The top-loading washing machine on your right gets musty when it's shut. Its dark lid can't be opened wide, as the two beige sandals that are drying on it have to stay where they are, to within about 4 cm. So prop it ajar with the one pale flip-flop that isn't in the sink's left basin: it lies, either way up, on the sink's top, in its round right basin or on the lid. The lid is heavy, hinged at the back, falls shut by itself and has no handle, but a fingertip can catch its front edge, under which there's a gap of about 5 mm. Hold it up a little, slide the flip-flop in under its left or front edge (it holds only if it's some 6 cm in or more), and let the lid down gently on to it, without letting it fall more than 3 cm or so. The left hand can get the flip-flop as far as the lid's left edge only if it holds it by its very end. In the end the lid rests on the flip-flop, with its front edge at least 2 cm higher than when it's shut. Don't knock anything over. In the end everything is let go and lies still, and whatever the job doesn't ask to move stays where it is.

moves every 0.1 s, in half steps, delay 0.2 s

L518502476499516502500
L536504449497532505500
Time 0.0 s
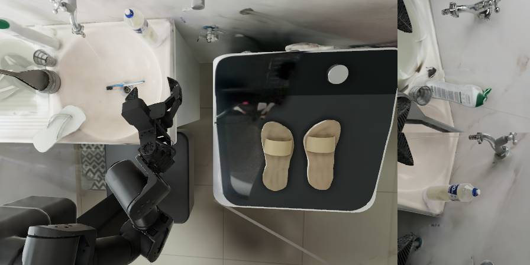C599 R441668281476557579596500529095e433661162 L280668280523555580596500473095e285661158

L518508460497520505500
L518508460497520505500
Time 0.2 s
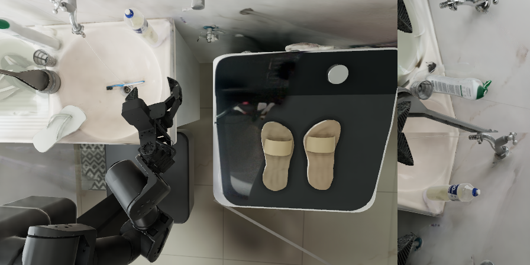C599 R441668281476557579596500529095e433661162 L284668275532555577592501462095e284659155

L534504448497532505500e465460445
L537508436496536507500e456448440
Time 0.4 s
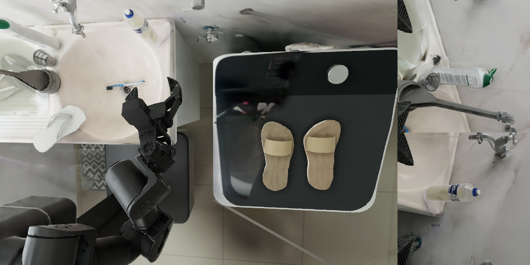C599 R441668281476557579596500529095e433661162 L286669272536556575590502456095e282656150

L534512432495536509500
L518512460495520504500
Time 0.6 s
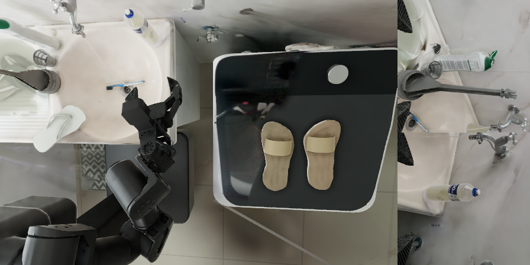C599 R441668281476557579596500529095e433661162 L291668266545557569583503444095e279652144

L520510461495522504500
L534506448497532505500
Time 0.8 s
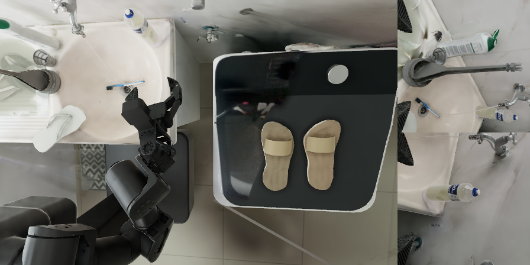C599 R441668281476557579596500529095e433661162 L293670261549559564577504437095e276648141

L519506463496520502500
L520508461496522502500e475466479
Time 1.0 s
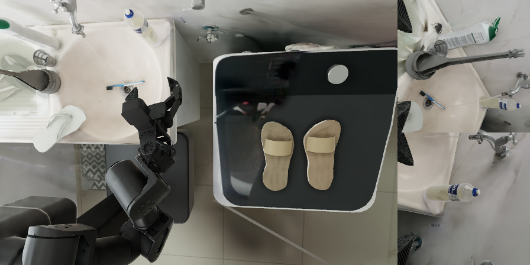C599 R441668281476557579596500529095e433661162 L297670256555560557569505428095e275646139

L533506447497532505500e467458477
L538510434494536506500
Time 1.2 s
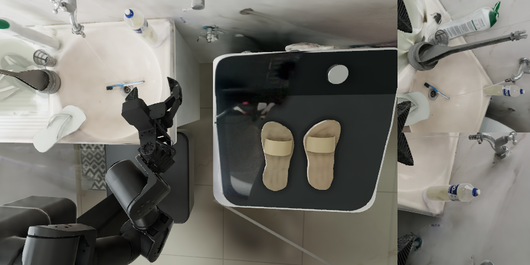C599 R441668281476557579596500529095e433661162 L299670253559561553564505423095e272642136

L539510435494538506500
L536508442496534507500
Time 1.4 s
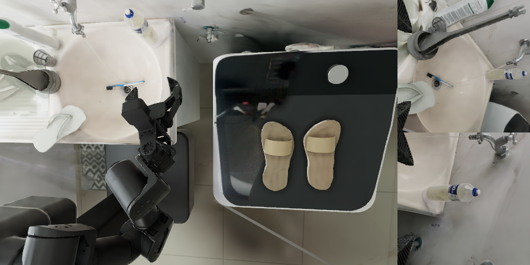C599 R441668281476557579596500529095e433661162 L303670246564563544553505415095e269638134

L529508450497528505500
L526504459498524503500
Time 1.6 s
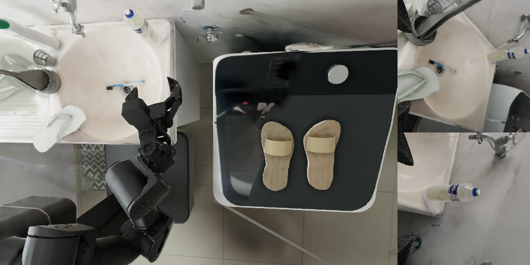C599 R441668281476557579596500529095e433661162 L307671241568565535542505409095e267635133

L516504477499514502500
L513504482499512502500
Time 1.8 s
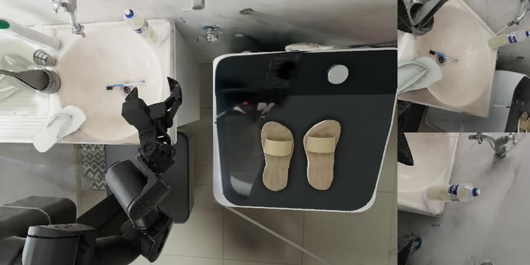C599 R441668281476557579596500529095e433661162 L310672236570566528534505406095e266634133

L515502478499512502500
L512502479499512502500
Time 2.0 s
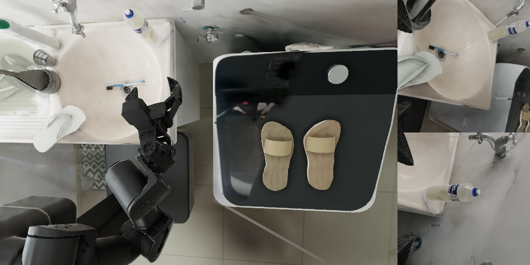C599 R441668281476557579596500529095e433661162 L311672235570566525530505405095e265633132

L512502484497510501500
L510502487499508502500
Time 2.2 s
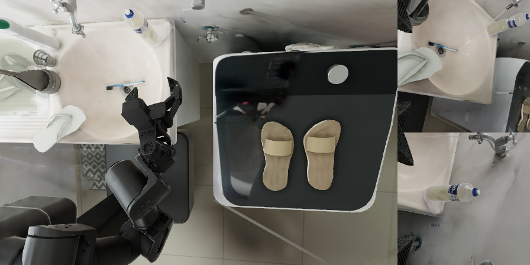C599 R441668281476557579596500529095e433661162 L312672233571567522526505404095e264632133

L507502488499506502500
L508502486499508502500
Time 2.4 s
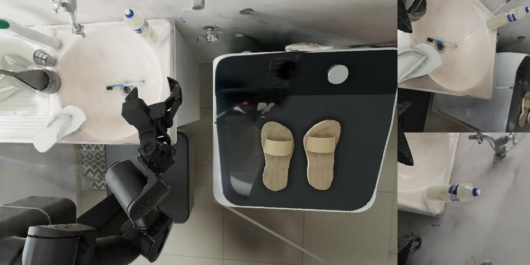C599 R441668281476557579596500529095e433661162 L313672232571567520524504403095e263631133

L509500489499508502500
L509500489500506500500
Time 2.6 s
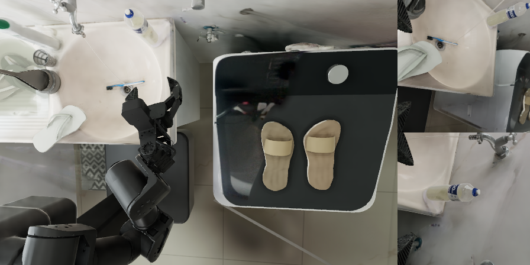C599 R441668281476557579596500529095e433661162 L314672230571568518521504402095e263631133

L505500491
L503502495
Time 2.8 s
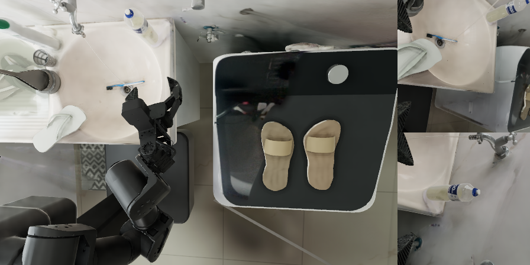C599 R441668281476557579596500529095e433661162 L314672229571568517519504402095e262630133

hold
hold
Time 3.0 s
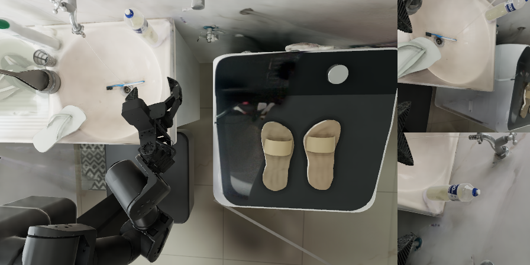C599 R441668281476557579596500529095e433661162 L315672229572568516519504402095e262630132

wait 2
L492522486513502510460
L481544473527502518460
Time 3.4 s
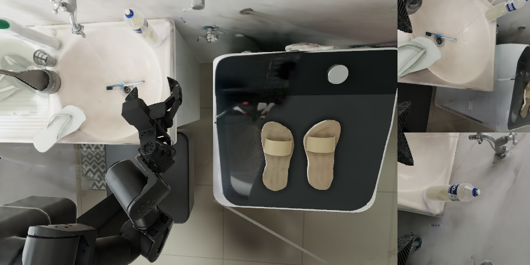C599 R441668281476557579596500529095e433661162 L315672229572568516519504402095e263630131

L478556458527500518461
L479558456527500518475
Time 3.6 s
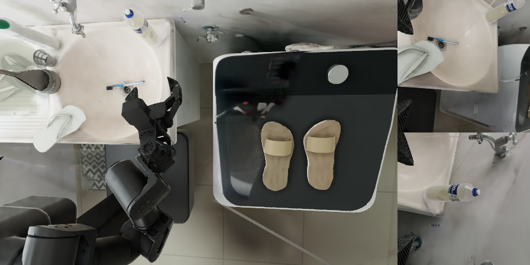C599 R441668281476557579596500529095e433661162 L313676227567571524516517403076e268626126

L478558458527500518492
L476558457527500518500e535434460
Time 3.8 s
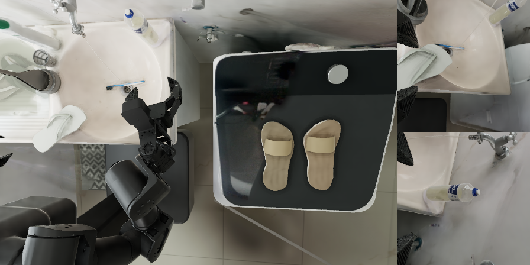C599 R441668281476557579596500529095e433661162 L311681224562572532514530405053e275621119

L477556459531500515500e516440472
L477558455529504514500
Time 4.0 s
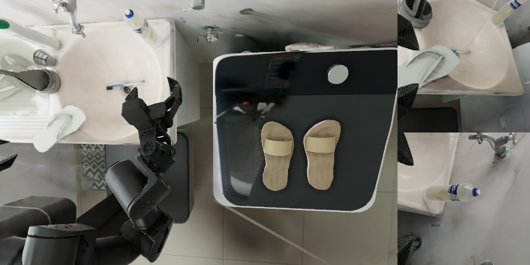C599 R441668281476557579596500529095e433661162 L308687221557572541512542410052e279616115

L476556461529504510500
L473550471533504507500e497498501
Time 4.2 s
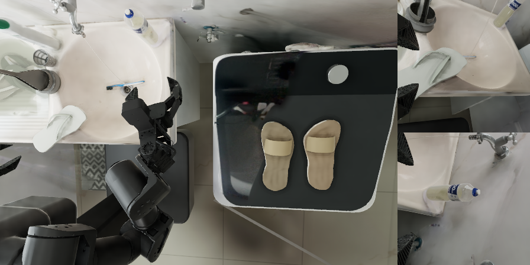C599 R441668281476557579596500529095e433661162 L306692217554570548507553415052e282612113

L471548479535508504500e473506510
L473546475531512502500
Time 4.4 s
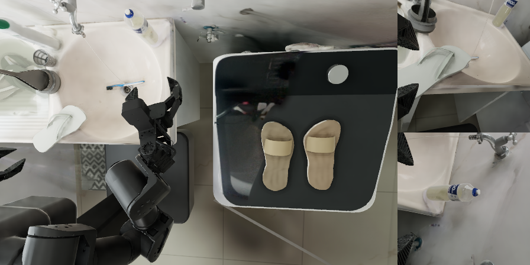C599 R441668281476557579596500529095e433661162 L304697215552564557504564424052e282612113

L471542486533512498500
L470536497534512497500
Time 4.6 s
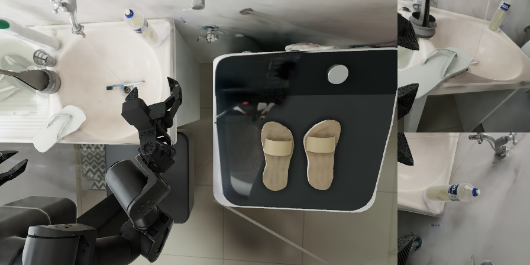C599 R441668281476557579596500529095e433661162 L302702212555557561500573432052e280615114

L467532502532514493500e448544542
L469528505533516491500e437538549
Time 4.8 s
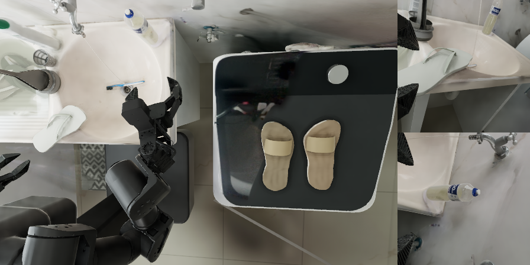C599 R441668281476557579596500529095e433661162 L299705210559548565498581442052e278620117

L484520500516510496500
L487516502515508495500
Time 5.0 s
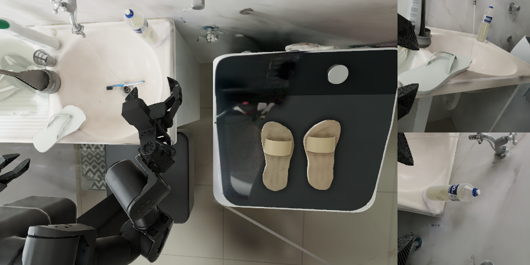C599 R441668281476557579596500529095e433661162 L296708211564538567497588452052e274624121

L487516499520510493500
L484518504519510495500
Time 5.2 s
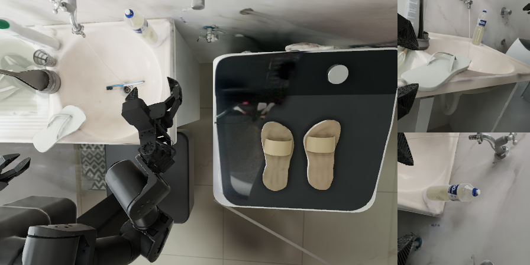C599 R441668281476557579596500529095e433661162 L295709210567533567498590457052e270626124

L490512506510506499500
L491510504510504499500
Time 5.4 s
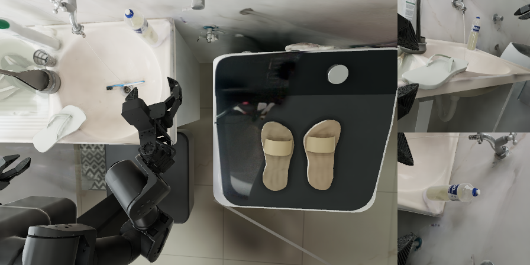C599 R441668281476557579596500529095e433661162 L294711210570527566499593464052e267628127

L490508501511504497500
L492512502511506497500
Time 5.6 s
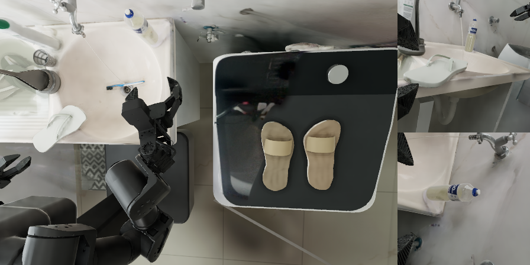C599 R441668281476557579596500529095e433661162 L293711210571524566499594467052e266630130

L492510502510506499500
L492510502510506499500
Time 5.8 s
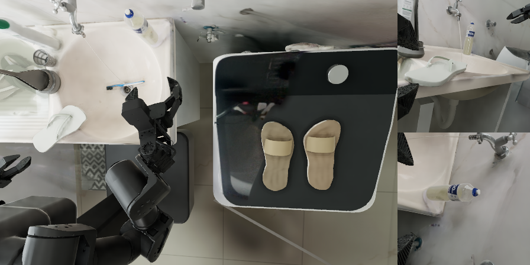C599 R441668281476557579596500529095e433661162 L292712210573521565499596470052e264631132

L492510502511506497500
L494508503507504500500
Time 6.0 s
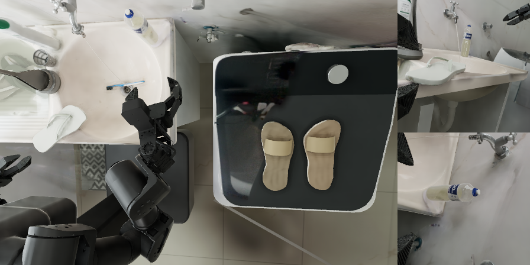C599 R441668281476557579596500529095e433661162 L292713210574518564499596474052e263633134

L495504504
hold
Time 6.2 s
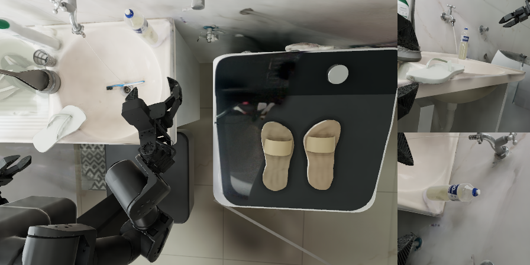C599 R441668281476557579596500529095e433661162 L291714210575516564500597476052e262633136

hold
hold
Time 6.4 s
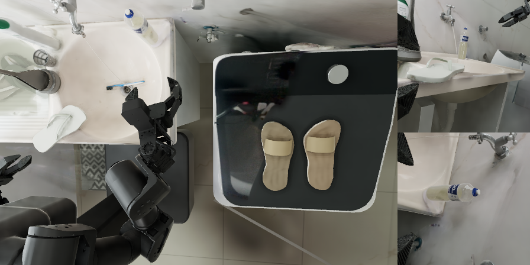C599 R441668281476557579596500529095e433661162 L291714210576516564499597477052e262634137

L508518507513502498500
L515534511525506496500
L516526509518504497500
L518516517511502497500
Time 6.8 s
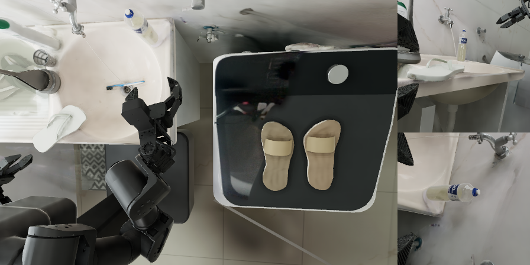C599 R441668281476557579596500529095e433661162 L292717210577509563500599486052e262637139

L521514516508502498500
L524514518508502498500
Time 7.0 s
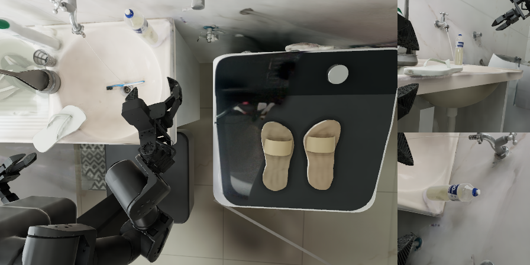C599 R441668281476557579596500529095e433661162 L293719212578506563501599489052e263641142

L515508513507502500500e495508518
L512504511e490500513
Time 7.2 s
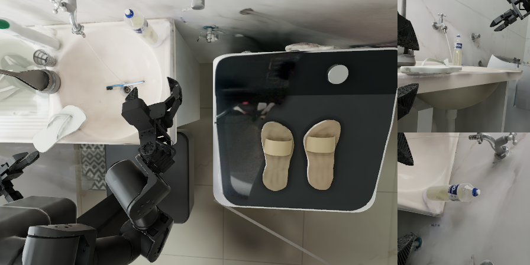C599 R441668281476557579596500529095e433661162 L296720213578504562501600492052e264643144

L512504507
L512502507
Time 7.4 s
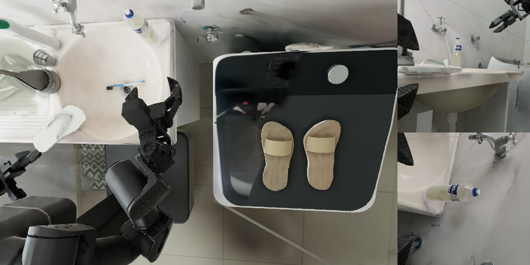C599 R441668281476557579596500529095e433661162 L297720215578503562501600494052e264643145

L511500509
L511500509
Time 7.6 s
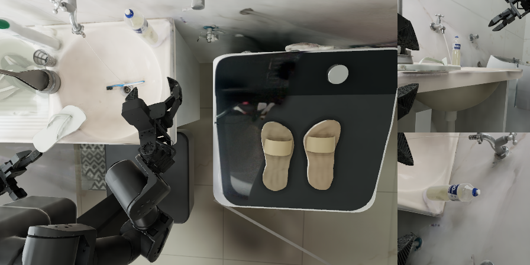C599 R441668281476557579596500529095e433661162 L298721215579503562501600494052e263643145

L511498509
L511498509
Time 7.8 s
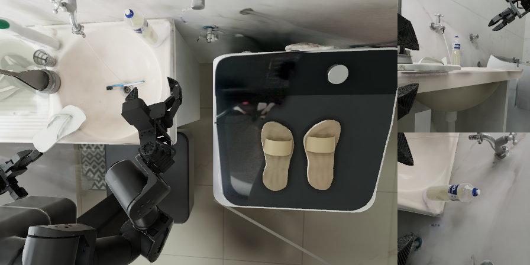C599 R441668281476557579596500529095e433661162 L299721216579503562501600494052e264643145

L508500507
L505500503e491496504
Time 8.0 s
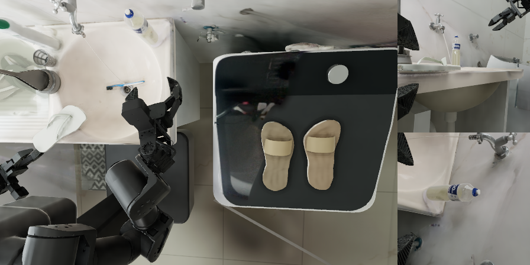C599 R441668281476557579596500529095e433661162 L300721217579503562501600494052e264644145

Le491496504
L500502496
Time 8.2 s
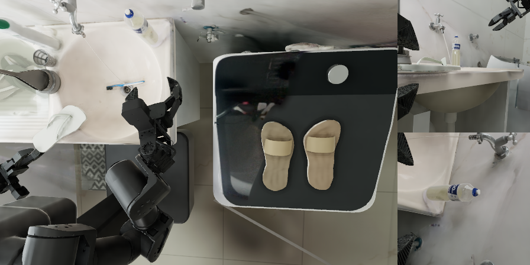C599 R441668281476557579596500529095e433661162 L300721218578502562502600495052e263644146

hold
hold
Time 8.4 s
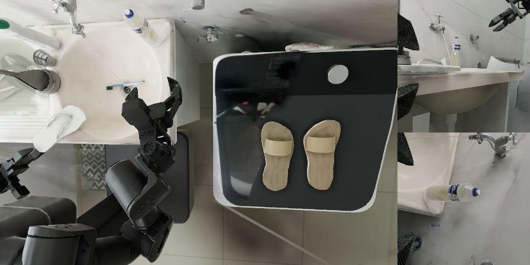C599 R441668281476557579596500529095e433661162 L300721217579502562501600494052e263643146

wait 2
L500500500500500500460
L500500500500500500460
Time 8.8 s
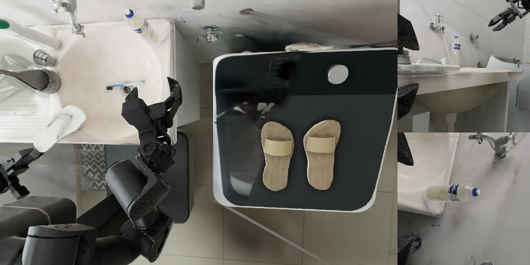C599 R441668281476557579596500529095e433661162 L300721217579503562501600494052e263643146

L500500500500500500460
L500500500500500500474
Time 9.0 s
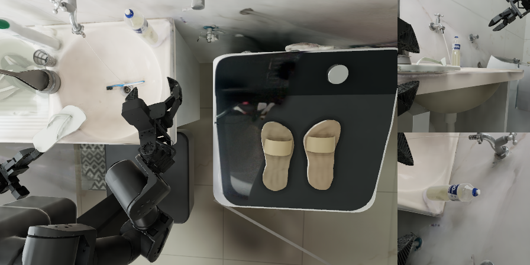C599 R441668281476557579596500529095e433661162 L300721217579503562501600494025e263643146

L500500500500500500487
L500498500500500500493
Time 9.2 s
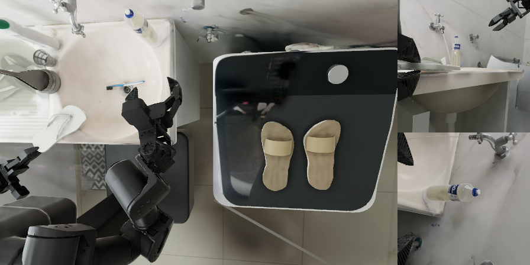C599 R441668281476557579596500529095e433661162 L300721217579503562501600494008e263643146

L500498500500500500494
L502498501500500500494
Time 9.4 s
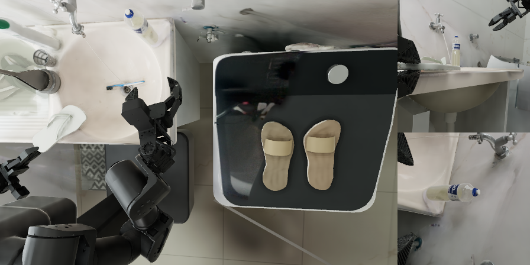C599 R441668281476557579596500529095e433661162 L300721217579503562501600494006e263643146

L501498503501500498494
hold
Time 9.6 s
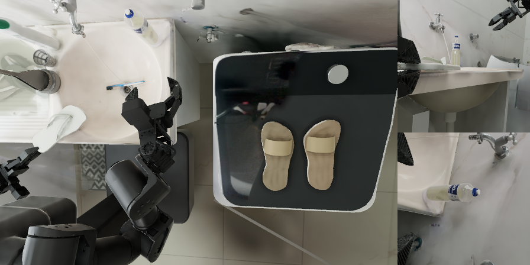C599 R441668281476557579596500529095e433661162 L300721217579503562501600494006e263643146

hold
hold
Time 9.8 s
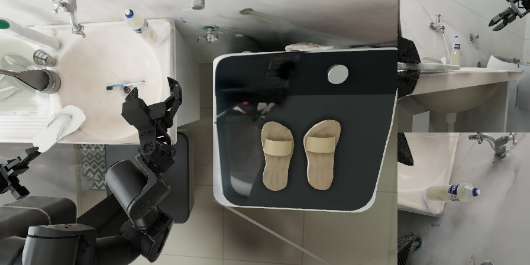C599 R441668281476557579596500529095e433661162 L300721217579503562501600494006e263643146

hold
R511500472492498514500 L502480497
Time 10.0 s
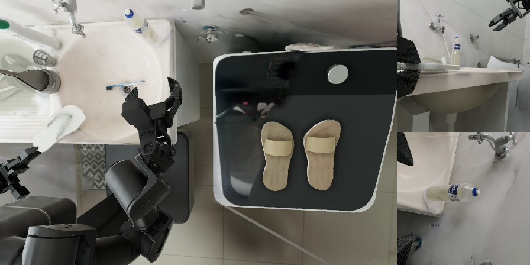C599 R441668281476557579596500529095e434661162 L300721217579503562501600494006e263643146

R521498443485498526500 L505462496
R530496460488502516500 L503470495
R527498460487500518500 L507468492
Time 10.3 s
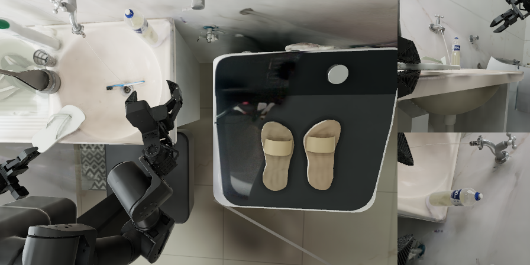C599 R442668275468558575595512530095e435660162 L301717217578502562502600494006e262641144

R524498442484498528500 L511458493
R529498461488502516500 L508468493
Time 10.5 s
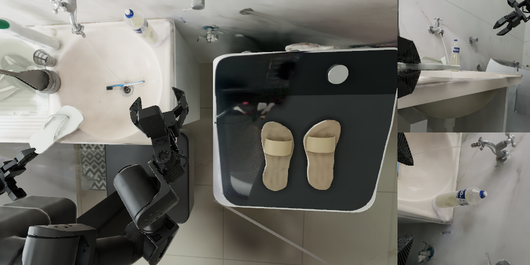C599 R443668271464559572593520531095e438659162 L301715216579503562502600494006e262638141

R528500459488502516500 L527478490501506503494e491478488
R522498441483498525500 L547480490501510503494e492482491
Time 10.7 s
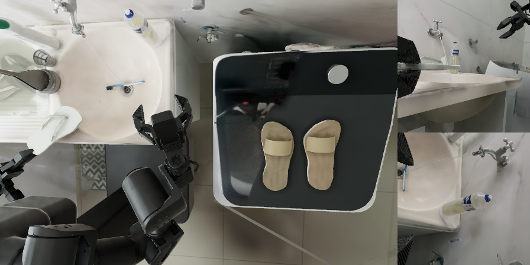C599 R447668266460560570592528529095e441658161 L303711216579502562502600494006e261636139

R528502456486500517500 L538484490503508499494
R528502456487500518500 L543492490503508499494
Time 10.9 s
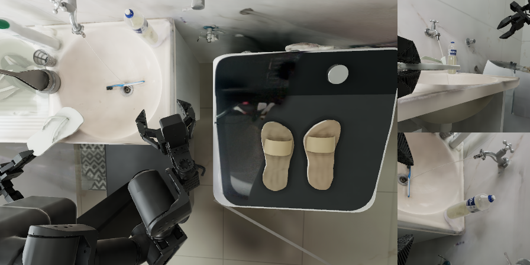C599 R448667260453559566588538528095e444656160 L307709215581503559500600494006e261634138

R525500440484498528500 L556498491503512502494
R528504456486502517500 L545496494504510500494
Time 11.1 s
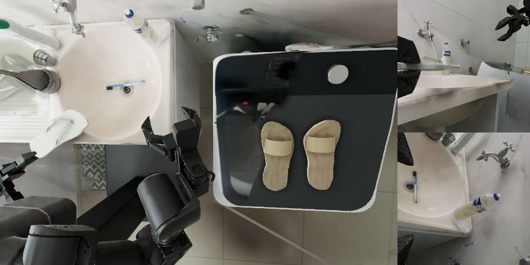C599 R449667256449558563585545528095e448654158 L310708214582503557500600495006e261634137

R528506456487504515500e534464462 L541496496504508500494
R527504441483504522500e546442443 L554496494503510502494
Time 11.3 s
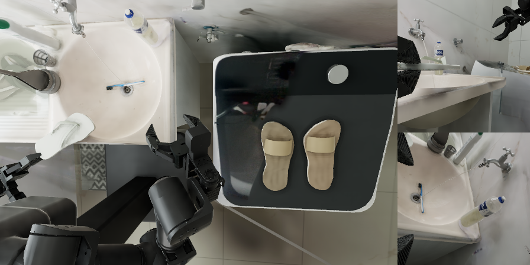C599 R452668251444557560581553525095e450652155 L316708212585503553499600496006e261634137

R536504445483506518500 L547496495502508501494
R542508443482512515500 L544494495503508499494
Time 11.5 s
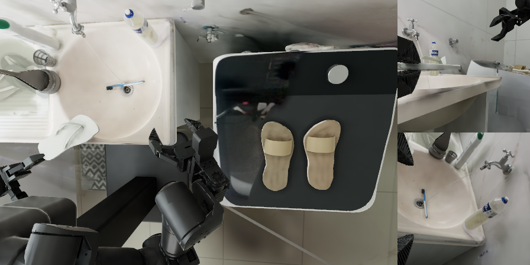C599 R453668247439554558576561523095e454647151 L321708212587503550498600497006e262635137

R539512439480514519500 L552496493504510500494
R538514446482514515500 L549496496504508500494
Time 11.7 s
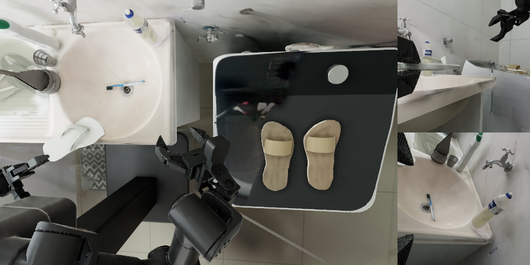C599 R456668242438554557573566517095e457642146 L325708211588503548498600497006e263635137

R536518449482516511500 L549496496504508500494e498506508
R539520444480522511500 L557496493503512502494e497506510
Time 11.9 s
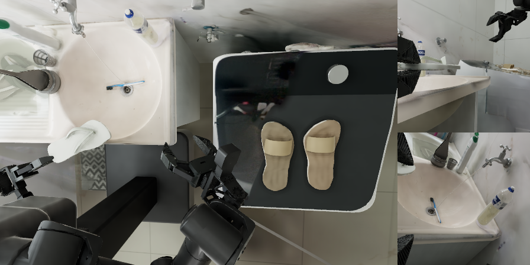C599 R460669236437554557570571509095e459638142 L330708210589503545498600498006e263636137

R537516452483518509500 L548494493502510501494
R538520453484520507500 L550494494503510499494
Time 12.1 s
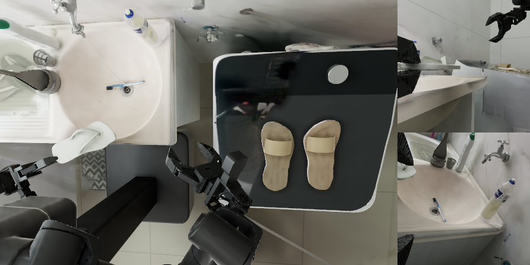C599 R463671231439554558567575500095e460634138 L336708209591503541497600500006e263636137

R539524451482526508500 L561498491504512500494
R532518461485522505500e499460469 L546496496503508499494
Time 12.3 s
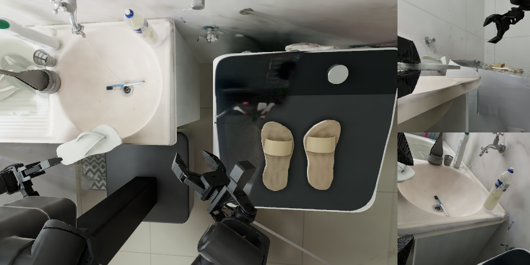C599 R466672227441556559565576492095e460630135 L340708208592504538496600500006e264637138

R534518457485522505500 L548496497503508499494
R540524449483526506500 L560498493503510502494
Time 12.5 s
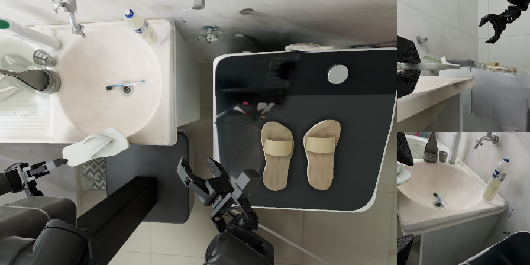C599 R470674223445558560562577483095e460627133 L345707207594503535496600502006e265639138

R530518464488520505500 L546494496503506499494
R531518462485522505500e498470480 L546496496503506499494
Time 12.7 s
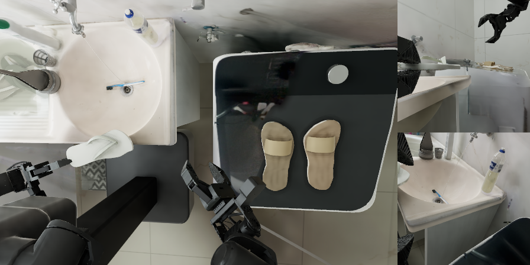C599 R473677219449560562558577473095e459625130 L351708207595504531495600503006e266640139

R538522453483528506500e499464478 L559500494504510500494e507518516
R534518457486520504500 L549494496503508499494e504514514
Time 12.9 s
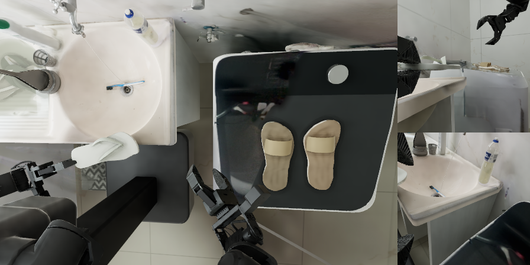C599 R475678216452562563555577466095e459622128 L354708206595504530494600503006e267642139

R530518460485520505500 L548498497503508499494
R537522455483526506500e501464482 L559502494504508500494
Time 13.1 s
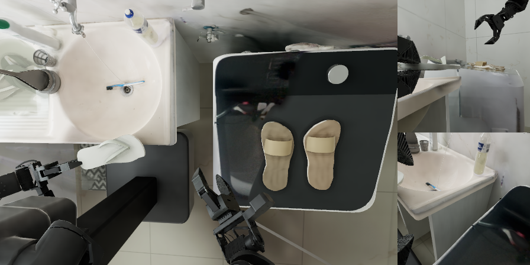C599 R480680211457565563551575457095e458620127 L360708205596504526495600505006e268643141

R531516467488520505500e502452480 L548498497503506499494
R529522454484520504500 L547500499503506499494
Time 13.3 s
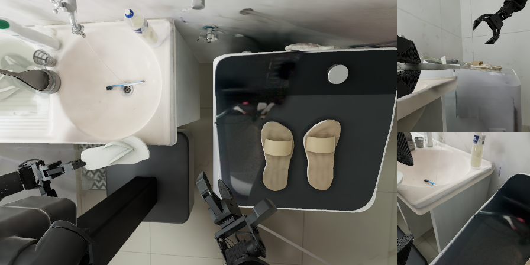C599 R483682209461567564545574450095e458617125 L366708204597504523494600506006e269645141

R536524449480526507500 L558504499502508501494
R528520459485520505500e505450487 L546500496
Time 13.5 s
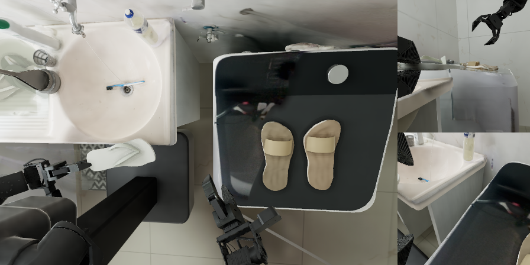C599 R486684205464569562540572444095e458613124 L369709204598504521494600507006e272647142

R528520459485520505500e510440487 L545500498503504499494
R533526447480526507500 L558506496503506502494
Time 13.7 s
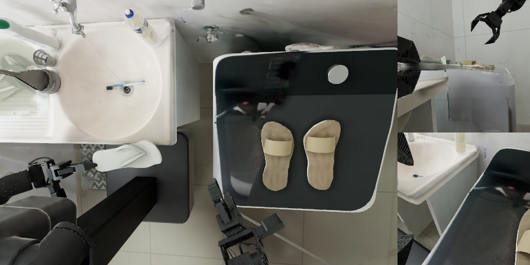C599 R490686201468571562533570437095e459609123 L375709204598504519495600507006e274649143

R526522455485520505500 L548500500e513518517
R527520458485518505500e510460499 L547502499503506499494e514518520
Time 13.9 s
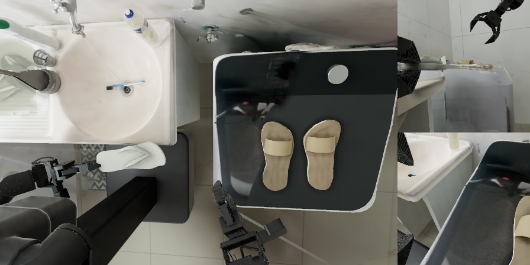C599 R493688197472575560526566430095e459605122 L380710203598505517493599508006e276650144

R538522453483526506500e515452502 L558510496504508500494
R526522455484518504500 L547502499
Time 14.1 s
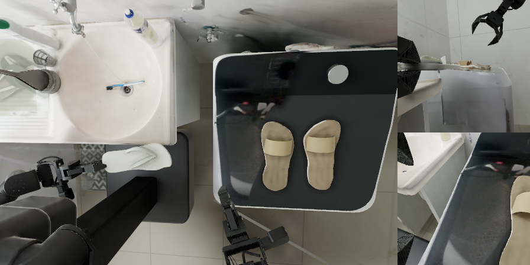C599 R495689194474576560520565427095e460601122 L384710203599505515493599509006e278652146

R526522455485518505500 L547502499503504499494
R536522454483526506500 L558510499503504502494
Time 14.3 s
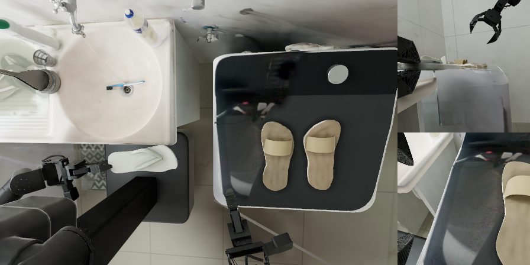C599 R499692188478579557513560421095e461598122 L390710202599504513494599510006e280654147

R527518460486520504500 L547502499
R525524461487518502500 L543502502501504498494e512514523
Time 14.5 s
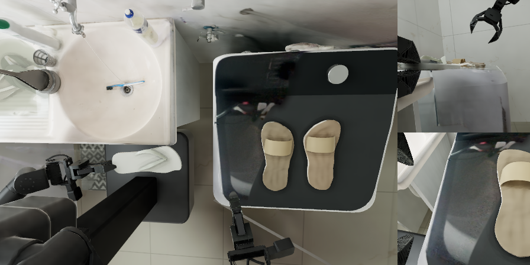C599 R502693185481582554504556417095e462596122 L395712202599506511493599511006e283656148

R535532458485524503500 L550510501502504501494e515518530
R530530460485520503500 L547504499
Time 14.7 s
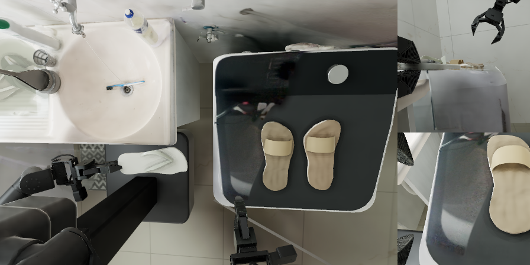C599 R505695182484584552499553415095e463595122 L399712202599505510493599511006e285657150

R526540471490514497500 L543502497503504499494
R528554475493514492500 L544506500502504501494
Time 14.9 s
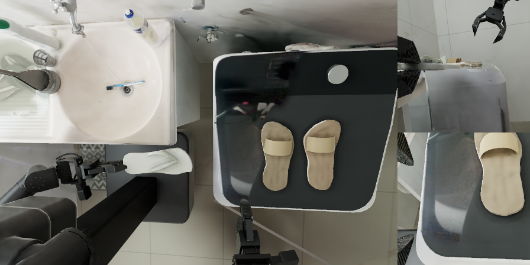C599 R508699177487586549491548413095e463595123 L404713201599505509494599512006e287659152

R526560475494516490500 L545504503502504501494
R516544484497512494500 L532502500e506512526
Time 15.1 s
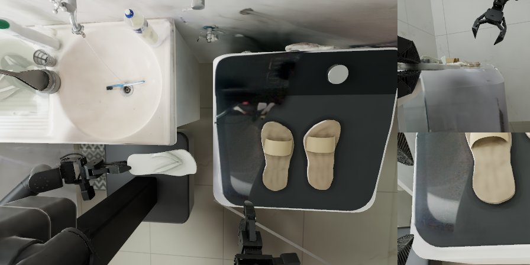C599 R511704175492588547489546412095e462597123 L408714201600506508493599513006e290660154

R509536492499506495500 L526502499503502499494e500510528
R514536492498504492500 L524506498
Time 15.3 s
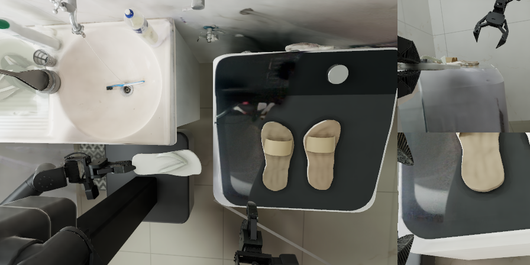C599 R513709172496589546486545412095e461600122 L411714201600506507493599513006e291661156

R509534492500506493500 L524504498500504500494
R507528495500504496500 L521500500
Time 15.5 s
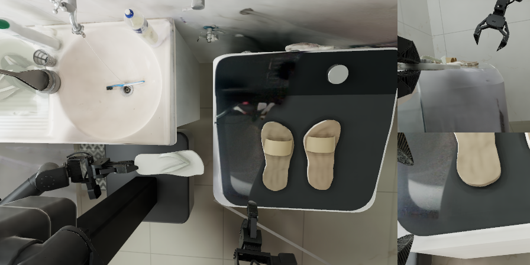C599 R515712171500590544486544411095e460602122 L413715201600506506493599514006e292662158

R505524496500504496500 L517500503
R506518497 L513500501e496506519
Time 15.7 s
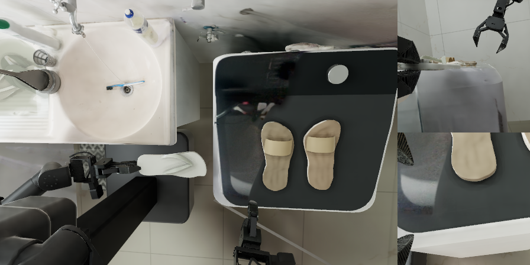C599 R516715171502590545486544412095e459604122 L415715201600506505493599514006e293662158

R501514498499502497500 L511500501502500501494e490506522
R504512498 L508504498
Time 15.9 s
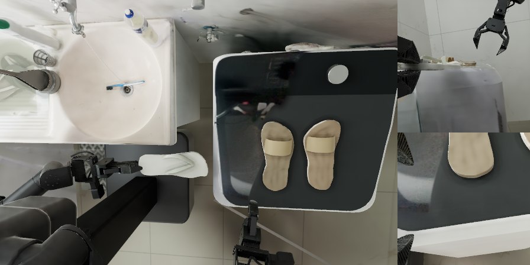C599 R516717170504589544485545412095e459606122 L417715201600506505494599514006e293663160

R501512498499502497500 L508502498
R504512498 L509500501
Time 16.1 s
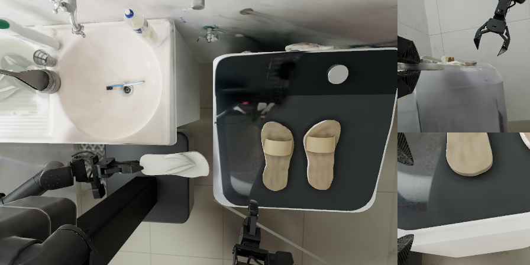C599 R517718170505590544486544411095e458606122 L417715200600507504493599515006e292663161

R501512498 L510500503
R504510498499502497500 L507498504e496504519
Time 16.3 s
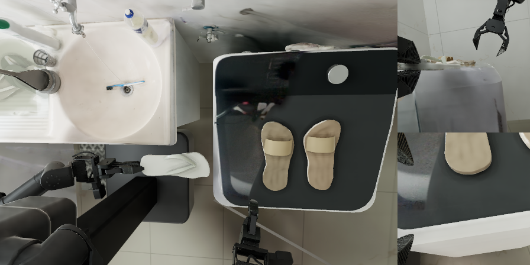C599 R517719170506590544485544411095e458607122 L418715200600507504493599515006e293663161

R502506501 L505498503e492504518
hold
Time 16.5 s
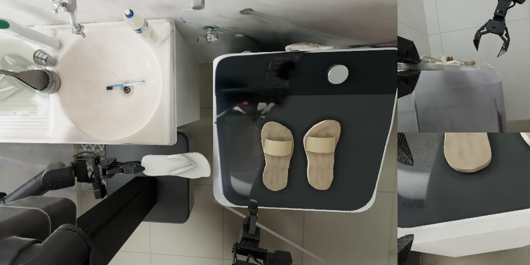C599 R518720169507590543485544411095e458608122 L419715201600506505493599514006e292663162

hold
hold
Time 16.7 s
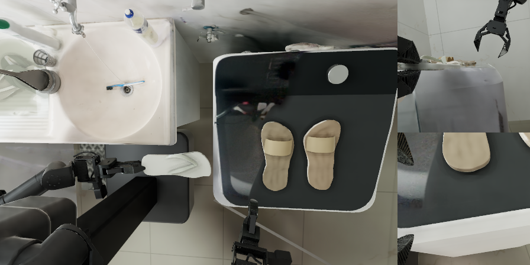C599 R518720170507590543485544411095e457608121 L419715200600506504493599515006e292664163

hold
hold
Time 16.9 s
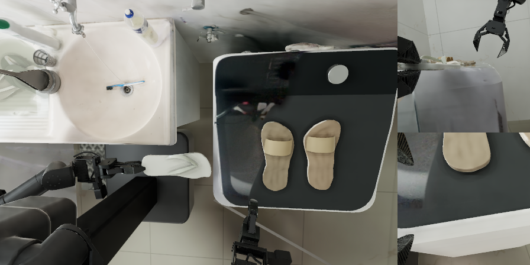C599 R518720170508590543485544411095e457608121 L419715201600506505493599515006e292664164

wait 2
R501504503
R501506505
R500508507
R501508505
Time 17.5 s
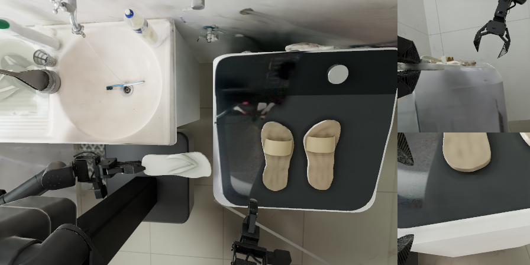C599 R517721170507590543485544412095e457608121 L419715201600506505493599515006e292664164

R502508508
R502508508
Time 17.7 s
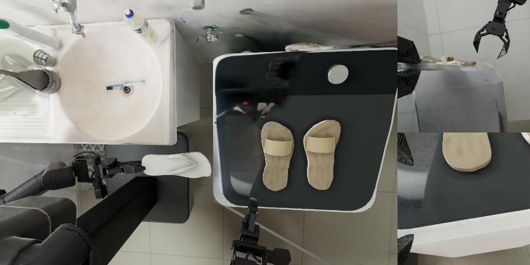C599 R517722171507590543485544411095e457609122 L419715201600506505493599515006e292664164

R504508509
R503508506
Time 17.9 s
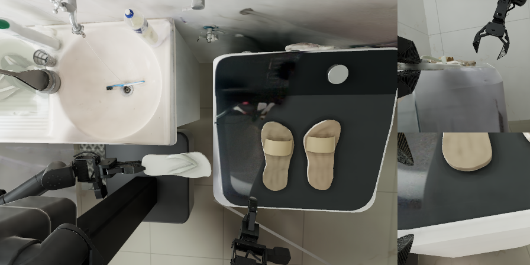C599 R517723172508590543485544412095e458610122 L419715201600506505493599515006e292664164

R502506508
R500508507
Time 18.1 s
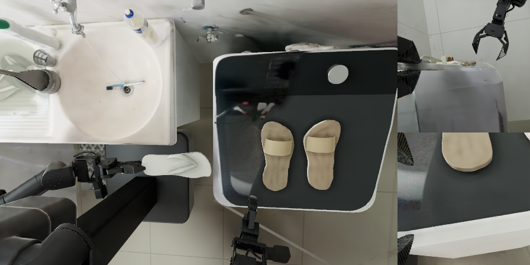C599 R518723172508590543485544412095e458610122 L419715201600506505493599515006e292664164

R502510508
R502508508
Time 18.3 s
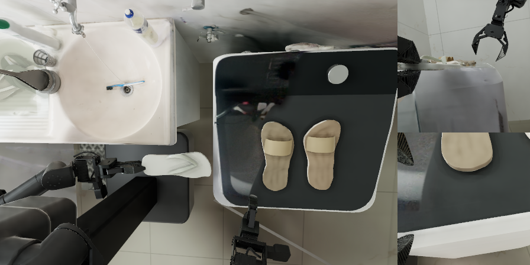C599 R517724173508590543485544411095e458611123 L419715201600506505493599515006e292664164

R503508506
R502510504
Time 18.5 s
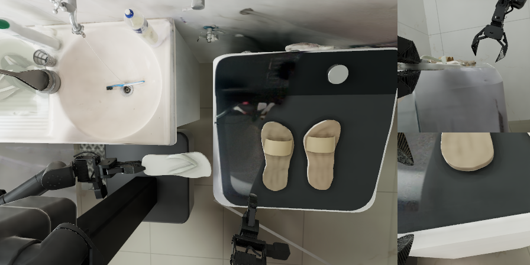C599 R517725173508590543485544411095e458612123 L419715201600506505493599515006e292664164

R501510505
R501508505
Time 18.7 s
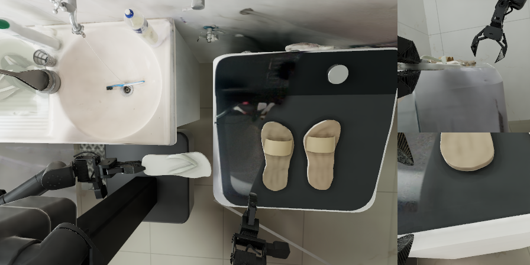C599 R517726174507590543485544411095e459612124 L419715201600506505493599515006e292664164

R502508504
R502510504
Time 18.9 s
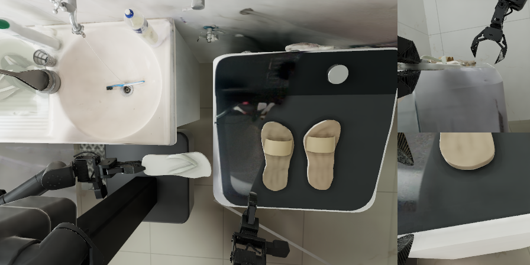C599 R517727174507590543485544411095e459613124 L419715201600506505493599515006e292664164

R503510506
R503508506
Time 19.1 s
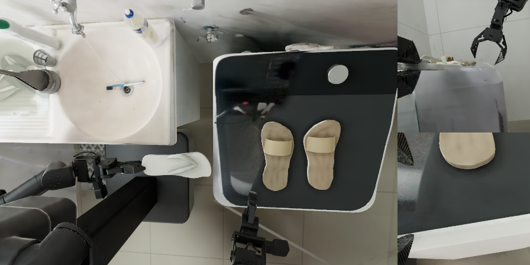C599 R517728174508590543485544411095e459614124 L419715201600506505493599515006e292664164

R502508504
R502508504
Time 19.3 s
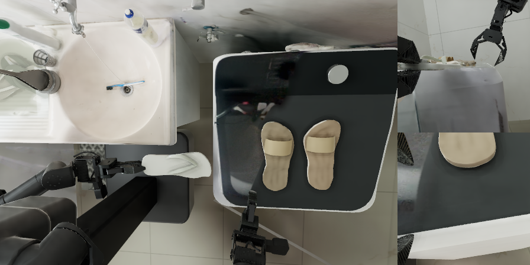C599 R518729175507590543485544411095e459614125 L419715201600506505493599515006e292664164

R502508504
R501506505
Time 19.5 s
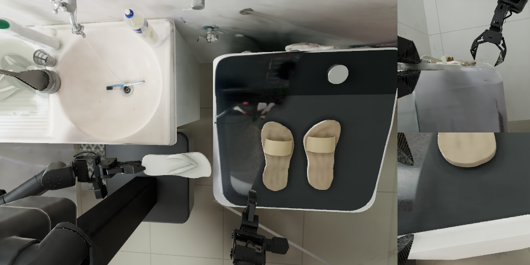C599 R517730175507590543485544411095e459615125 L419715201600506505493599515006e292664164

R502506504
R502506504
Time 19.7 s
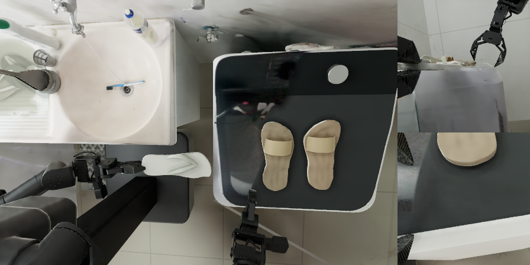C599 R517731175508590543485544411095e460615126 L419715201600506505493599515006e292664164

R502508504
R502508504
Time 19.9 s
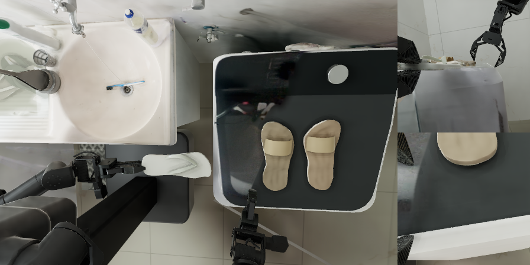C599 R517731175507590543485544411095e460616126 L419715201600506505493599515006e292664164

R502506504
R500500500
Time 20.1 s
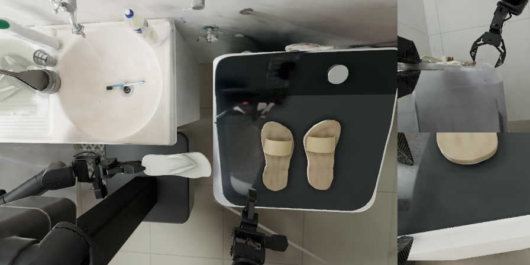C599 R517732176507590543485544411095e460616126 L419715201600506505493599515006e292664164

hold
hold
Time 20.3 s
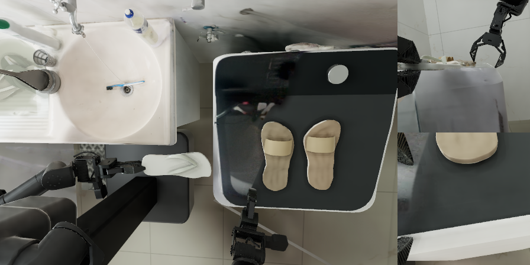C599 R518732176508590543485544411095e460616126 L419715201600506505493599515006e292664164

R500496500
R501494498
R501496498
hold
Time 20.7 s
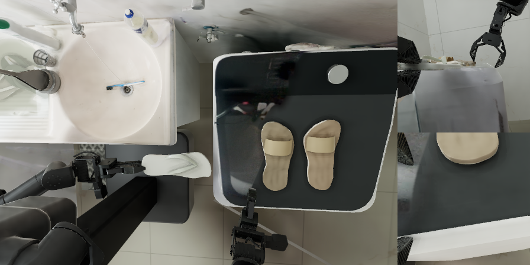C599 R517732176508590543485544411095e460616126 L419715201600506505493599515006e292664164

hold
hold
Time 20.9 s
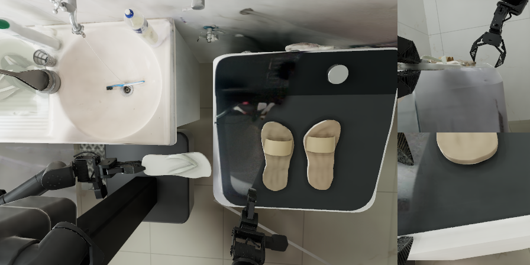C599 R517732176508590543485544411095e460616126 L419715201600506505493599515006e292664164

R502498508
R502498520
R504498530
R505496535
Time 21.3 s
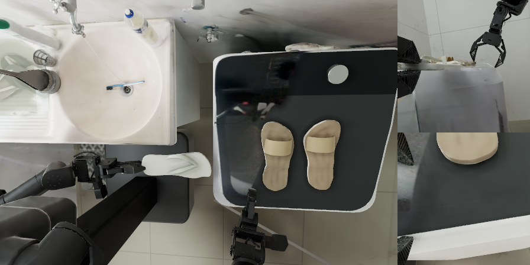C599 R517732176507590542485543411095e460616126 L419715201600506505493599515006e292664164

R506492542
R506488550507498500500
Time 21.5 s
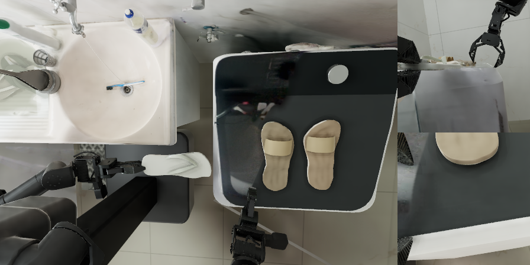C599 R517733176507591541484541410095e460617126 L419715201600506505493599515006e292664164

R507480552510498499500
R508474555514498499500
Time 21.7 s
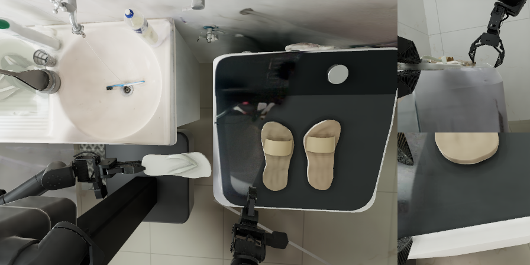C599 R517733176507592539484540410095e460617127 L419715201600506505493599515006e292664164

R507466557523498497500
R507456557530500496500
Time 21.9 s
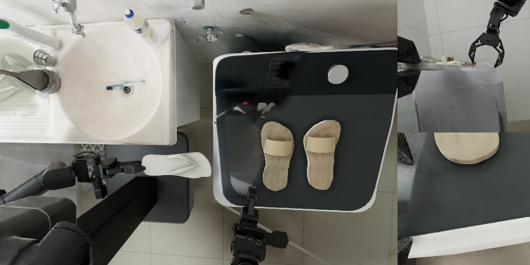C599 R517733176507592539484539409095e460617126 L419715201600506505493599515006e292664164

R506450554534500497500
R506450554534498497500
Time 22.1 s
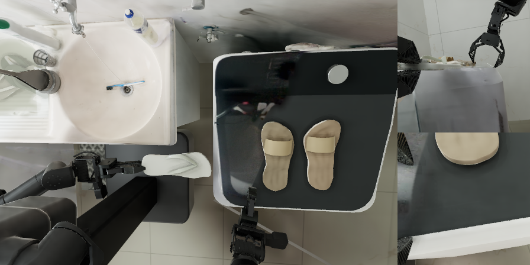C599 R518731176509590543485544411095e459616126 L419715201600506505493599515006e292664164

R506452554534498497500
R506452554534498497500
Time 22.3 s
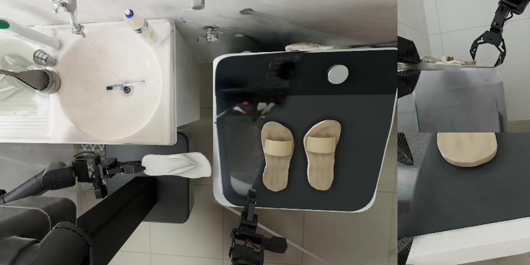C599 R518729176509587549485550415095e458616125 L419715201600506505493599515006e292664164

R506458554527498497500
R507466557519498499500
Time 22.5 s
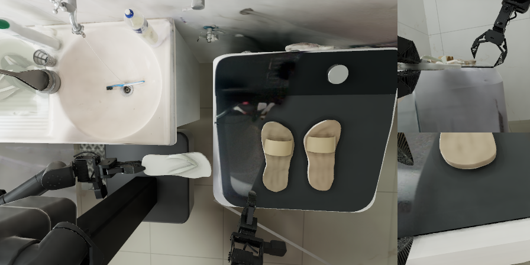C599 R517728176510583555486556418095e457616124 L419715201600506505493599515006e292664164

R507468557516498500500
R507468557516498500500
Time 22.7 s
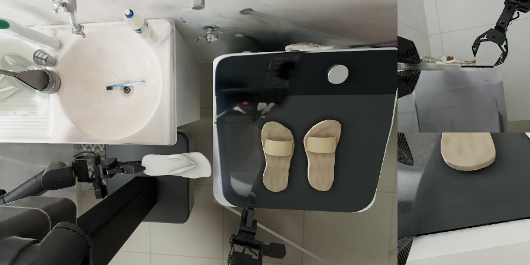C599 R517727176511582556486557419095e457616124 L419715201600506505493599515006e292664164

R506468559516498500500
R506470559516498500500
R507470560516498500500
R507470560516498500500
R506470561517498498500
R506470561517498498500
R506470561517498498500
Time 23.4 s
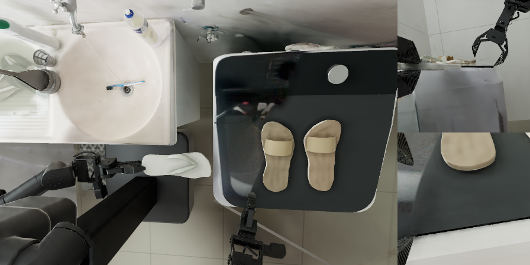C599 R517727176510582556486557419095e457616124 L419715201600506505493599515006e292664164

R506470561516498500500
R506470561516498500500
R506464561517498498500
R506458561517498498500
R506452561517498498500
R506450561519498499500
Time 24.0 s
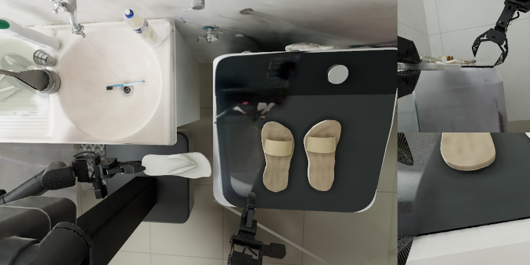C599 R517727176511582556486557419095e457616124 L419715201600506505493599515006e292664164

R506446561519498499500 L504500500e496502516
R506444561519498499500 L506502501e496504519
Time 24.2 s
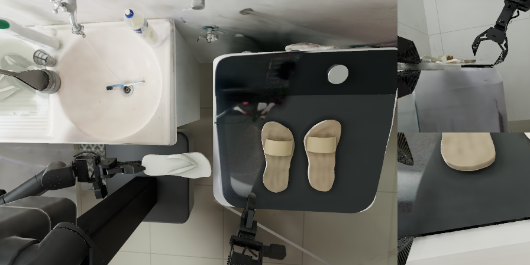C599 R517725176511582556486557419095e456615123 L419715201600506505493599515006e292664164

R506442561519498499500 L528506500
R505444563519498499500 L550506501
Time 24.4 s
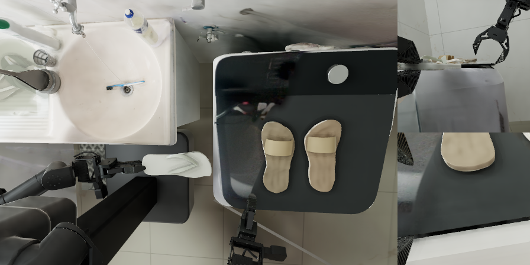C599 R517723176511582556486557419095e456614122 L420715201600506505493599515006e292664165

R505444563520498498500 L563500504
R505442563522498499500 L560502504
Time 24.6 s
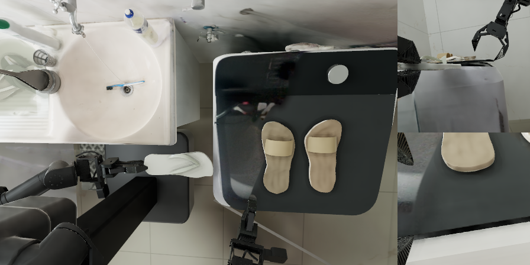C599 R518721175511582556486557419095e455613122 L424716201600507505493599515006e295665167

R505442563521498500500 L562506505e545508535
R505442563519496499500 L564504504e546508540
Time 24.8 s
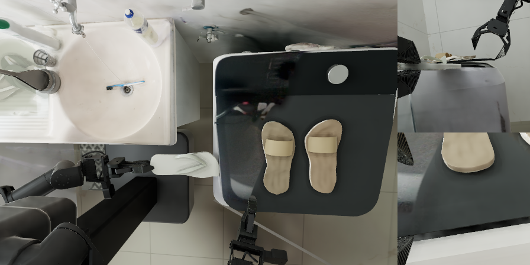C599 R518719175511582557486558420095e455612121 L430717201600507505493599515006e300666169

R505450563519496499500 L540504498
R507450564520498498500 L535502499
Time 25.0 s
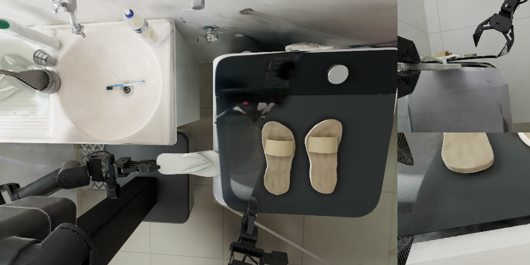C599 R518717175511582557486558420095e455611120 L436717202600507505493599515006e304666171

R507450564520498498500 L537504503
R507450564519498499500 L540498502
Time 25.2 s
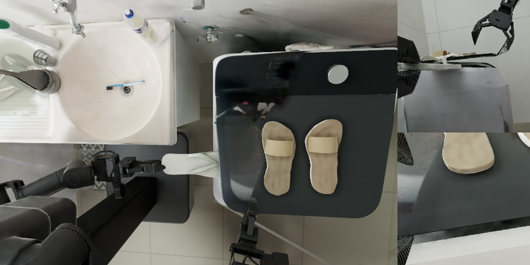C599 R517716175511581557486558420095e454610120 L439718202600507505492599515006e307666173

R505452563519498499500 L534498501e524500530
R505452563520498498500 L525502501e516500532
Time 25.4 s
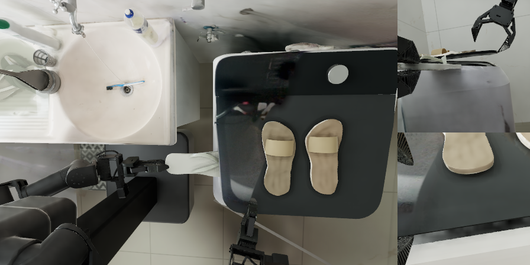C599 R518715175511581557486558420095e454609120 L443718202600507505493599515006e310666175

R505454563520498498500 L522502499
R505456563519496499500 L519502499
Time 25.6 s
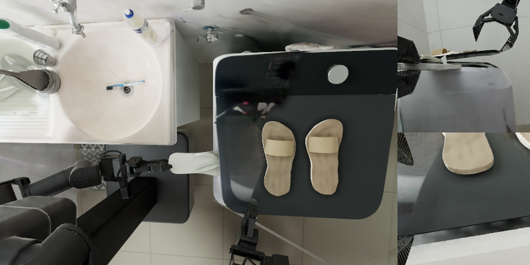C599 R518714175511581557486559420095e453609119 L446718203600506505493599515006e312666177

R505460563519496499500 L513498501
R505462563519496499500 L510502499
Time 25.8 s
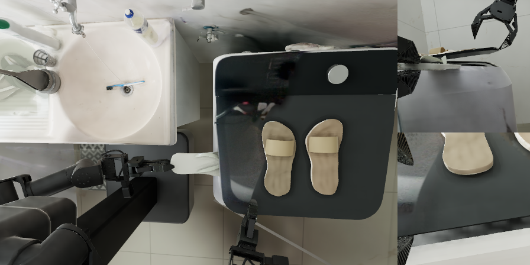C599 R518714175512581558486559420095e453609119 L448718203600506505493599514006e313666179

R507462564519498499500 L512500500
R507464564519498499500 L513500498
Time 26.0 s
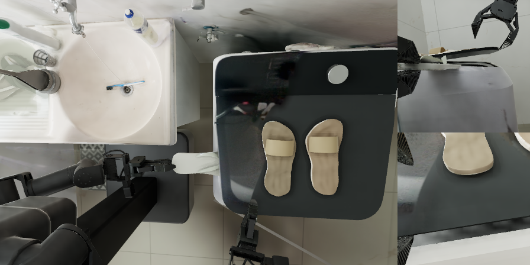C599 R518713175511581558486559420095e453608119 L449718203600506505493599514006e314666181

R505464563519498499500 L514500496
R505464563519498499500 L509502496
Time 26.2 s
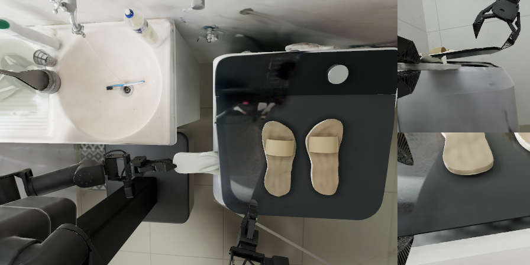C599 R518713175511581558486559420095e453608119 L450718203600506506493599514006e314666185

R507464564519498499500 L504502493504506500494
R507464564519498499500 L503500495
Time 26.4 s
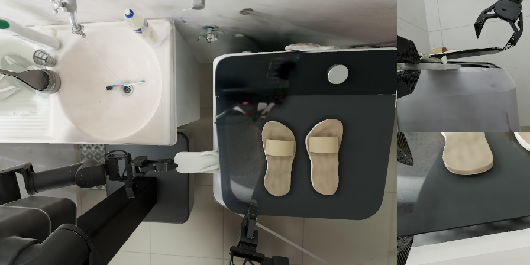C599 R518713175511581558486559420095e453608119 L450718203600506505493599514006e314666189

R505464563519498499500
R504464565519498499500
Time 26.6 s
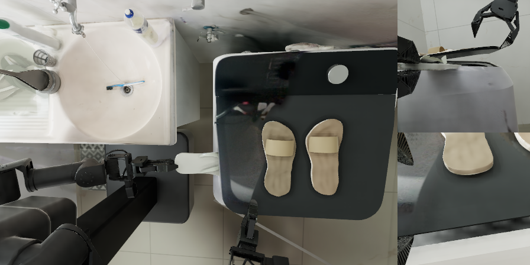C599 R518713175511581558486559420095e453608119 L451719203600507504493599515006e314666191

R506464566519498499500
R507464564519498499500
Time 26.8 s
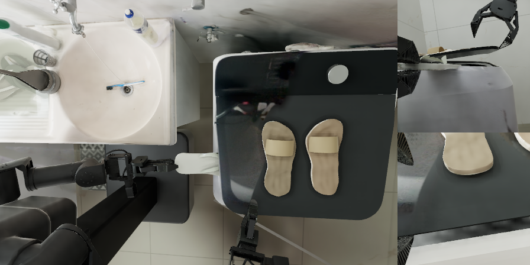C599 R518713175511581558486559420095e453608119 L451719203600507504493599515006e314666191

R505464563519496499500
R505464563519496499500
R507464564517498498500
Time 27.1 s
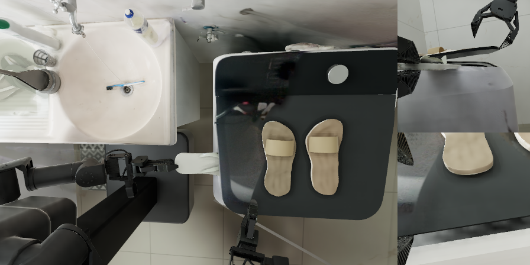C599 R518713175511581558486559421095e453608119 L451718203600507504493599515006e314666191

R506464566517498498500
R504464565517496498500
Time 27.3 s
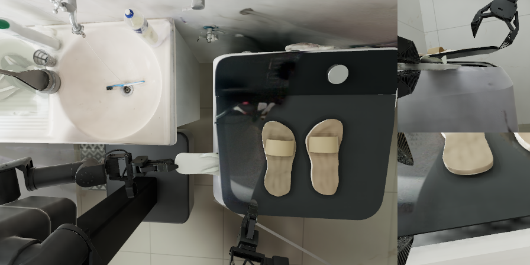C599 R518713175511581558486559420095e453608119 L451718202600507504493599515006e314666191

R505464563519496499500
R505464563519496499500
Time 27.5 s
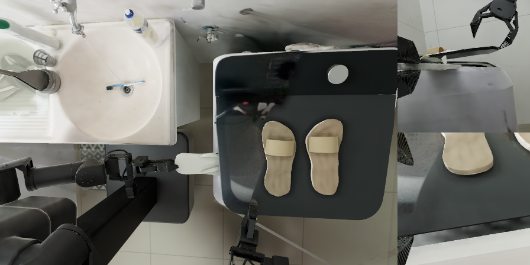C599 R518713175511581558486559420095e453608119 L451718202600506504493599515006e314666191

R504464565519496499500
R504464565517496498500
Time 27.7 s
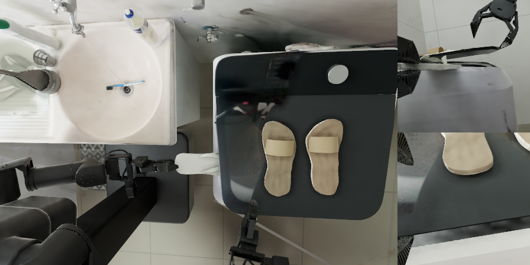C599 R518713175511581558486559421095e453608119 L451718202600506504493599515006e314666191

R505464563517496498500
R505472563517496498500
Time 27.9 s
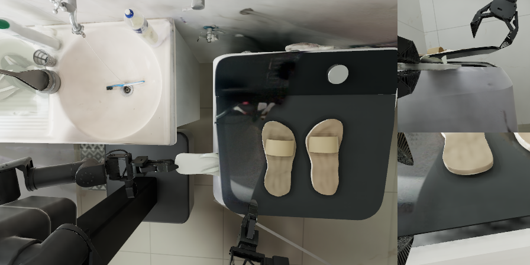C599 R518713175511581558486559420095e453609119 L451718202600506504493599515006e314666191

R506480566519498499500
R505488563519498499500
R505494563517496498500
R506494559517496498500
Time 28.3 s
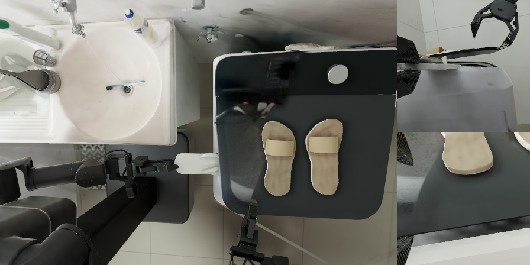C599 R518715175511580558486559421095e454610120 L451718202600507504493599515006e315666191

R507492552517496498500
R506490542516498500500
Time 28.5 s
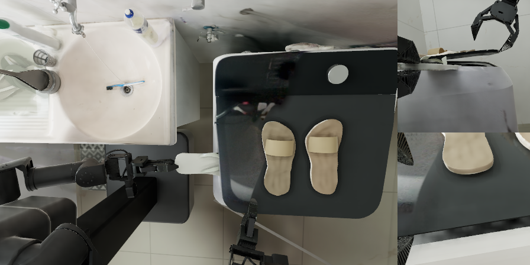C599 R518717175511580559486560421095e454611120 L451719202600507504493599515006e315666191

R506490533514498499500
R506490533513498498500
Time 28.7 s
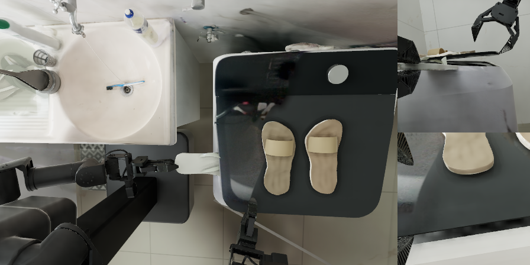C599 R518718175511579560486561422095e455612121 L451719202600507504493599515006e314666191

R506490526510498499500
R506490522507498500500
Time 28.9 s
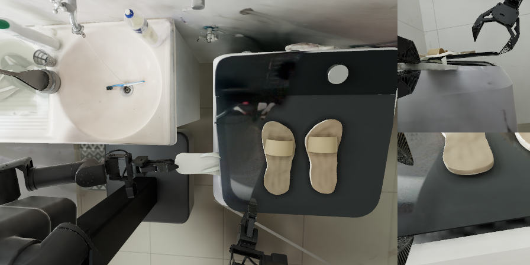C599 R518718175511578562486563423095e455612121 L451719202600507504493599515006e314666191

R504492516505498499500
R505492512505498499500
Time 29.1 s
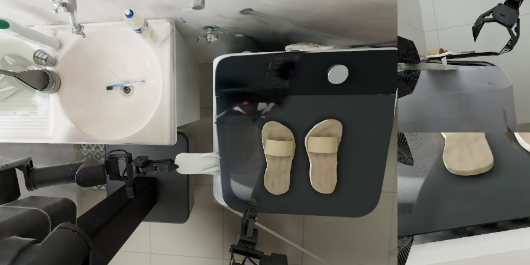C599 R518718175511577563487564424095e455612121 L451719202600507504493599515006e314666191

R507494508
R507496504
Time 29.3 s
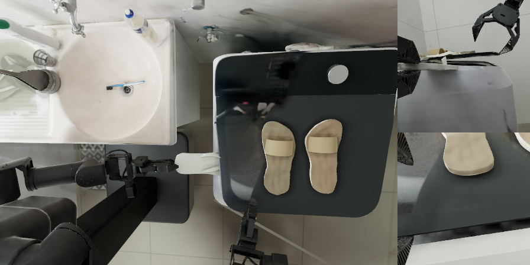C599 R518718175511577563487564424095e456612122 L451719202600507504493599515006e314666191

R506496501
R503498502
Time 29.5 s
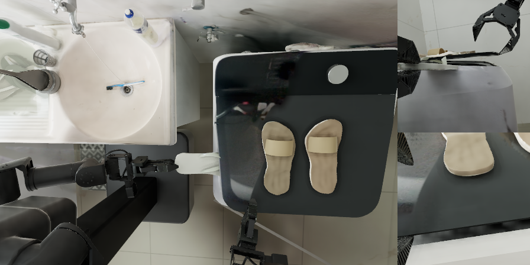C599 R518717175510576564487565425095e456612122 L451719202600507504493599515006e314666191

R502498504
R502498504
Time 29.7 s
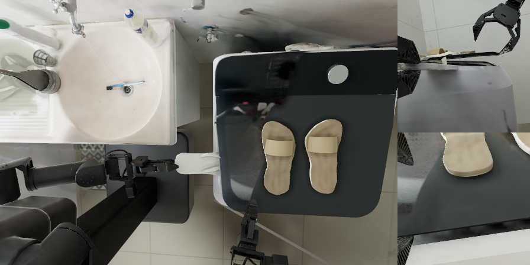C599 R518717175511576564487565425095e456612122 L451719202600507504493599515006e314666191

R502498504
R502498504
R502498504
R502498504
hold
R501498489 L502500501500500500540
R502498476 L502500501500500500540
R502494460 L500502500500500500540
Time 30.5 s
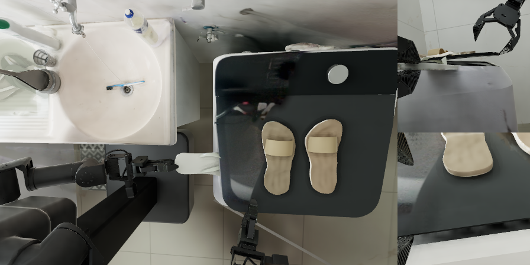C599 R518717175511575565488566426095e456612122 L451718202600506504493599515012e315666191

R497492450 L497510498501500503540
R496484442 L489510499501500503536
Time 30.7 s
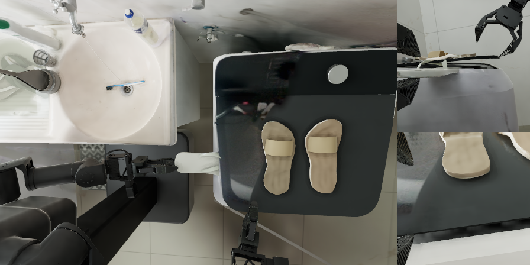C599 R519716173511574566488567427095e457611122 L451717203600505504494599515044e315666192

R496478442 L485508498499500502525
R499488458 L464508498499500502512
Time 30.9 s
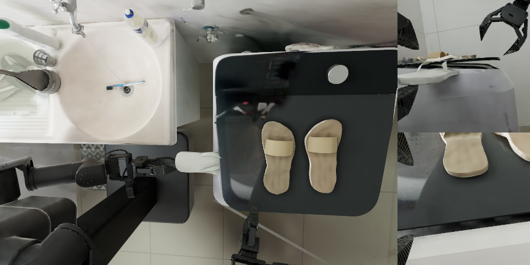C599 R519714168511574566488567427095e457610121 L451717203600506504494599515067e314666192

R497500477 L446510497
R494504490 L442514497
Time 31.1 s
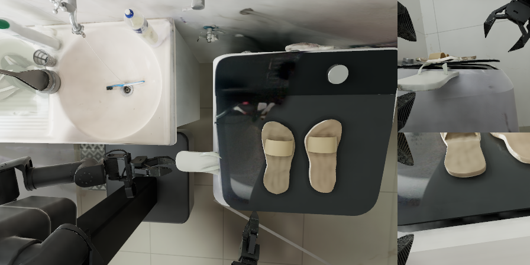C599 R519712164511575566488566426095e457608121 L449716203600505504495599515079e311666192

R493504492 L452510496
R493504492 L462508494
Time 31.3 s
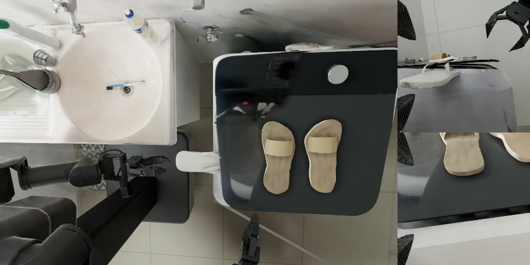C599 R519712164511575565488566426095e457608121 L443717203600505504494599515079e306666191

R495504493 L475510495
R495502493 L480510495
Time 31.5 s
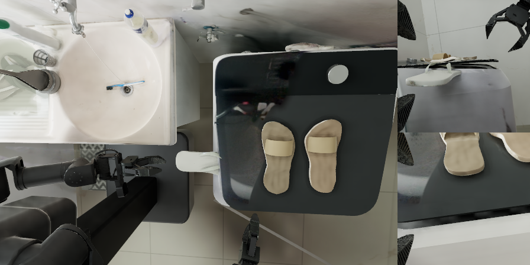C599 R519712164511575565488566426095e457608121 L439717203600505504494599515079e302666191

R497502494 L480510495
R498502496 L477512496
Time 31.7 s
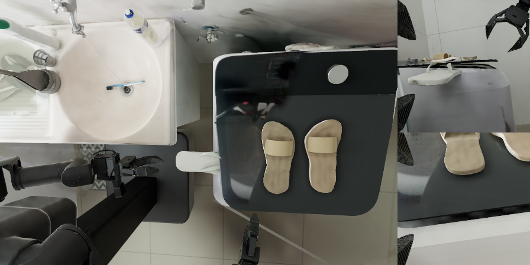C599 R519712164511575565488566426095e457608121 L438716203600505504495599515079e300666191

L481512496
L484510496
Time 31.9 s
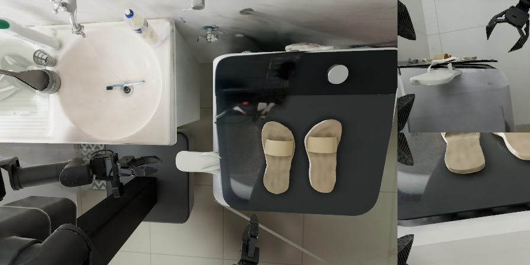C599 R519712163511575565488566426095e457608121 L436716202600505504494599515079e299666191

L484510496
L482510495
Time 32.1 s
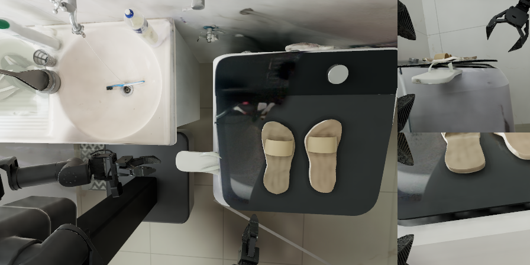C599 R519713163511575565488566426095e457608121 L435716202600505504494599515079e298666191

L482510495
L489510496
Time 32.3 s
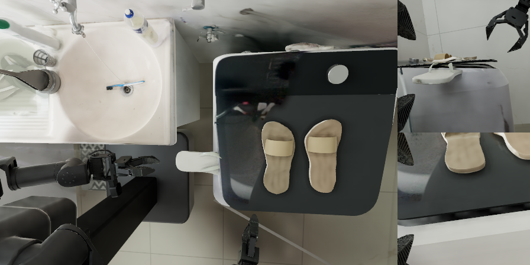C599 R519713163511575565488566426095e457608121 L434717202600505504494599515079e297666191

L493510496
L495510497
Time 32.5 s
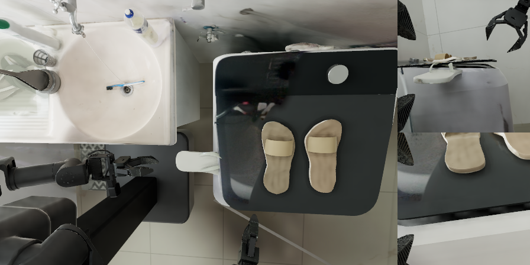C599 R518713163511575565488566426095e457608121 L433717202600505504494599515079e296666191

L495510497
L495510497
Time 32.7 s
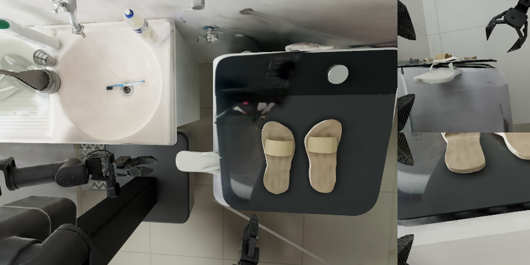C599 R518713163511575565488566426095e457608121 L433717202600505504494599515079e296666191

L495512497
L497510498
L498506496
hold
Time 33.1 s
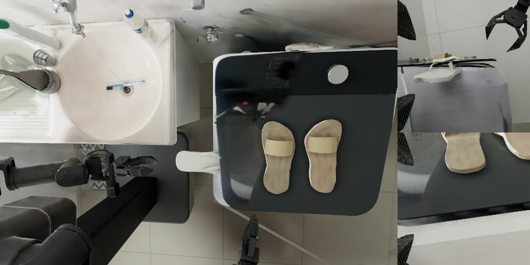C599 R518713163511575565488566426095e457608121 L432717202600506504494599515079e296666191

hold
hold
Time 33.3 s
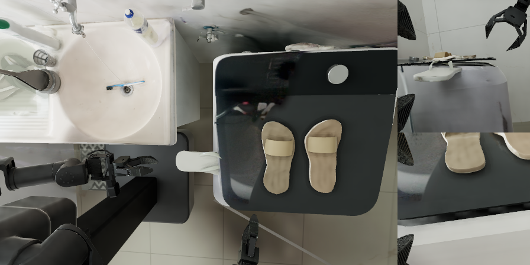C599 R518713163511575565488566425095e457608121 L432718202600506504493599515079e295666191

hold
hold
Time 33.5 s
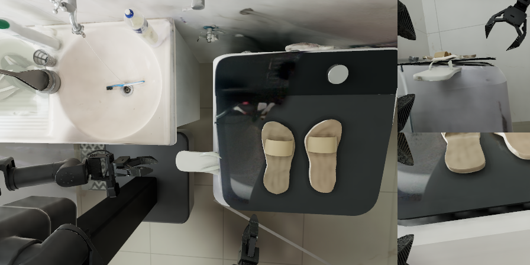C599 R518713163511575565488566426095e457608121 L432718202600506504493599515079e295666191

hold
hold
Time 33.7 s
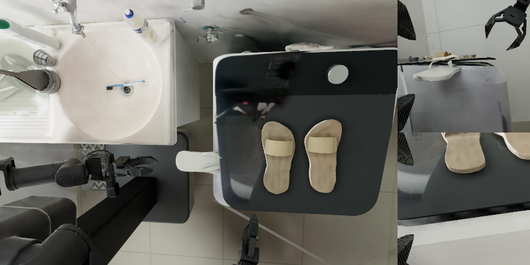C599 R518713163511575565488566426095e457608121 L432718202600506504493599515079e295666191

hold
hold
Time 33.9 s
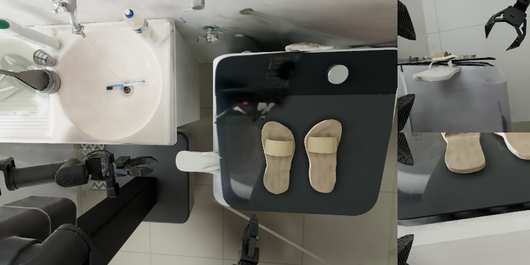C599 R518713163511575565488566426095e457608121 L432718202600506504493599515079e295666191

hold
hold
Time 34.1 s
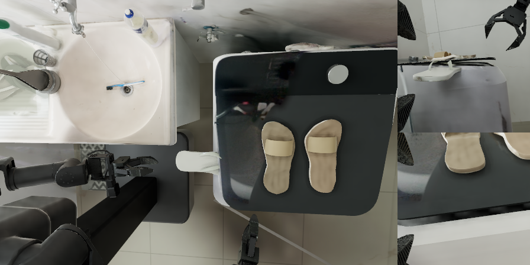C599 R518713163511575565488566426095e457608121 L432718202600506504493599515079e295666191

hold
hold
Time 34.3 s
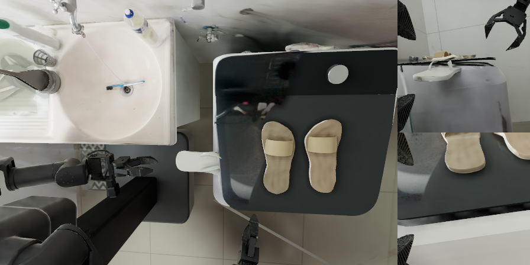C599 R518713163511575565488566426095e457608121 L432718202600506504493599515079e295666191

hold
hold
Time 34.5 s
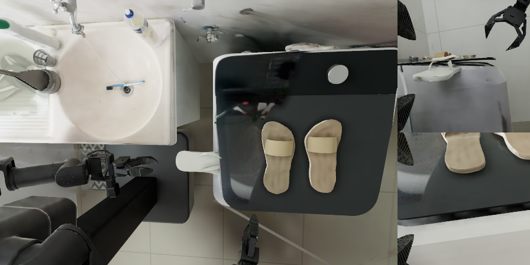C599 R518713163511575565488566426095e457608121 L432718202600506504493599515079e295666191

done
